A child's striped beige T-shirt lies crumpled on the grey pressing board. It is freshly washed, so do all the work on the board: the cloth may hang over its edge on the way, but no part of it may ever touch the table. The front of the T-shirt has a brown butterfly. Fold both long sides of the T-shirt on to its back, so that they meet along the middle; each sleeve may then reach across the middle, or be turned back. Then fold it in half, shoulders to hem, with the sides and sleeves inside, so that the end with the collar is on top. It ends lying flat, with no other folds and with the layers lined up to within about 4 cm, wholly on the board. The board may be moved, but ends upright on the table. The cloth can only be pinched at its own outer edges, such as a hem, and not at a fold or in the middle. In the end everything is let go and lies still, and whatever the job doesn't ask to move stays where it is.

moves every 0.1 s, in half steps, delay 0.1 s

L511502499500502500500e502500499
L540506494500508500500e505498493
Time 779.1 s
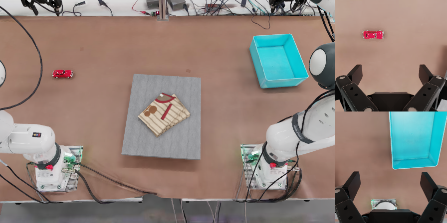C566 R625694456505600495600495503087e622629339 L367689444499600492600501499087e361627330

L586514482502520499500e512496484
L641524466502532499500e517494472
L692534442504544498500e521492459
L727540411504554495500e521490443
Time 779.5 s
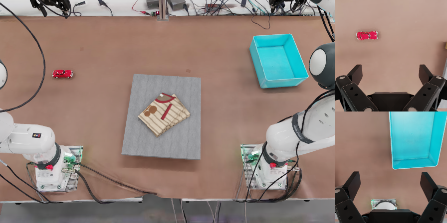C566 R625694456505600495600495503087e622629339 L379691442498600492599501490087e363627329

L748544375504562495500e515488428
L673530396504546495500e506488435
L672534369505550493500e495490429
L676540339504556491500e487490423
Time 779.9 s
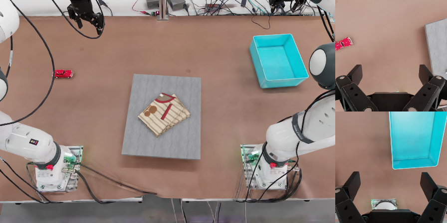C566 R625694456505600495600495503087e622629339 L417699426496600493592501460087e367626322

L699552293504568491500e479490416
L645540331503552494500e479492432
L635544305503556494500e467494431
L620548283502560492500e456496433
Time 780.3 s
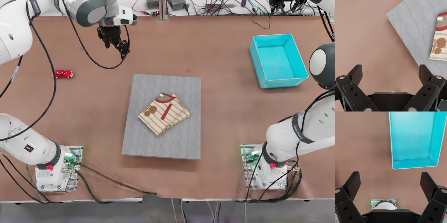C566 R625694456505600495600495503087e622629339 L443706402495600495577501436087e367625315

L618558246501568490500e445496432
L578544302502552492500e450498447
L555544294502554492500e443500449
L535544294501554490500e435502456
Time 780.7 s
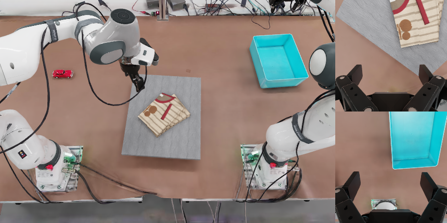C566 R625694456505600495600495503087e622629339 L462715366495600498551501414087e363625308

L523550275501558490500e429502462
L509552271501560490500e424504469
L490548291500554491500e426506477
L477538330500546491500e431506486
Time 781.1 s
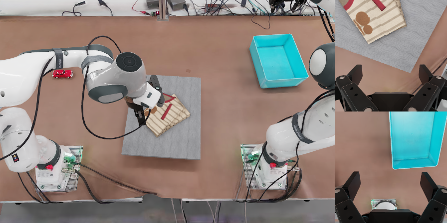C566 R625694456505600495600495503087e622629339 L467723337496600500528501404087e357625305

L473526376498536492500e440506490
L475514422498524492500e451506495
L482502460496514493500e463504495
L490496482496508493500
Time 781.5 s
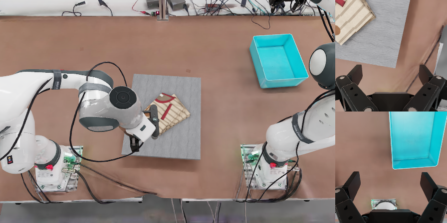C566 R625694456505600495600495503087e622629339 L464728317497600501510502400087e352625303

L495492491497504495500
L496492493497504495500
L495492491497502495500
L495492491497502495500
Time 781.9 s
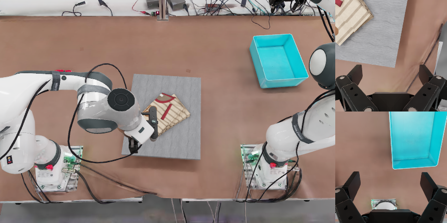C566 R625694456505600495600495503087e622629339 L464728317498600501509502400087e350625303

L495492491497502495500
L494494494
L495496496
hold
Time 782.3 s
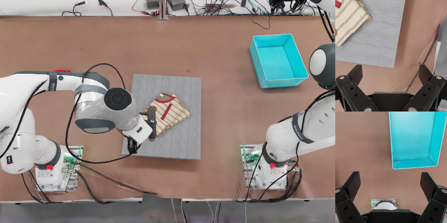C566 R625694456505600495600495503087e622629339 L463727316500600500508500400087e349626303

hold
hold
L504502500
L503502501
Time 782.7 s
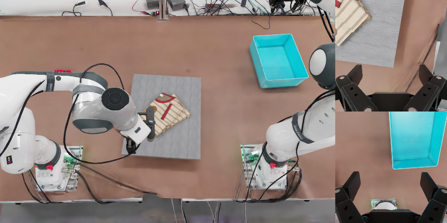C566 R625694456505600495600495503087e622629339 L463727316500600500508500400087e347626303

L503502501
L504502500
L504502500
L504502500
R484504500e497500499 L504502500
R441516501501494502500e492500498 L504502500
R375534496502486504500e481498494 L504502500
R296554486503478505500e470496487 L504502500
R228572462504472507500e462496480
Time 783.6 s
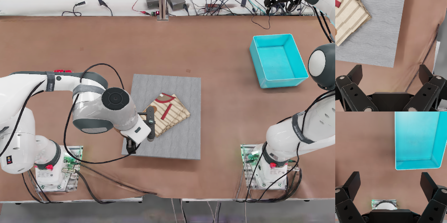C566 R613697456504600496600496509087e619629339 L463727316500600500508500400087e348626303

R287556462503480505500e472496481
R269564433504476507500e469494473
R250570398503472510500e472492465
R310554413503480510500e482492467
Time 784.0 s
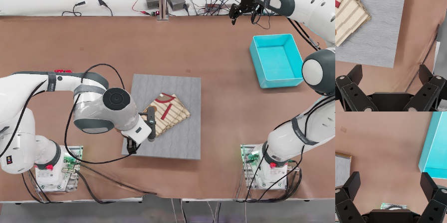C566 R579707450503600497598497522087e614629338 L464728316500600500508500400087e348626303

R283562371503476510500e480492459
R271568329501474511500e482490451
R332548360501480511500e491490455
R329554322500478509500e494490448
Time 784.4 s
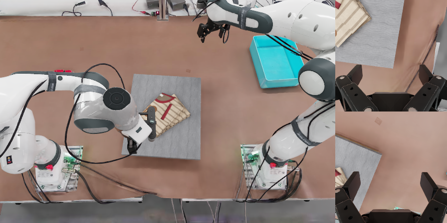C566 R543718432500600497593501536087e609629335 L464727316500600500508500400087e348626303

R340554300501476511500e500488445
R344558275501476511500e502488442
R397538326502484508500e508490452
R425532338501486506500e514490456
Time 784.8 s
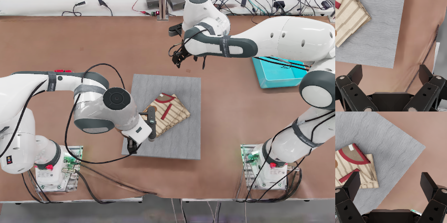C566 R513730400498600497586504551087e605628330 L464727316500600500508500400087e348626303

R452520371499488507500e519490464
R469512403499492507500e521492472
R486504437499498507500e521492479
R500494466498502505500
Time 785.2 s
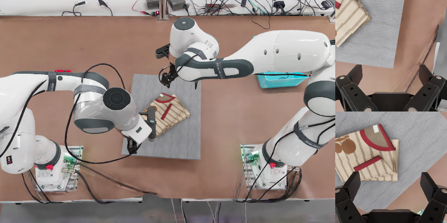C566 R506734384497600497582504557087e604628327 L464727316500600500508500400087e348626303

R507488484498504505500
R509486491498504505500
R508486489498504505500
R506486485498502505500
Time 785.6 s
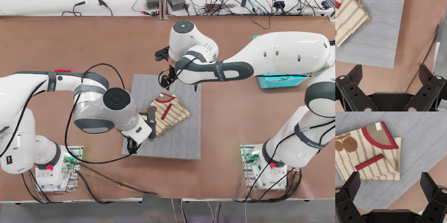C566 R506735384497600496583505556087e605628326 L464727316500600500508500400087e348626303

R504488486
R503492489
R502496495
hold
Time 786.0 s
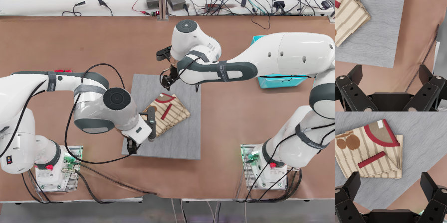C566 R507733382495600496583507555087e607627325 L464727316500600500508500400087e348626303

hold
R497504504
R497502504
R496502502
R496502502
R496502502
R496502502
R496502502
R496502502
R496536502500500500460 L468490499
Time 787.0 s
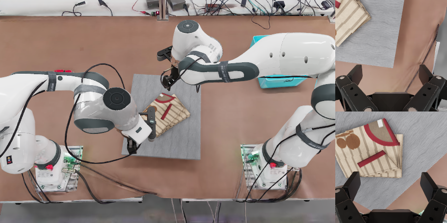C566 R507733382494600496583507555087e607627325 L464727316500600500508500400087e348626303

R495568503500500500460 L436480501
R496610502500500500460 L386464501
R498638501499500498468 L343448502
R500638500499500498483 L329446500499500494500
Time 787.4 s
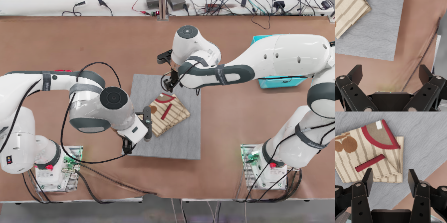C566 R507741382494600497583507555050e605628326 L456725316496600500508500400087e342627302

R499626498499498498491 L330448498499502489500
R497598499 L375468496498502488500
R496572497 L419486494499502489500
R496548497 L459502493498502492500
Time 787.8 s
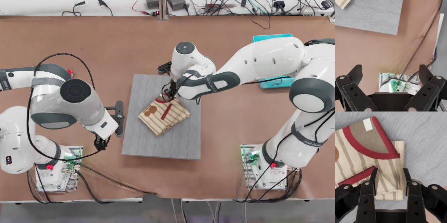C566 R507760383495600497584506554038e597631331 L435716317497600501509501400087e320636297

R496532497 L483510494497502495500
R498518496 L493512492
R498510496 L498512492
R500506496 L499510494
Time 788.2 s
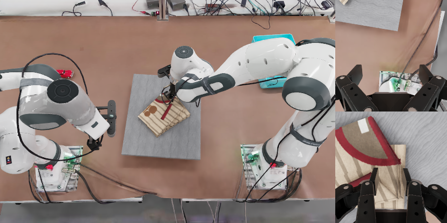C566 R506765383495600497584506554038e593632333 L431716317498600502509502400087e313640296

R500504496 L501508493496504497500
R500504496 L502506495
R500504496 L503504496
R500504496 L504502498
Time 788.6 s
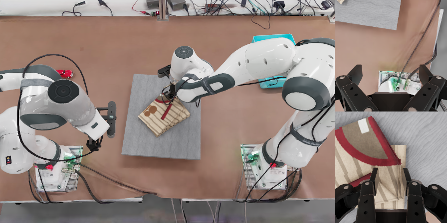C566 R506765383495600497584506554038e593632333 L431717316498600500508500400087e313640297

R500504496
hold
hold
hold
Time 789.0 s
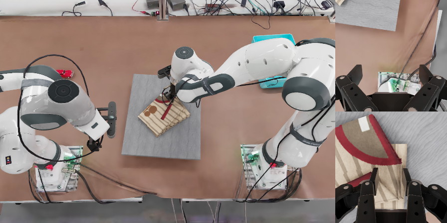C566 R507766382495600496583507555038e593632333 L431717316499600500507500400087e313640297

hold
hold
hold
hold
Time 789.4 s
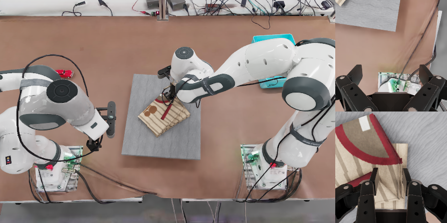C566 R506766382495600496583507555038e593632333 L431717316500600500508500400087e313641297

hold
hold
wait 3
R501500502500500500462
R501500502500500500462
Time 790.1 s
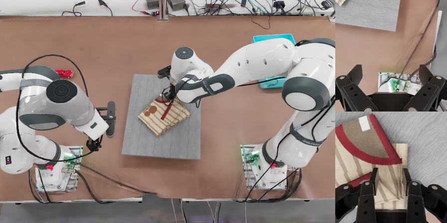C566 R506766382495600496583507555036e593632333 L431717316500600500508500400087e312641297

R501500502500500500463
R501498502500500500480
R501500502500500500488
R501500502500500500488
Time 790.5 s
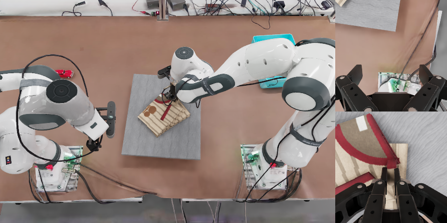C566 R506766382495600496583507555011e593632333 L431717316500600500508500400087e312641297

R501500502500500500488
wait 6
R500494500
R500490500
R497462499
R496436497
R493414492
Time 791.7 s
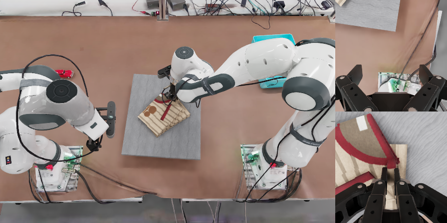C566 R506765383494600497583507555011e594632332 L431717316500600500508500400087e312641297

R496400484
R502418483
R507442487
R510468490
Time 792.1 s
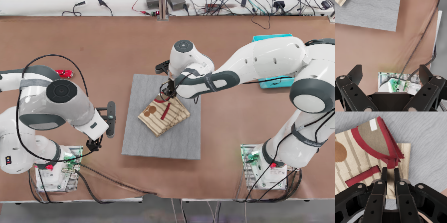C566 R504755382493600497582508556011e597631330 L431717316500600500508500400087e312641297

R512482493500504496490
R512486493500504496490
R512486493500504496490
R511486494500504496490
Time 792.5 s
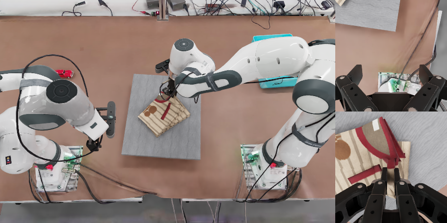C566 R504754381493600496582508556011e599630329 L431717316500600500507500400087e312641297

R507486496
R504488498
R503494501
hold
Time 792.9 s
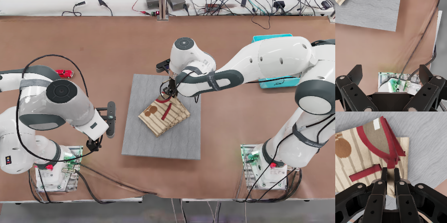C566 R505752380494600496583507555011e600630329 L431717316500600500507500400087e312641297

hold
R501504502
R501504502
R501504502
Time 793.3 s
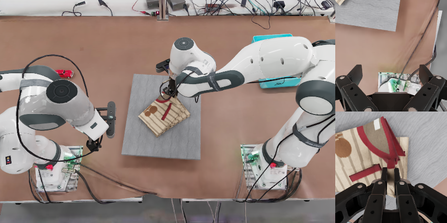C566 R505751380495600496583507555011e600629329 L431717316500600500507500400087e312641297

R501504502
R501504502
R501504502
hold
hold
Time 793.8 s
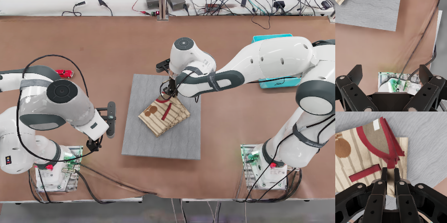C566 R505751381495600496583506555011e600629328 L431717316500600500507500400087e313641297

hold
R495476487500494500490
R490448474502490499490
R483410457501482497490
R477378446502478499490
R478356439502476499490
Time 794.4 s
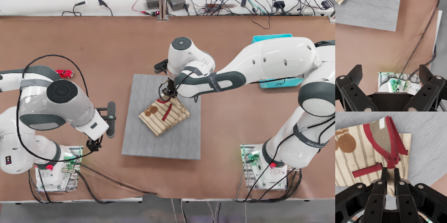C566 R504744376497600496580505560011e602628326 L431717316500600500507500400087e313641297

R480350435504472500490
R487352434504470500490
R490356432503468501490
R494358430503468501490
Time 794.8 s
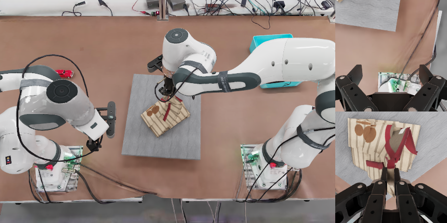C566 R501723366499600498572503569011e609627321 L431717316500600500507500400087e313641297

R495356429503466501490
R498354426503464501490
R500352425503464501490
R499352423503464501490
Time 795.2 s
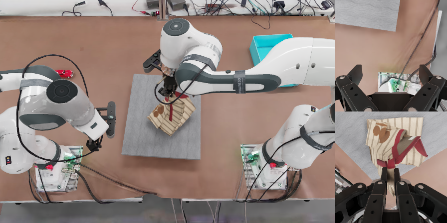C566 R501702355500600499562501579011e615626317 L431717316500600500507500400087e313641297

R499352423502462499490
R497354424500462500490
R495354425501462502490
R491364418501464502490
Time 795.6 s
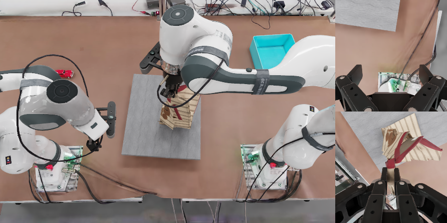C566 R502681343501600500549500587011e617625315 L431717316500600500507500400087e313641297

R491372409501466502490
R489396397500470500490
R484416388500474500490
R479446384500480500490
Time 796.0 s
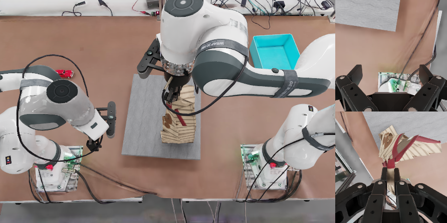C566 R504664328500600501537499593011e617625313 L431717316500600500507500400087e313641297

R474466382498486501490
R471484381497492499490
R471492381497494499490
R471496386496496497490
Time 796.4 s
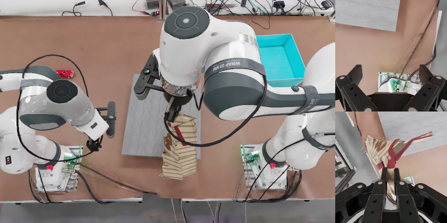C566 R502660311500600502534498594011e616626312 L431717316500600500507500400087e313641297

R474496391495496498490
R477496426496496500490
R480494456
R482494480
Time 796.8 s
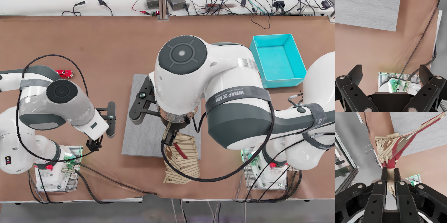C566 R501661299500600502533498594011e614626311 L431717316500600500507500400087e313641297

R483492489
R483494489
R483494489
R485496490
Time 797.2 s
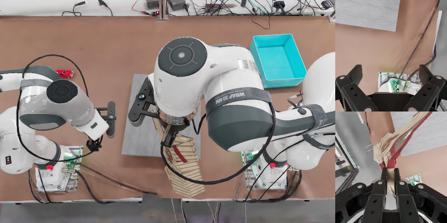C566 R500660299500600502533498594011e613626311 L431717316500600500507500400087e313641297

R490496490
R496498493
R502498495
R504498498
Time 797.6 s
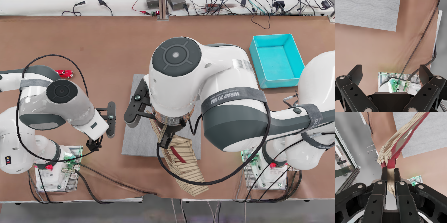C566 R499660298500600501532499595011e611626311 L431717316500600500507500400087e313641297

R504498500
R504500498
R504500498
R504502498
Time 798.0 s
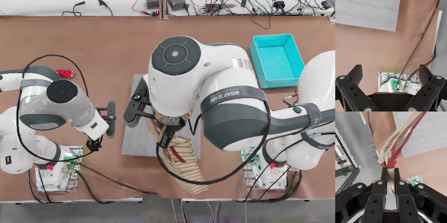C566 R499660298500600501532499595011e611626311 L431717316500600500507500400087e313641297

R504502500
R504502500
R503502501
R504502503
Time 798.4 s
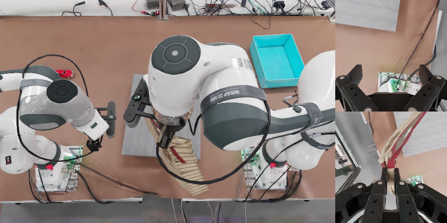C566 R499660298500600500532500595011e611626311 L431717316500600500508500400087e313641297

R504502503
R504502503
R503502501
R504502500
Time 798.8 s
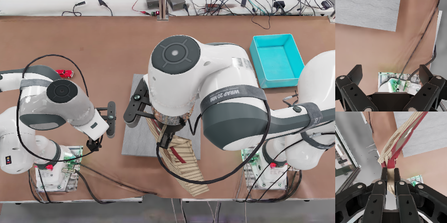C566 R499660298500600500532500595011e611626311 L431717316500600500508500400087e313641297

R504502500
R504502500
R504502500
hold
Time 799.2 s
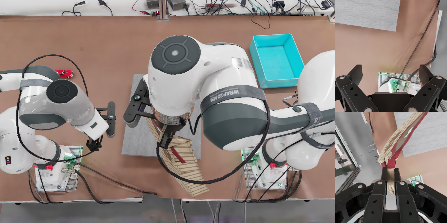C566 R499660298500600500532500595011e611626311 L431717316500600500508500400087e313641297

hold
hold
hold
hold
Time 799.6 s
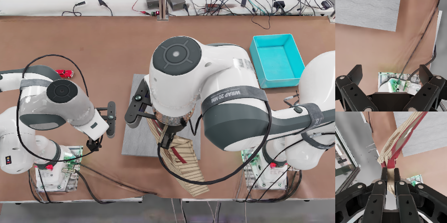C566 R500660298500600500532500595011e611626311 L431717316500600500508500400087e313641297

hold
R496500500
R496500500
R496500500
R496500500
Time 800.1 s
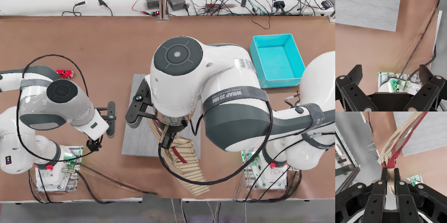C566 R500660298500600501532499595011e612626311 L431717316500600500508500400087e313641297

R496500500
R496500500
R496500500
hold
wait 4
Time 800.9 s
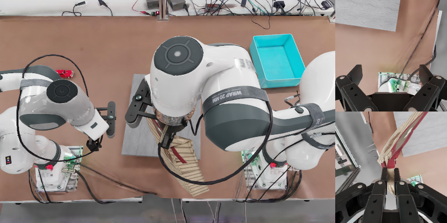C566 R499660298500600500532500595011e611626311 L431717316500600500508500400087e313641297

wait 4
R496472502502498499490
R496444505504496498490
R492408511507494496490
R489384517511492494490
R474388548515488494490
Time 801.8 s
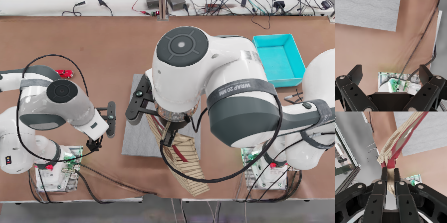C566 R501653298499600501530499595011e609626311 L431717316500600500508500400087e313641297

R459404575518484495490
R446440610519478494490
R439468629520476496490
R440486640520474496490
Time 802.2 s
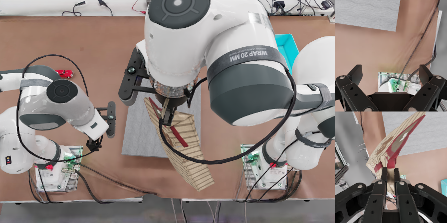C566 R496639312499599511518489598011e595630314 L431717316500600500508500400087e313641297

R448492647521474497490
R458492651521474497490
R460488652523474501490
R456488652523474504490
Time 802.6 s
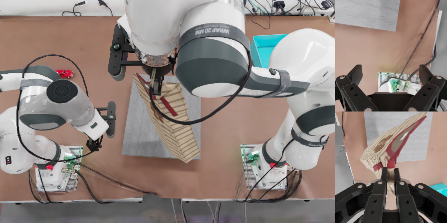C566 R489639334498598520503480598011e587633318 L431717316500600500508500400087e313641297

R455488650523474505490
R456492648523474505490
R457496647525472504490
R461500645525472504490
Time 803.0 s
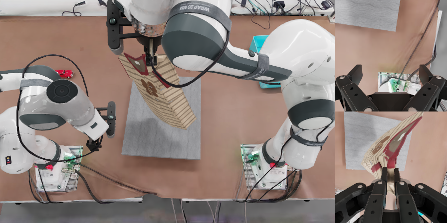C566 R482637356490596527489471595011e587634323 L431717316500600500508500400087e313641297

R466502642527472503490
R470504637527474503490
R476504634527474503490
R479504628525474504490
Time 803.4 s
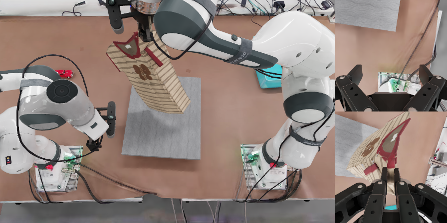C566 R475638378480592535476461589011e588634327 L431717316500600500508500400087e313641297

R483504623525474504490
R487504617523472505490
R487504610522472506490
R489506604518472508490
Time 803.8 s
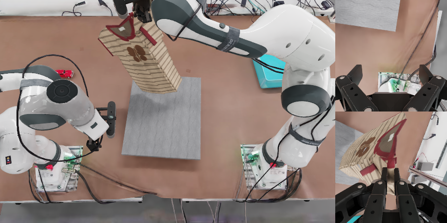C566 R470638397472587541466451580011e589634330 L431717316500600500508500400087e313641297

R488506603516472509490
R489508593514472508490
R489508584513474507490
R490506549509482504490
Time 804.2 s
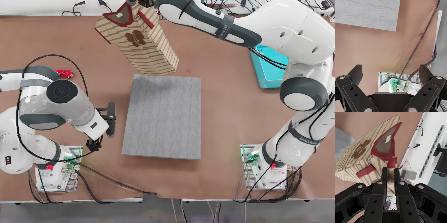C566 R468639417460581544457441569011e591634334 L431717316500600500508500400087e313641297

R491504516505490502490
R488502495
R487502484
R489502483
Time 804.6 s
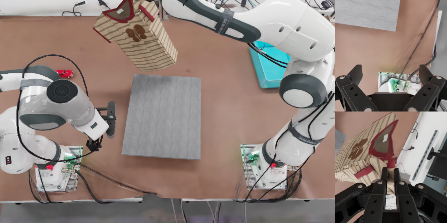C566 R468639421458579544455439566011e592634335 L431717316500600500508500400087e313641297

R489502483
R491502487
R493502492
R498502496
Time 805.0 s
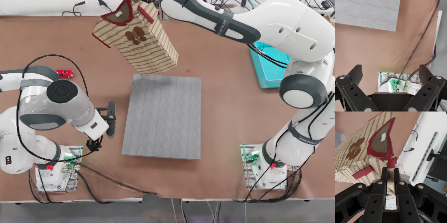C566 R467639419457579544454440565011e592634335 L431717316500600500508500400087e313641297

hold
hold
hold
hold
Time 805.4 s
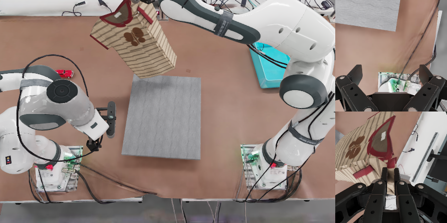C566 R467640419457579544454440565011e592634335 L431717316500600500508500400087e313641297

hold
hold
hold
hold
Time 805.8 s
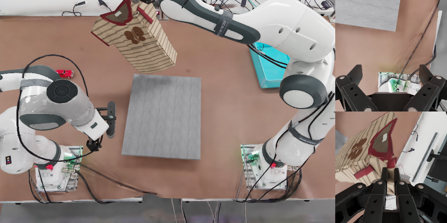C566 R467640419457579544454440565011e592634335 L431717316500600500508500400087e313641297

hold
hold
hold
hold
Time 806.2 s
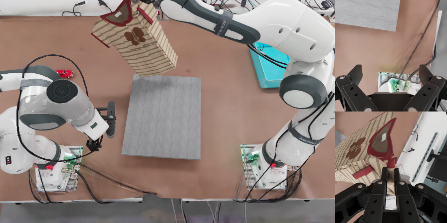C566 R467640419457579544454440565011e592634335 L431717316500600500508500400087e313641297

hold
hold
hold
hold
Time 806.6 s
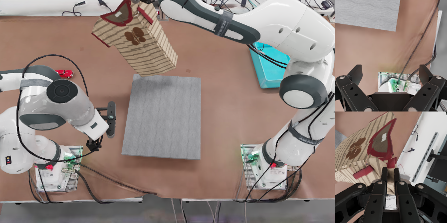C566 R467640419457579544454440565011e592634335 L431717316500600500508500400087e313641297

hold
hold
hold
hold
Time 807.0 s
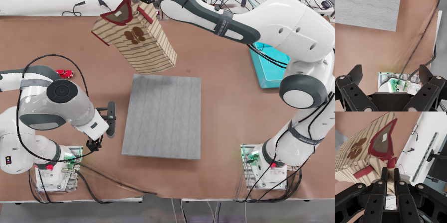C566 R467640419457579544454440565011e592634335 L431717316500600500508500400087e313641297

hold
hold
hold
hold
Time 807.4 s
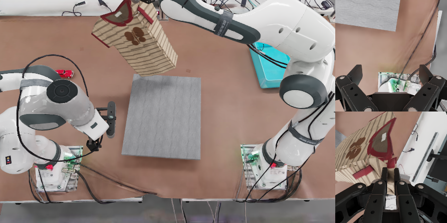C566 R467640419457579544454440565011e592634335 L431717316500600500508500400087e313641297

hold
hold
hold
hold
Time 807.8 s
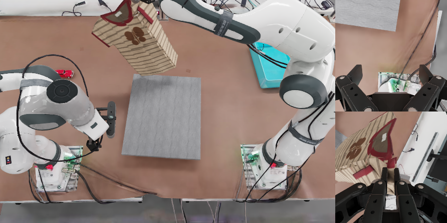C566 R467640419457579544454440565011e592634335 L431717316500600500508500400087e313641297

hold
hold
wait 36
R512512480500502500490
R526524460502504499490
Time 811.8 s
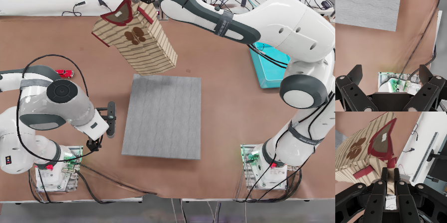C566 R467640419457579544455439566011e593633334 L431717316500600500508500400087e313641297

R543538437503506496490
R556548419503506494490
R566552409505508493490
R572556406506510494490
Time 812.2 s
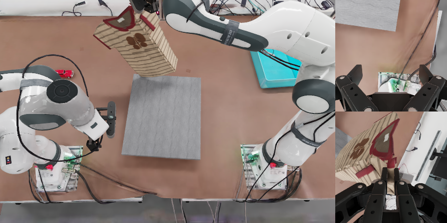C566 R471645412459580544456440567011e599630329 L431717316500600500508500400087e313641297

R574562407508512493490
R575568408510512492490
R578574409511514492490
R577578412512516493490
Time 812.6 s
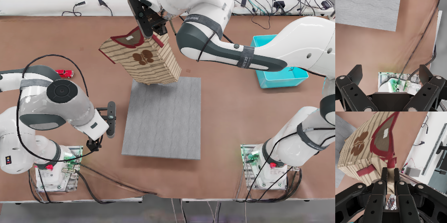C566 R481656396465580549459440569011e612626317 L431717316500600500508500400087e313641297

R577580412514518492490
R578578414514520492490
R574580414515520494490
R570578416517520493490
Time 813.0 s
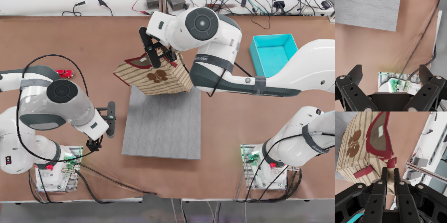C566 R490668384473579555463439570011e621626309 L431717316500600500508500400087e313641297

R564580417518518495490
R559582417519518497490
R553586418519516497490
R547586419520514498490
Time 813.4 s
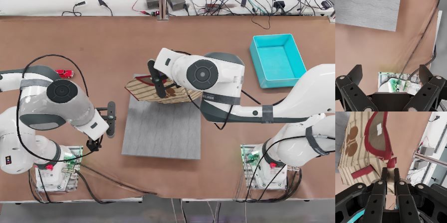C566 R499684370481576562468436570011e628627301 L431717316500600500508500400087e313641297

R536588421522512499490
R530588422523512501490
R524588423523512501490
R519586423522510502490
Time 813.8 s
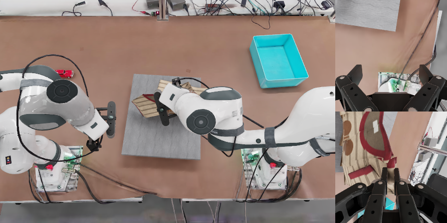C566 R505702357487571569472430566011e630628296 L431717316500600500508500400087e313641297

R514582426522510502490
R506582428522510502490
R495584429519510501490
R487586430514508501490
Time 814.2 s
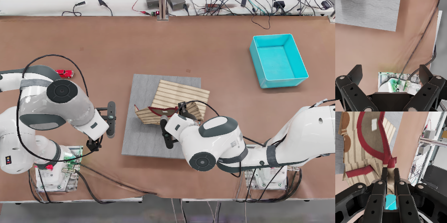C566 R512719344490562578478422559011e627628293 L431717316500600500508500400087e313641297

R478586430510506501490
R473586430508506502490
R469582431507506501490
R463578429505506502490
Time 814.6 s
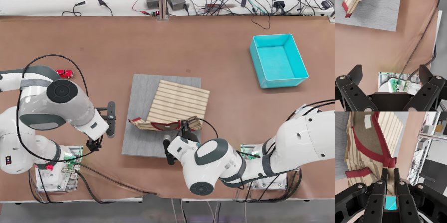C566 R514732336492555583480418553011e618628297 L431717316500600500508500400087e313641297

R457576426501504502490
R454578425499506503490
R455584422499506503490
R459588417501506502490
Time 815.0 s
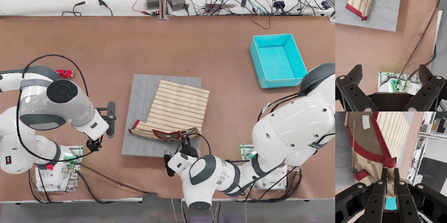C566 R514743328492551586482414549011e600629309 L431717316500600500508500400087e313641297

R462590418503506501490
R464586422503506501490
R465560444502506499490
R466532464
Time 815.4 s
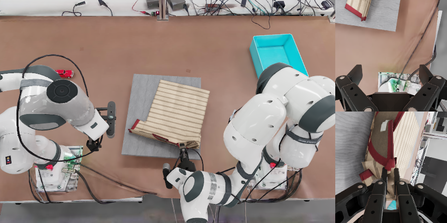C566 R513757317493549587484414548011e579637318 L431717316500600500508500400087e313641297

R467508482
R467492491
R468488492
R473490492
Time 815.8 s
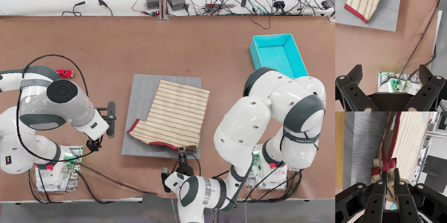C566 R512759316494549587484414548011e573641319 L431717316500600500508500400087e313641297

R476494490
R484500491
R492506493
R496506497
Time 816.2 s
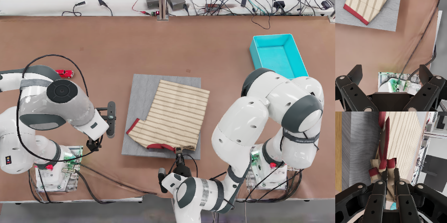C566 R509758315494549587485413548011e572642319 L431717316500600500508500400087e313641297

hold
hold
R501496502
R501494502
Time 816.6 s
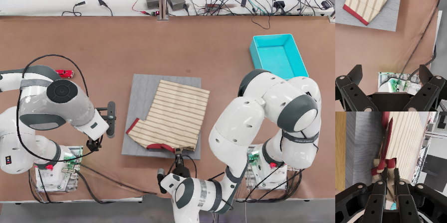C566 R509759315495549587485414548011e571643319 L431717316500600500508500400087e313641297

R501494502
R501494502
R501494502
R501494502
R501494502
R501494502501500502534 L519516522497484499462
R501494502501500502534 L538532541497466499462
R501490493498500501534 L572558572494442497463
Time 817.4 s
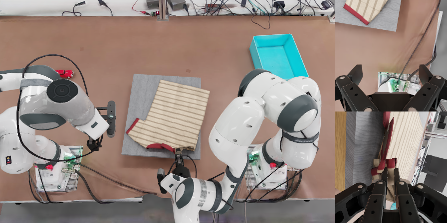C566 R509759315495549587484414548016e571643319 L432718317500600500511500401079e314640296

R502484483496500500523 L597582593490426499478
R507464450481500494510 L612600605487416498493
R512448418467502491500 L621608607483410498500
R529434407450512493500 L626606604482408496500
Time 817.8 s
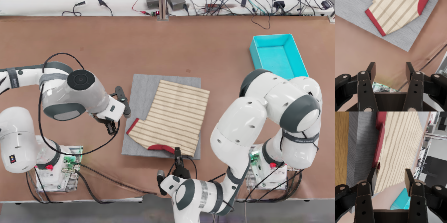C566 R509757311495552585483415550044e573641319 L443727332503600500545498411050e329632295

R538422415440520499500 L629602602483406494500
R539430442446524505500 L629600602486406492500
R535440469455522509500 L628598601487406489500
R533460489469520510500 L612602582490420490500
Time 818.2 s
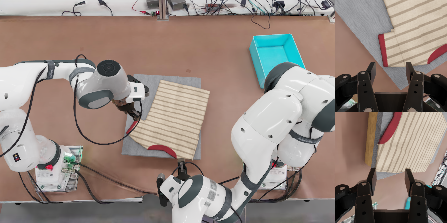C566 R514745295504576565487436576044e591632314 L461744351508600497584492447050e358625306

R531476499478516510500 L593606565491434491500
R530476497480518513500 L563606536492458493500
R530470488475520516500 L539602513494476494500
R526460486472522520500 L522584499495488496500
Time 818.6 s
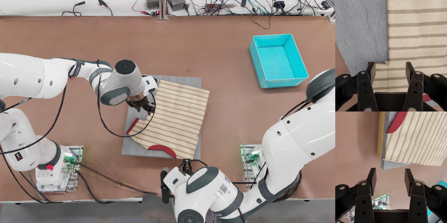C566 R519743292508585553494448585044e610628301 L471759360511599497595489469050e376626317

R524454482471524523500 L513566495497492495500
R516464487479518521500 L511544494497492495500
R508480493488512516500 L508532493497494495500
R504496498492506511500 L506518494497494495500
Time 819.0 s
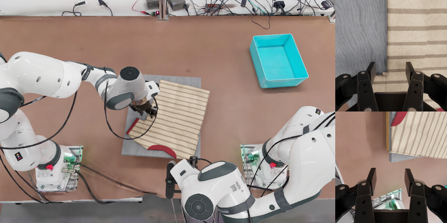C566 R522737290505589544504455589044e623628292 L472768360511599496595488471050e382628321

R502506499492506507500 L506510494499494494500
R500510500490506503500 L506506494500496496500
R499508498490506503500 L506504494500496496500
R500504500495504503500 L505504493500496496500
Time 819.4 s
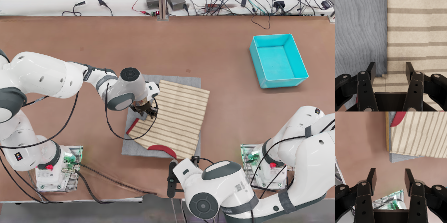C566 R522736290504590543507457590044e627629291 L472769360511599496595488471050e383629322

L503504494500496496500
L502504495498496496500
L499506494
L497504495
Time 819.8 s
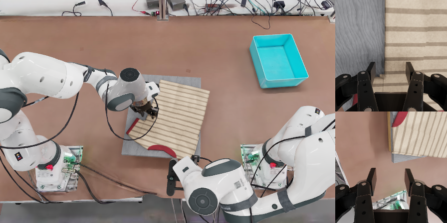C566 R522737290504591541509459591044e627629291 L473769360513599496595487473050e384629322

L496502497
hold
hold
hold
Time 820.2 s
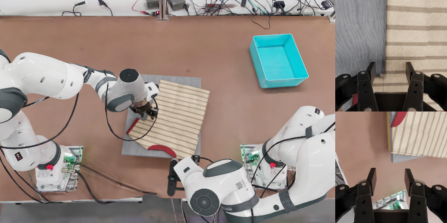C566 R522737290503591541509458591044e628629290 L472770359513599496595486474050e384629322

hold
L500498500500500500460
L500498500500500500460
L500498500500500500460
L500498500500500500465
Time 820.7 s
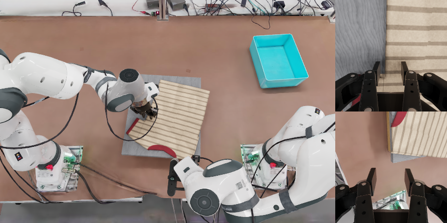C566 R522737290503591541509458591044e628629290 L472770359513599496595486474027e384629322

L500498500500500500480
L500498500500500500488
L500498500500500500488
L500498500500500500488
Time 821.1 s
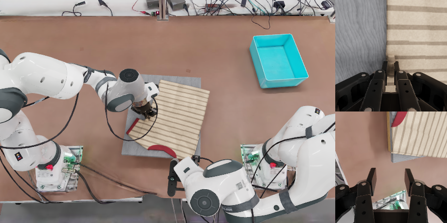C566 R522737290503591542509458591044e628629290 L472770359513599496595486474011e383629321

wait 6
L498498501
L496496500
L473490501
L452482504
L425476505
L405470506
L429450500504502511490
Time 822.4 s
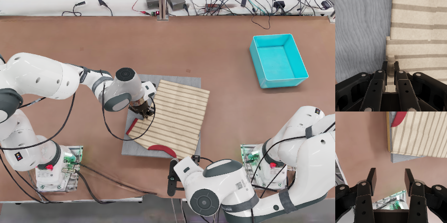C566 R522737290503591542509458590044e628629290 L467768360514599496595486474011e379628319

L460430494507502521490
L500418491511502533490
L528414494513500541490
L550424495517500548490
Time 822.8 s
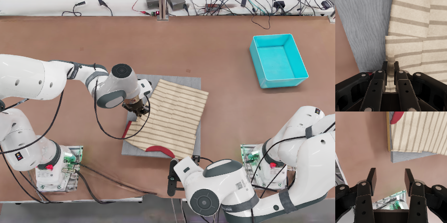C566 R522737290503591542509458590044e628629290 L463759358505600497596494473011e373626315

L564436499517500552490
L579462502520498557490
L592488502520498562490
L603520505521498564490
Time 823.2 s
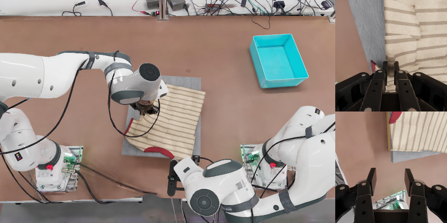C566 R522737290503591541509458591044e628629290 L470745353478597505593523472011e383629317

L607544507522496565490
L603570512520496562490
L595584514520496557490
L580592520520496548490
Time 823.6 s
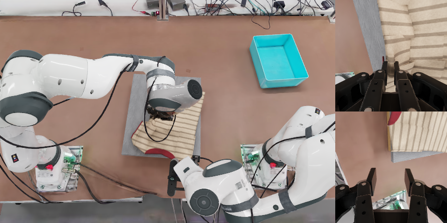C566 R522737290504591541508459591044e628629290 L482749348450586511582551473011e407643324

L566592525521496543490
L547564531520496528490
L533538535518496515490
L518514536516498507490
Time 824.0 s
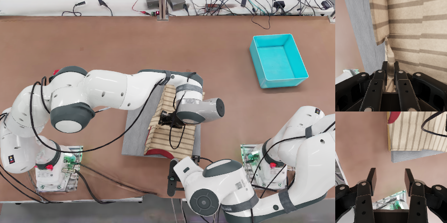C566 R522737290503591541508459591044e628629290 L490762347437576513572564475011e425660327

L507496537516498505490
L501490536515498503490
L499494535514500504490
L498500526511500503490
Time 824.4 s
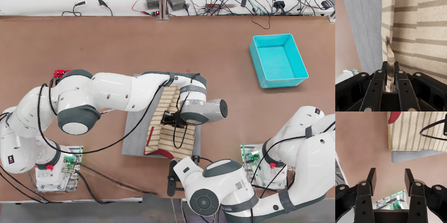C566 R522737290503591541508459591044e628629290 L491760350436576515572565477011e427663327

L500506516508500502490
L501510506
L503510501
L502506499
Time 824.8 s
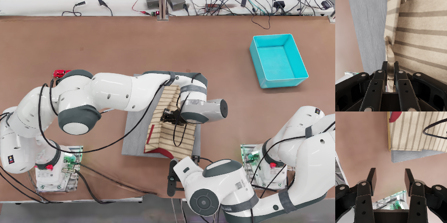C566 R522737290503591541508459591044e628629290 L491760352436575518572567480011e427663327

hold
hold
hold
hold
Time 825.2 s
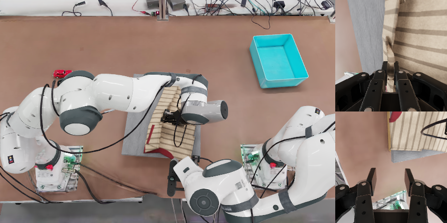C566 R522737290503591541508459591044e628629290 L491761352436574518571567480011e428664327

hold
hold
hold
R500498500500500500505 L497500499498500501534
R500498500500500500505 L497500499498500501534
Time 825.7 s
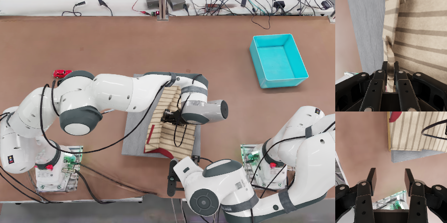C566 R522737290503591541508459591044e628629290 L491761352436574518572567480011e428664327

R500500500500500500505 L497500499498500501534
L500500500498500501524
L500500500498500501512
hold
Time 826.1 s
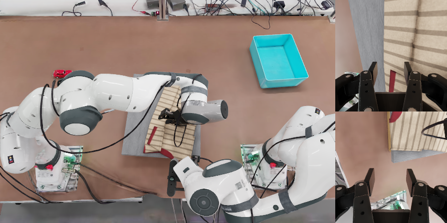C566 R522737290503591541508459591049e628629290 L491761352435574518571567480045e428664327

hold
hold
hold
hold
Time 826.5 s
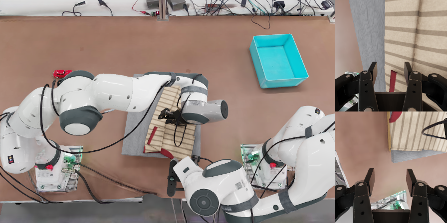C566 R522737290503591541508459591049e628629290 L491761352435574518571567480045e428664327

hold
hold
L507496496499500498500
L513490495498500496500
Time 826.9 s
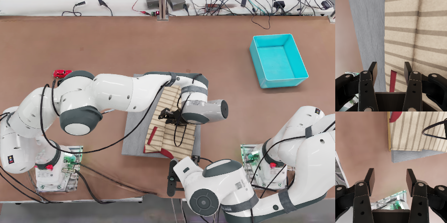C566 R522737290503591541508459591049e627629290 L491761352435574518571567480045e428664327

L532460487495500487500
L550432479493500479500
L518406467493504474500
L481390458490506474500
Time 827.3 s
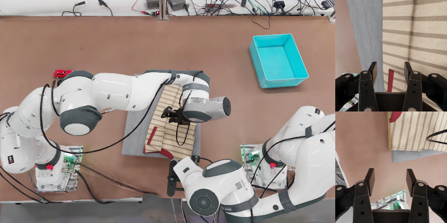C566 R522737290503591541508459591049e627629290 L495756352439577518574563479045e426663326

R501500506500496500500 L434388454490510474500
R501502513497490499500 L396392457490512474500
R503512546493464499500 L368400459490512474500
R506522577488440500500 L353404460490512474500
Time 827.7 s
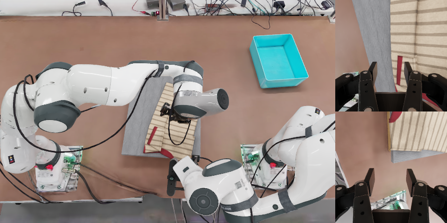C566 R521737291503592540504460591049e628629292 L491737346451585517580552471045e411646322

R512532605484420500500 L347408459490512474500
R520532624485410501500 L347412459490512474500
R526524627486406503500 L348412456490514474500
R528520622486404503500 L351414457491514471500
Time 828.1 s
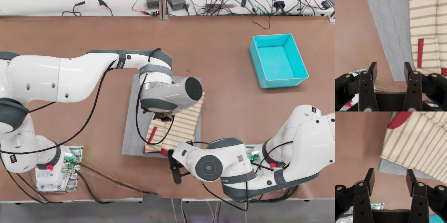C566 R520744308493595529463470588049e632628297 L473721341460591515582542462045e386630314

R526516614485406501500 L352412458491514471500
R524518606484406500500 L353410460490514469500
R520520603484406495500 L351408461489514467500
R515522599485406494500 L348406460487514468500
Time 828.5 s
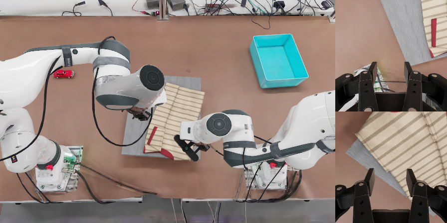C566 R523748326486597518429478567049e636627304 L456707336471595514582532453045e361625305

R509544582487416493500 L345406455486514471500
R502566565490426494500 L346406452486514471500
R494586531494450497500 L350408448484514470500
R489596506495470498500 L356410447484516470500
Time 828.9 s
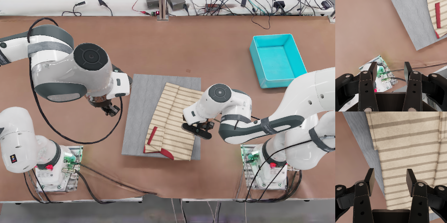C566 R526753342487599507407485533049e632626313 L435689332483598509581519445045e333631295

R487586489496486502500 L369420449483514473500
R490572482497492504500 L383428453484514475500
R492548486497494504500 L418456463488510482500
R496530489498496505500 L450478471491506487500
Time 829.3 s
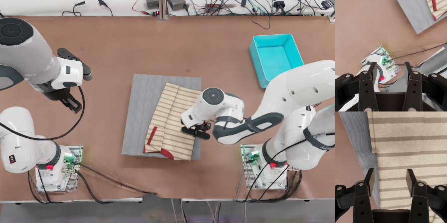C566 R525768343489599505404488526049e618625318 L414672326496600502578504437045e313642291

R495512491498496505500 L480496477493502492500
R495500491499496507500 L498508480495500496500
R495494491499496507500 L505512484
R495494491499496507500 L505514484
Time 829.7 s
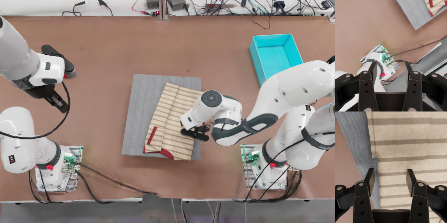C566 R525770343489599505404488526049e615626319 L411670325499600501577502436045e308645291

R497494490499496507500 L505514484
R497494490498496505500 L506514485
R500494491498498505500 L503512489
R502496492 L502510492
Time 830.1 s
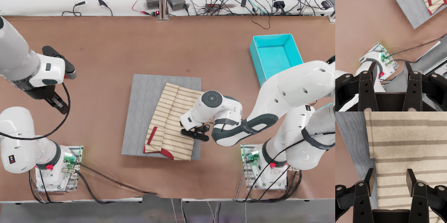C566 R524770342487599505404487524049e615626319 L411671324499600500577501436045e308645291

R503494494 L503506496
R504494495 L504504498
R504492498
R502492499
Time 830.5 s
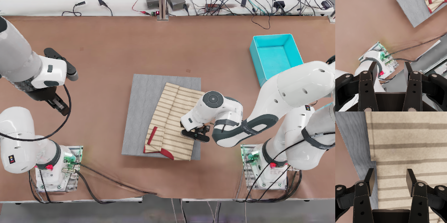C566 R525770342486599504404486524049e615626319 L411672324499600499577501436045e308645291

R502492499
R502494499
R503496501
hold
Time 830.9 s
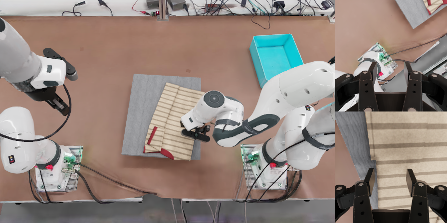C566 R525769342485599504404485525049e616625318 L411672323500600500577500437045e308646291

hold
hold
hold
hold
R500504500499500498460
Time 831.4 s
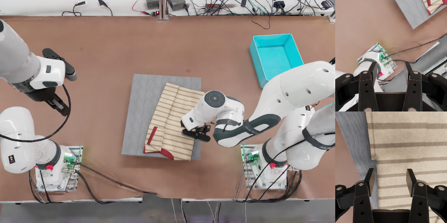C566 R525769342485599504404485525049e617625318 L411672323500600500577500437045e307646291

R500506500499500498460
R500506500499500498460
R500506500499500498468
R500504500499500498483
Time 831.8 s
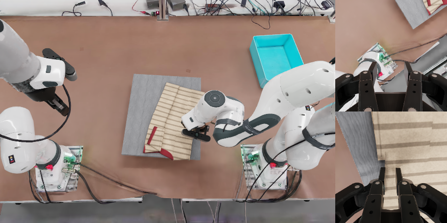C566 R525769342485599504404485525010e617625318 L411672323500600500577500437045e307646291

R497504499499500498489
R491478500498500492489
R485454501497500486489
R473428506496500480490
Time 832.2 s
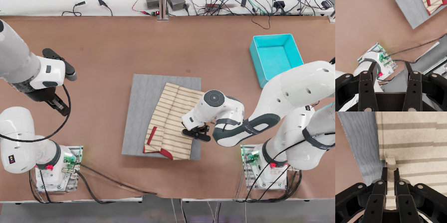C566 R526768341489599503404489525010e617625318 L411672323500600500577500437045e307646291

R462408510495500478490
R452406513494500472490
R444410515492500465490
R431428520490500457490
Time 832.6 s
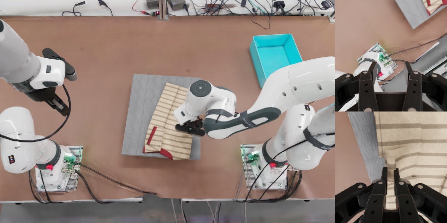C566 R523754342503600499403504524010e617626318 L411672323500600500577500437045e307646291

R415448524489500451490
R398484531488502445490
R387514535488502441490
R384544539488502441490
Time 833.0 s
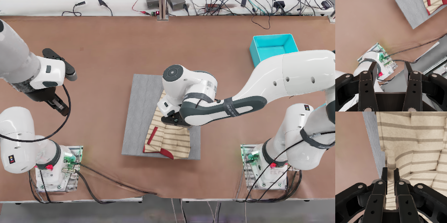C566 R515742343526596492407527523010e603629321 L411672323500600500577500437045e307646291

R386562538489500442490
R395578537491500446490
R404586537491502450490
R416592535492502456490
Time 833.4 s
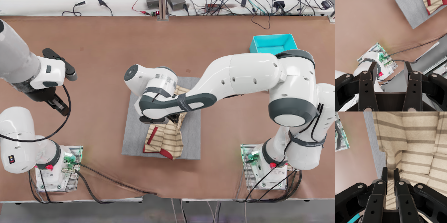C566 R505747345548586487416550520010e578640325 L411672323500600500577500437045e307646291

R426596536495502462490
R445576533497502474490
R461556528499504485490
R475534525501504493490
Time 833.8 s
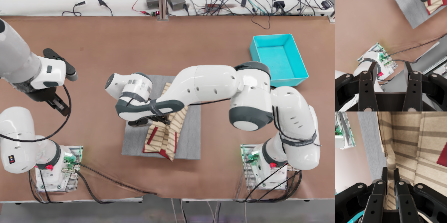C566 R497757346563576485426565517010e559657329 L411672323500600500577500437045e307646291

R485516522
R490510519
R492514518
R495520516
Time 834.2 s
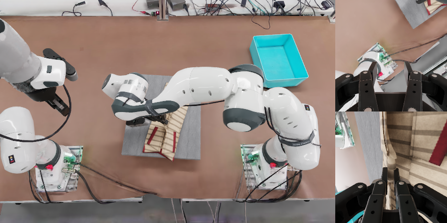C566 R495758348564575484427566517010e555661330 L411672323500600500577500437045e307646291

R495522512
R498518508
R497510504
hold
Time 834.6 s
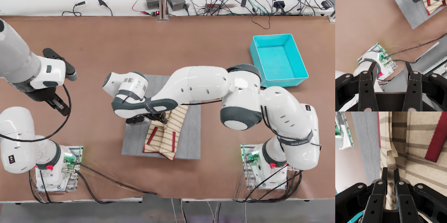C566 R495761349564575482427567517010e554664332 L411672323500600500577500437045e307646291

R500494500
R501492502
R504494503
R505496504
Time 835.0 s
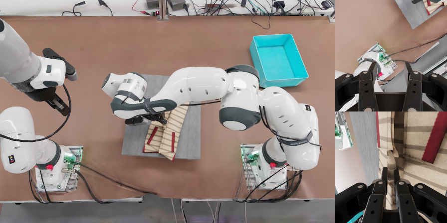C566 R494761349564575483428567519010e554665332 L411672323500600500577500437045e307646291

R505496502
R505496502
R504496500
R505496497
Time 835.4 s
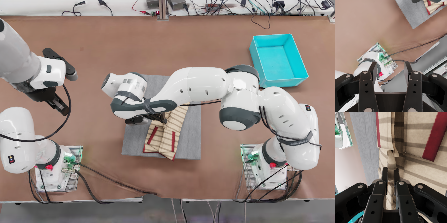C566 R494761349564575484428567519010e554665332 L411672323500600500577500437045e308646291

R505496497
R505496497
R504498500
R504498500
R507500501
R505502502
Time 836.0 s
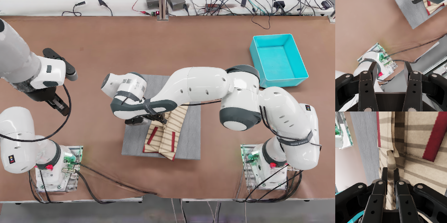C566 R494760349564575484428566519010e554664332 L411672323500600500577500437045e308646291

R504502500
hold
hold
R496502502
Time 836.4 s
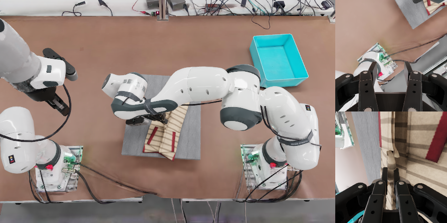C566 R495760349565574484428567519010e554664332 L411672323500600500577500437045e308646291

R496502502
R496502502
R496502502
R496502500
R496502500501500502528
R497502499500500500528
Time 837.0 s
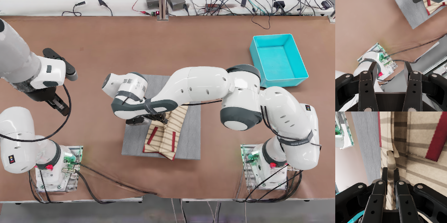C566 R495760349565575484428567519010e554664332 L411672323500600500577500437045e308646291

R497502499500500500528
R500502500500500500517
hold
hold
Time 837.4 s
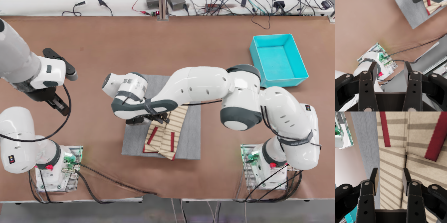C566 R495760349564575484428566519038e554664332 L411672323500600500577500437045e308646291

hold
hold
hold
hold
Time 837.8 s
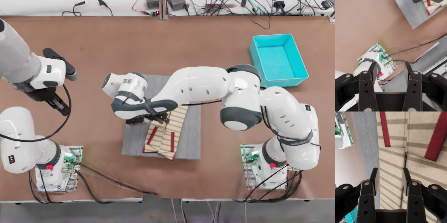C566 R495761349564575484428566519038e554664332 L411672323500600500578500437045e308646291

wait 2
R494494501499500503500
R488486502
R465458503503504514500
R442430507506510524500
R448430485511532533500
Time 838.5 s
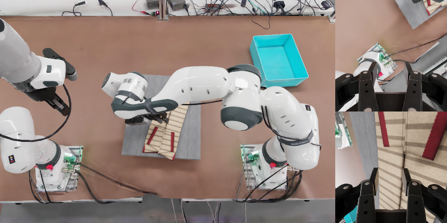C566 R493759350562577484426564520038e555662331 L411672323500600500578500437045e308646291

R464438460512554539500
R494462435512572539500
R526480422513580536500
R547490410519590535500
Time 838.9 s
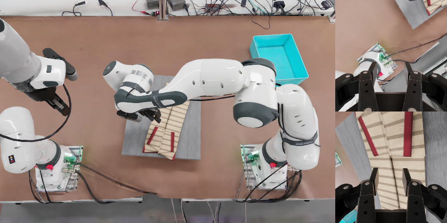C566 R484752347541589480423546545038e564651329 L411672323500600500578500437045e308646291

R555492401525596532500
R558490393531600531500
R557488389534604529500
R551488394536598524500
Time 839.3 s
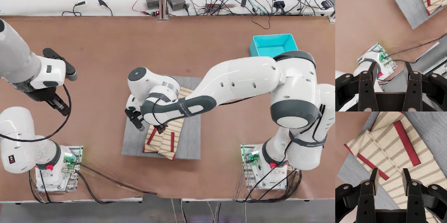C566 R487753334515597482449523583038e583636323 L411672323500600500578500437045e308646291

R546488409536592516500
R536492421535586510500
R525494429536582508500
R515514439533574502500
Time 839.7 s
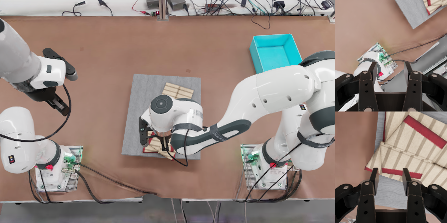C566 R495753318502600501498499600038e598629316 L411672323500600500578500437045e308646291

R509534445530570501500
R500556466521546500500
R491576487512526500500
R483578502504512500500
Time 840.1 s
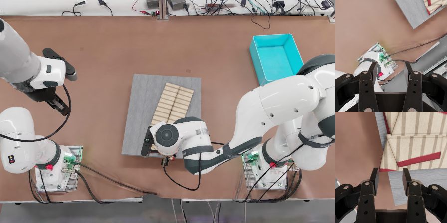C566 R499757310503599513524487596038e598629314 L411672323500600500578500437045e308646291

R478572510502508499500
R478554510
R476538511
R476520511
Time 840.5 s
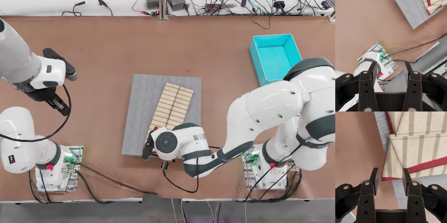C566 R499767310504599513527486595038e592631313 L411672323500600500577500437045e308646291

R476508511
R477502513
R477500513
R478502510
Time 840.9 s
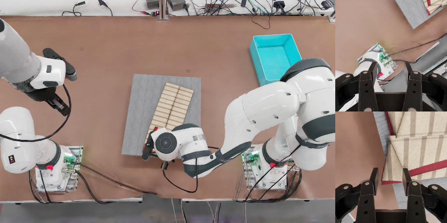C566 R499769310504599513527486595038e590631313 L411672323500600500577500437045e308646291

R481502503
R488504500
R494504497
R500502496
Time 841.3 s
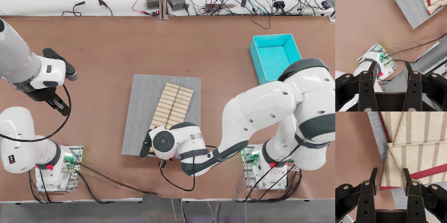C566 R496769312504599514529486595038e589632313 L411672323500600500577500437045e308646291

R503500496
R504496500
R505496502
R505496502
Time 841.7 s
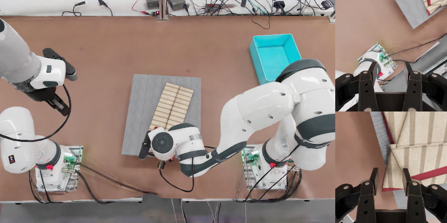C566 R496769311504599514528486595038e588632313 L411672323500600500577500437045e308646291

R505496502
R505496502
R505496502
R504496500
R503496501
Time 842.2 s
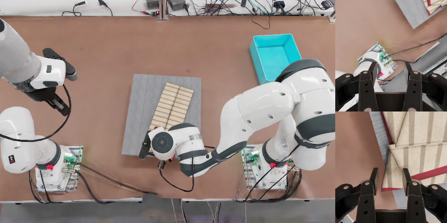C566 R496770311504599514528486595038e588632313 L411672323500600500577500437045e308646291

R503494501
R503494501
R503494501
R503496501
R503496501
hold
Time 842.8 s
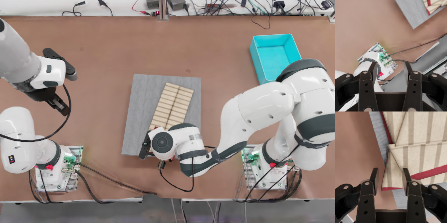C566 R496769311504599514528485595038e588632313 L411672323500600500577500437045e308646291

hold
hold
hold
hold
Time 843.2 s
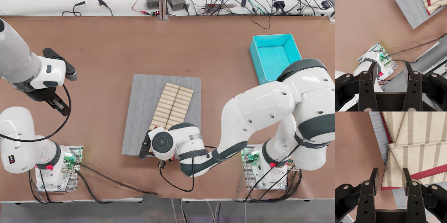C566 R496769311504599514529485595038e588632313 L411672323500600500577500437045e308646291

hold
hold
R502502499500498500462
R502502499500498500462
R502500499500498500463
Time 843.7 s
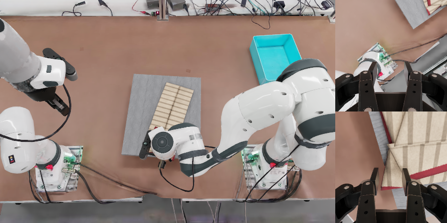C566 R496769311504599514528485595020e588632313 L411672323500600500577500437045e308646291

R502500499500500500479
R500500500500500500488
R500500500500500500488
R500498500500500500488
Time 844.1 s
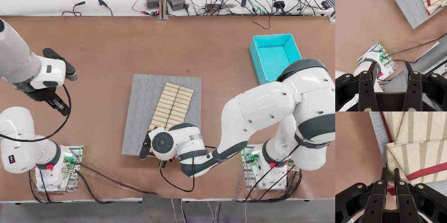C566 R496769311504599514528485595011e588632313 L411672323500600500577500437045e308646291

hold
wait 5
R499490498
R499478494
R492460473
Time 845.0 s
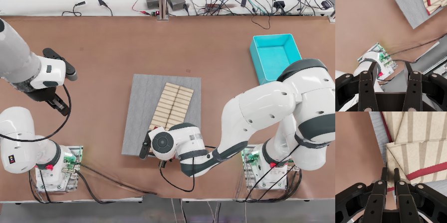C566 R496768311504599514528485595011e589632313 L411672323500600500577500437045e308646291

R486444453
R484430459
R485420469
R487442480
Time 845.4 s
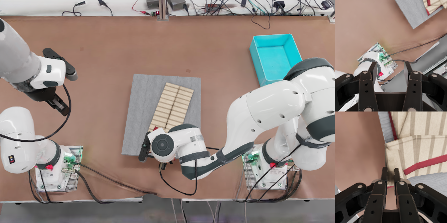C566 R496759308504599516526484595011e593630313 L411672323500600500577500437045e308646291

R490466485496504500490
R491488484496504500490
R492502482495504498490
R492506482495504498490
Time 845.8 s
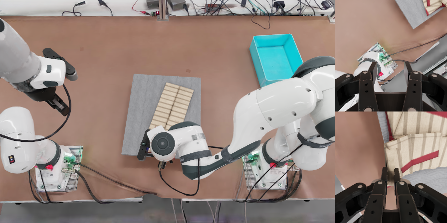C566 R496754308503599517527483595011e597629313 L411672323500600500577500437045e308646291

R492506482495504498490
R492506482495502498490
R491506487
R491504491
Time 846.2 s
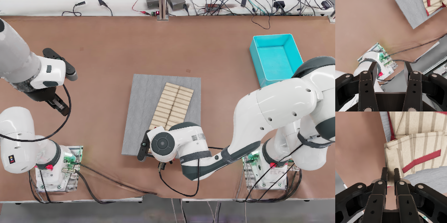C566 R496755306503599515528485595011e596629313 L411672323500600500577500437045e308646291

R490504499
R492506502
R493506504
R496504502
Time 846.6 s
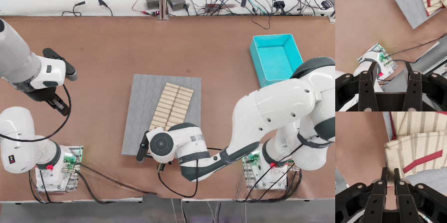C566 R495755306504599514528486595011e595630312 L411672323500600500577500437045e308646291

hold
hold
hold
R503496501
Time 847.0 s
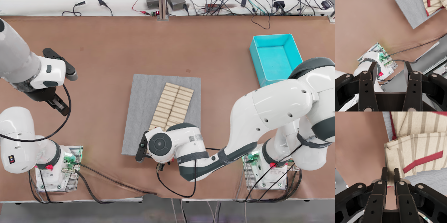C566 R494756306504599514528485595011e595630312 L411672323500600500577500437045e308646291

R503496501
R503496501
R503496501
R503496501
hold
R505516509
R507536517
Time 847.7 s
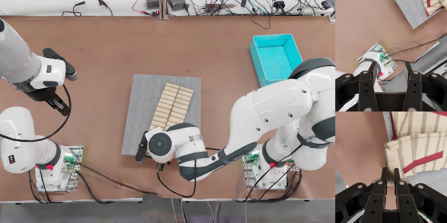C566 R494756306504599514528485595011e594630312 L411672323500600500577500437045e308646291

R509556525
R509576529
R506578528
R506574527
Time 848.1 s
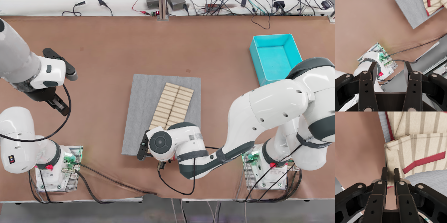C566 R496761308505599514528485595011e593631313 L411672323500600500577500437045e308646291

R502552520
R499532514
R498518513
R497512511
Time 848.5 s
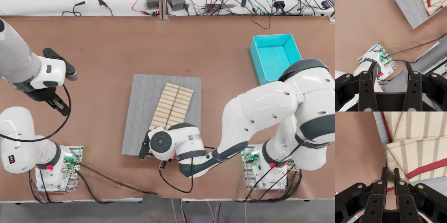C566 R497767310506599513529486595011e589632313 L411672323500600500577500437045e308646291

R500510512
R502508508
R501506502
hold
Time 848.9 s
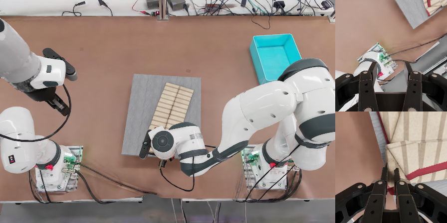C566 R496768312504599514527486595011e589632313 L411672323500600500577500437045e308646291

hold
hold
hold
hold
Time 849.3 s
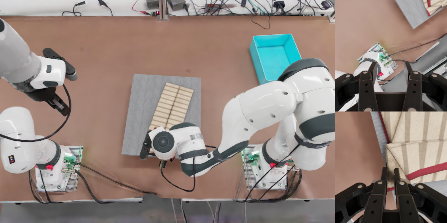C566 R497768311504599514527486595011e589632313 L411672323500600500577500437045e308646291

hold
hold
R498500501500502500527
R498500501500502500527
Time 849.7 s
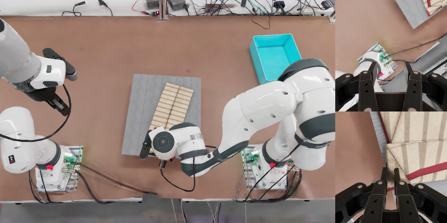C566 R497768311504599514528486595011e589632313 L411672323500600500577500437045e308646291

R498500501500502500527
R498500501500500500517
hold
hold
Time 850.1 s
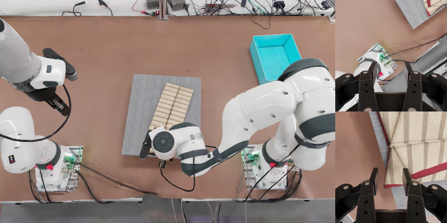C566 R497768311504599514528486595038e589632313 L411672323500600500577500437045e308646291

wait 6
R499502498
R499504498
R499510498
R499514498
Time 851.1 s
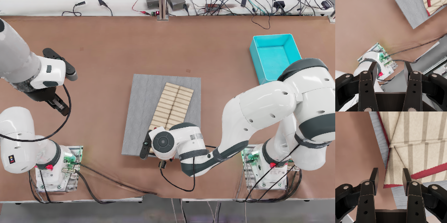C566 R496769311504599514528486595038e589632313 L411672323500600500577500437045e308646291

R500510500
R500506500
hold
hold
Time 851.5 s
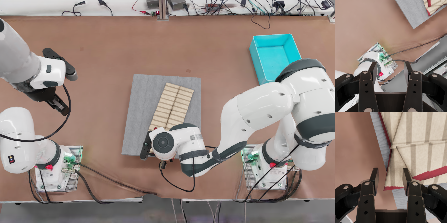C566 R496770311504599514528486595038e588633313 L411672323500600500577500437045e308646291

hold
hold
R500500504500502500462
R501502506500502500462
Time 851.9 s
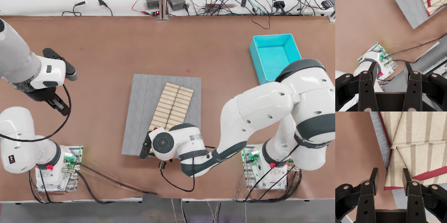C566 R496770311504599514528486595037e588633313 L411672323500600500577500437045e308646291

R501502506500502500463
R502502504500500500479
R501502502500500500488
R503502501500500500488
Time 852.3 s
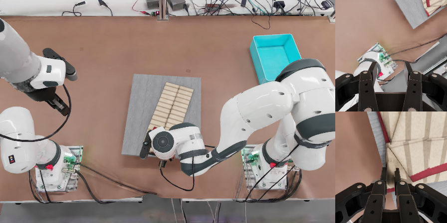C566 R496770312504599514528486595012e588633314 L411672323500600500577500437045e308646291

R500480496500500500488
R498460488
R493442470
R493426454
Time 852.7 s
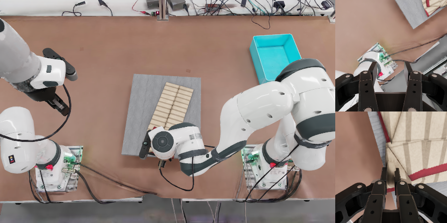C566 R495769311503599514528486595012e588632313 L411672323500600500577500437045e308646291

R503414460
R511408474
R519428485
R521450488
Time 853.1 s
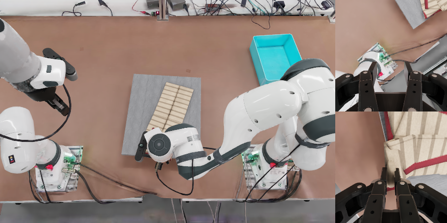C566 R492760308502599515527485595012e591631313 L411672323500600500577500437045e308646291

R523470487495502496490
R522482486495502496490
R522486486495502496490
R522486486495502496490
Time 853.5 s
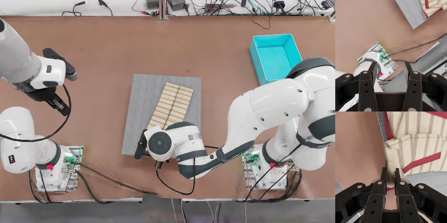C566 R492757309502599516528484595012e593630313 L411672323500600500577500437045e308646291

R519486485
R516486487
R511490492
R508496498
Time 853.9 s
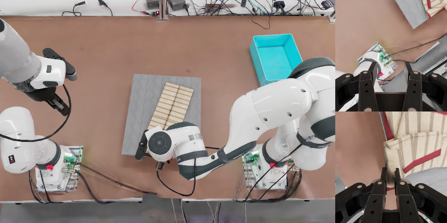C566 R494755306504599514529485595012e595630313 L411672323500600500577500437045e308646291

R505502502
R505506504
R500506504
R497504504
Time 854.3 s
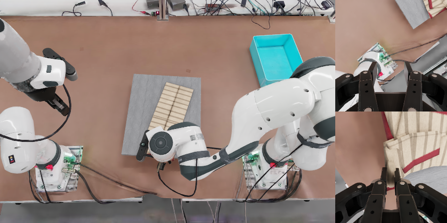C566 R495755306504599514528485595012e596629313 L411672323500600500577500437045e308646291

R495502503
R494500501
R494500501
R496500500
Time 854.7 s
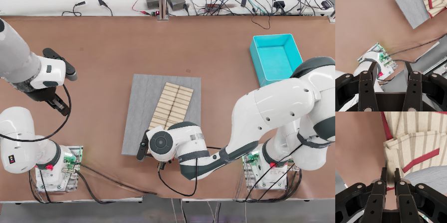C566 R496755307504599514528485595012e596629313 L411672323500600500577500437045e308646291

R495500498
R495500498
hold
hold
hold
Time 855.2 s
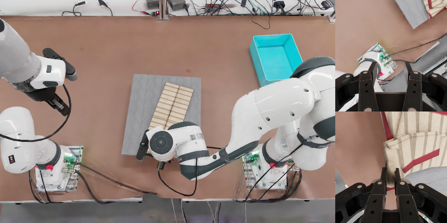C566 R495755307504599514528486595012e596629313 L411672323500600500577500437045e308646291

hold
R503478519490500503490
R507456537481500506490
R514426563469500510490
R523402583464500513490
R532392592459502513490
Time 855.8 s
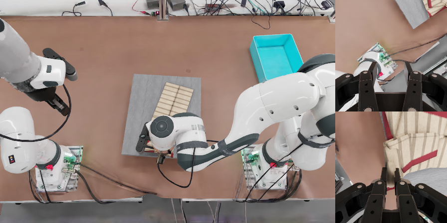C566 R494748313500600499528501596012e602628315 L411672323500600500577500437045e308646291

R540390590459500513490
R545398587457500512490
R546406584454500512490
R546416589451500511490
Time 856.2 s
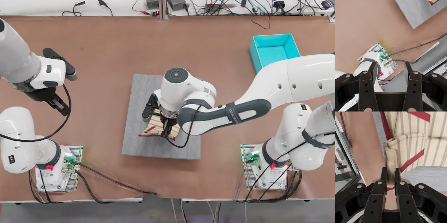C566 R498731328491597476527526593012e613626319 L411672323500600500577500437045e308646291

R544422592449498512490
R538434602449498512490
R533446610451498511490
R531466618453498510490
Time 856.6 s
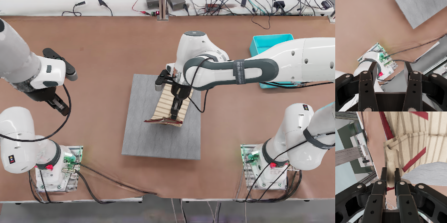C566 R505722341484587454524549584012e618626322 L411672323500600500577500437045e308646291

R526486622456498508490
R520518628459496504490
R516540628462496502490
R515562627466494500490
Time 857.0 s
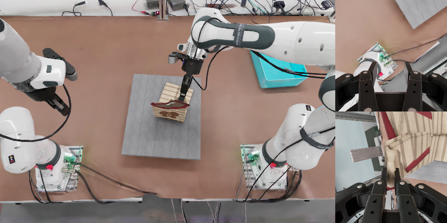C566 R513717360475570433518571568012e611628329 L411672323500600500577500437045e308646291

R514574625470494499490
R514588618471494498490
R515596610471494498490
R516606603473494497490
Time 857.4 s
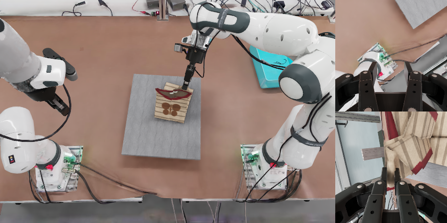C566 R516727377472559424515581557012e594635341 L411672323500600500577500437045e308646291

R516612596473494497490
R516618587476492497490
R516622578476492497490
R512616567478492498490
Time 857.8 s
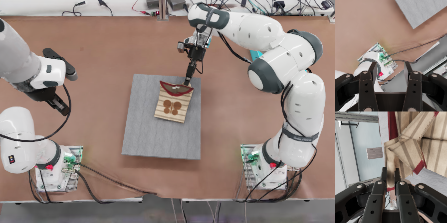C566 R519743390471550418512587548012e582648354 L411672323500600500577500437045e308646291

R510608556480492497490
R507572537485494497490
R503540521488494495490
R500514509493494495490
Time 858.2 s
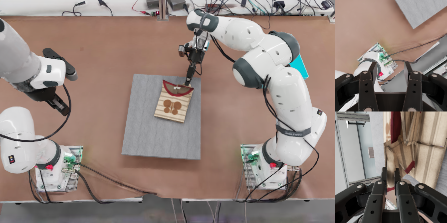C566 R521756397471544415511590543012e577660364 L411672323500600500577500437045e308646291

R500500500494494494490
R501500497494494494490
R504502495494496494490
R505508497494496494490
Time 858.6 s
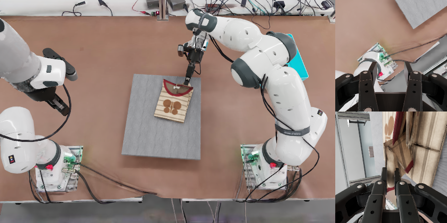C566 R520755398472544415510590543012e577662366 L411672323500600500577500437045e308646291

R506510499496498493490
R507510501496498493490
R508508502
R506502503
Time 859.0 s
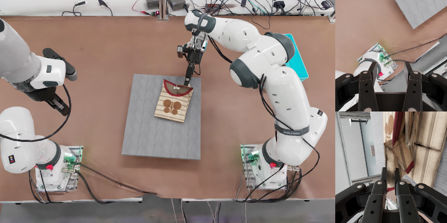C566 R520756397473542413512591540012e576663367 L411672323500600500577500437045e308646291

R505500502
R503498501
R501498497
R501498497
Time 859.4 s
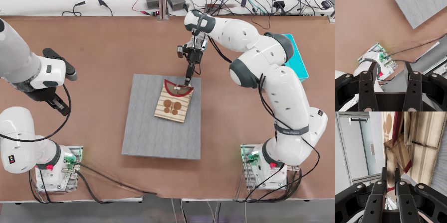C566 R521757398474542413512591541012e576664367 L411672323500600500577500437045e308646291

R501498497
hold
hold
R501498497500502500528
R501498497500502500528
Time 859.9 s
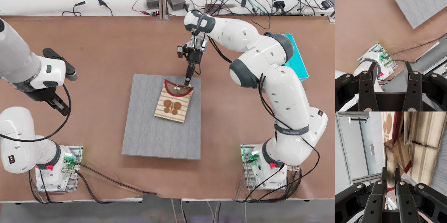C566 R521757398475542413512591541012e576664367 L411672323500600500577500437045e308646291

R501498497500502500528
R501498497500500500518
R501498497500500500505
hold
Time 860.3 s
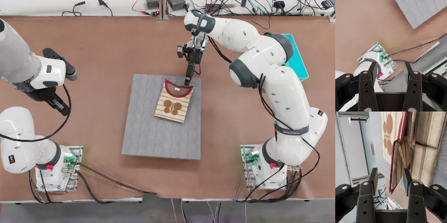C566 R521757398475542413512591541040e576664367 L411672323500600500577500437045e308646291

hold
hold
hold
hold
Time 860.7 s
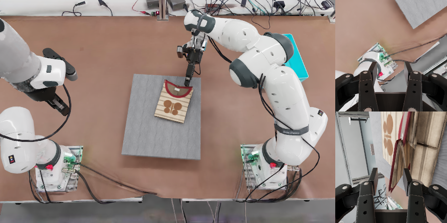C566 R521757398475542413512591541039e576664367 L411672323500600500577500437045e308646291

hold
hold
R504488511512502498500
R510480526522502495500
R518462549542502489500
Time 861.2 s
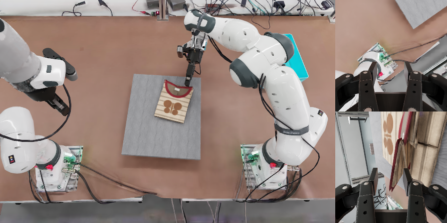C566 R522756399476545414513589543039e577662366 L411672323500600500577500437045e308646291

R523448567556502485500
R541426557564502483500
R555408543567502484500
R570400516565502485500
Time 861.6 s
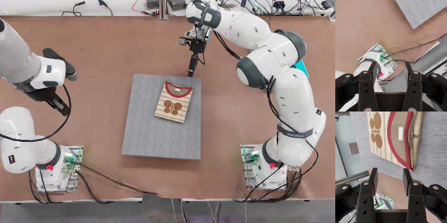C566 R527749408481567428519574564039e581652359 L411672323500600500577500437045e308646291

R580398497559504488500
R583402484556504490500
R581406481552504492500
R572414481547502495500
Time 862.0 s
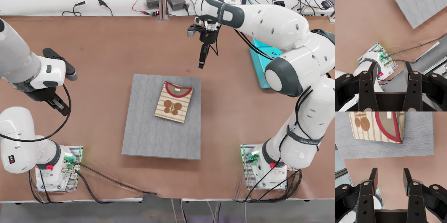C566 R540733412490588453525548584039e595635342 L411672323500600500577500437045e308646291

R564420483544502496500
R537448489528502501500
R514472492516502505500
R497494499508502502500
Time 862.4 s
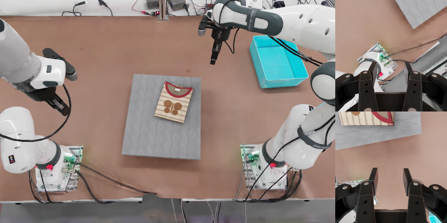C566 R550720409493596471526530592039e617627331 L411672323500600500577500437045e308646291

R490506508505502502500
R488508511
R487504514
R491500512
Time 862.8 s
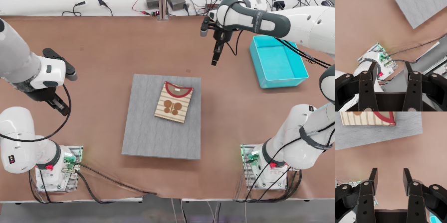C566 R550721408492596472526529592039e620627330 L411672323500600500577500437045e308646291

R494500510
R498500508
R500500509
R501500506
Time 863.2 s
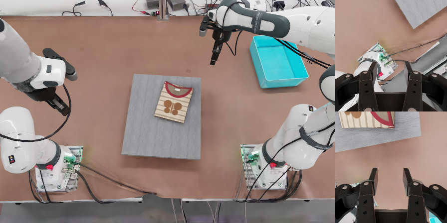C566 R549721409491596474527528592039e620627330 L411672323500600500577500437045e308646291

R501500506
R501500506
R501500506
R498498505
R497498504
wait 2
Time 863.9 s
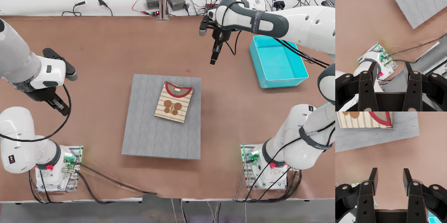C566 R549721410492596474527527592039e619627330 L411672323500600500577500437045e308646291

hold
hold
hold
hold
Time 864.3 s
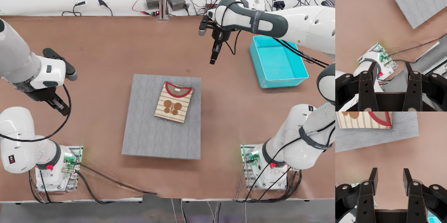C566 R549721410492596474527527592039e619627330 L411672324500600500577500437045e308646291

hold
hold
hold
hold
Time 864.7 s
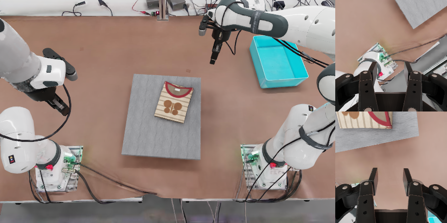C566 R549721410492596474527527592039e619627330 L411672324500600500577500437045e308646291

hold
hold
hold
hold
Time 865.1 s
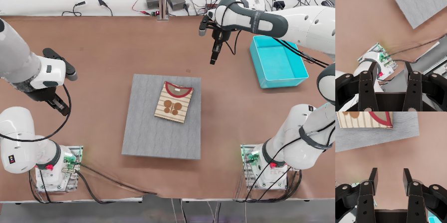C566 R549721410492596474527527592039e619627330 L411672324500600500577500437045e308646291

done
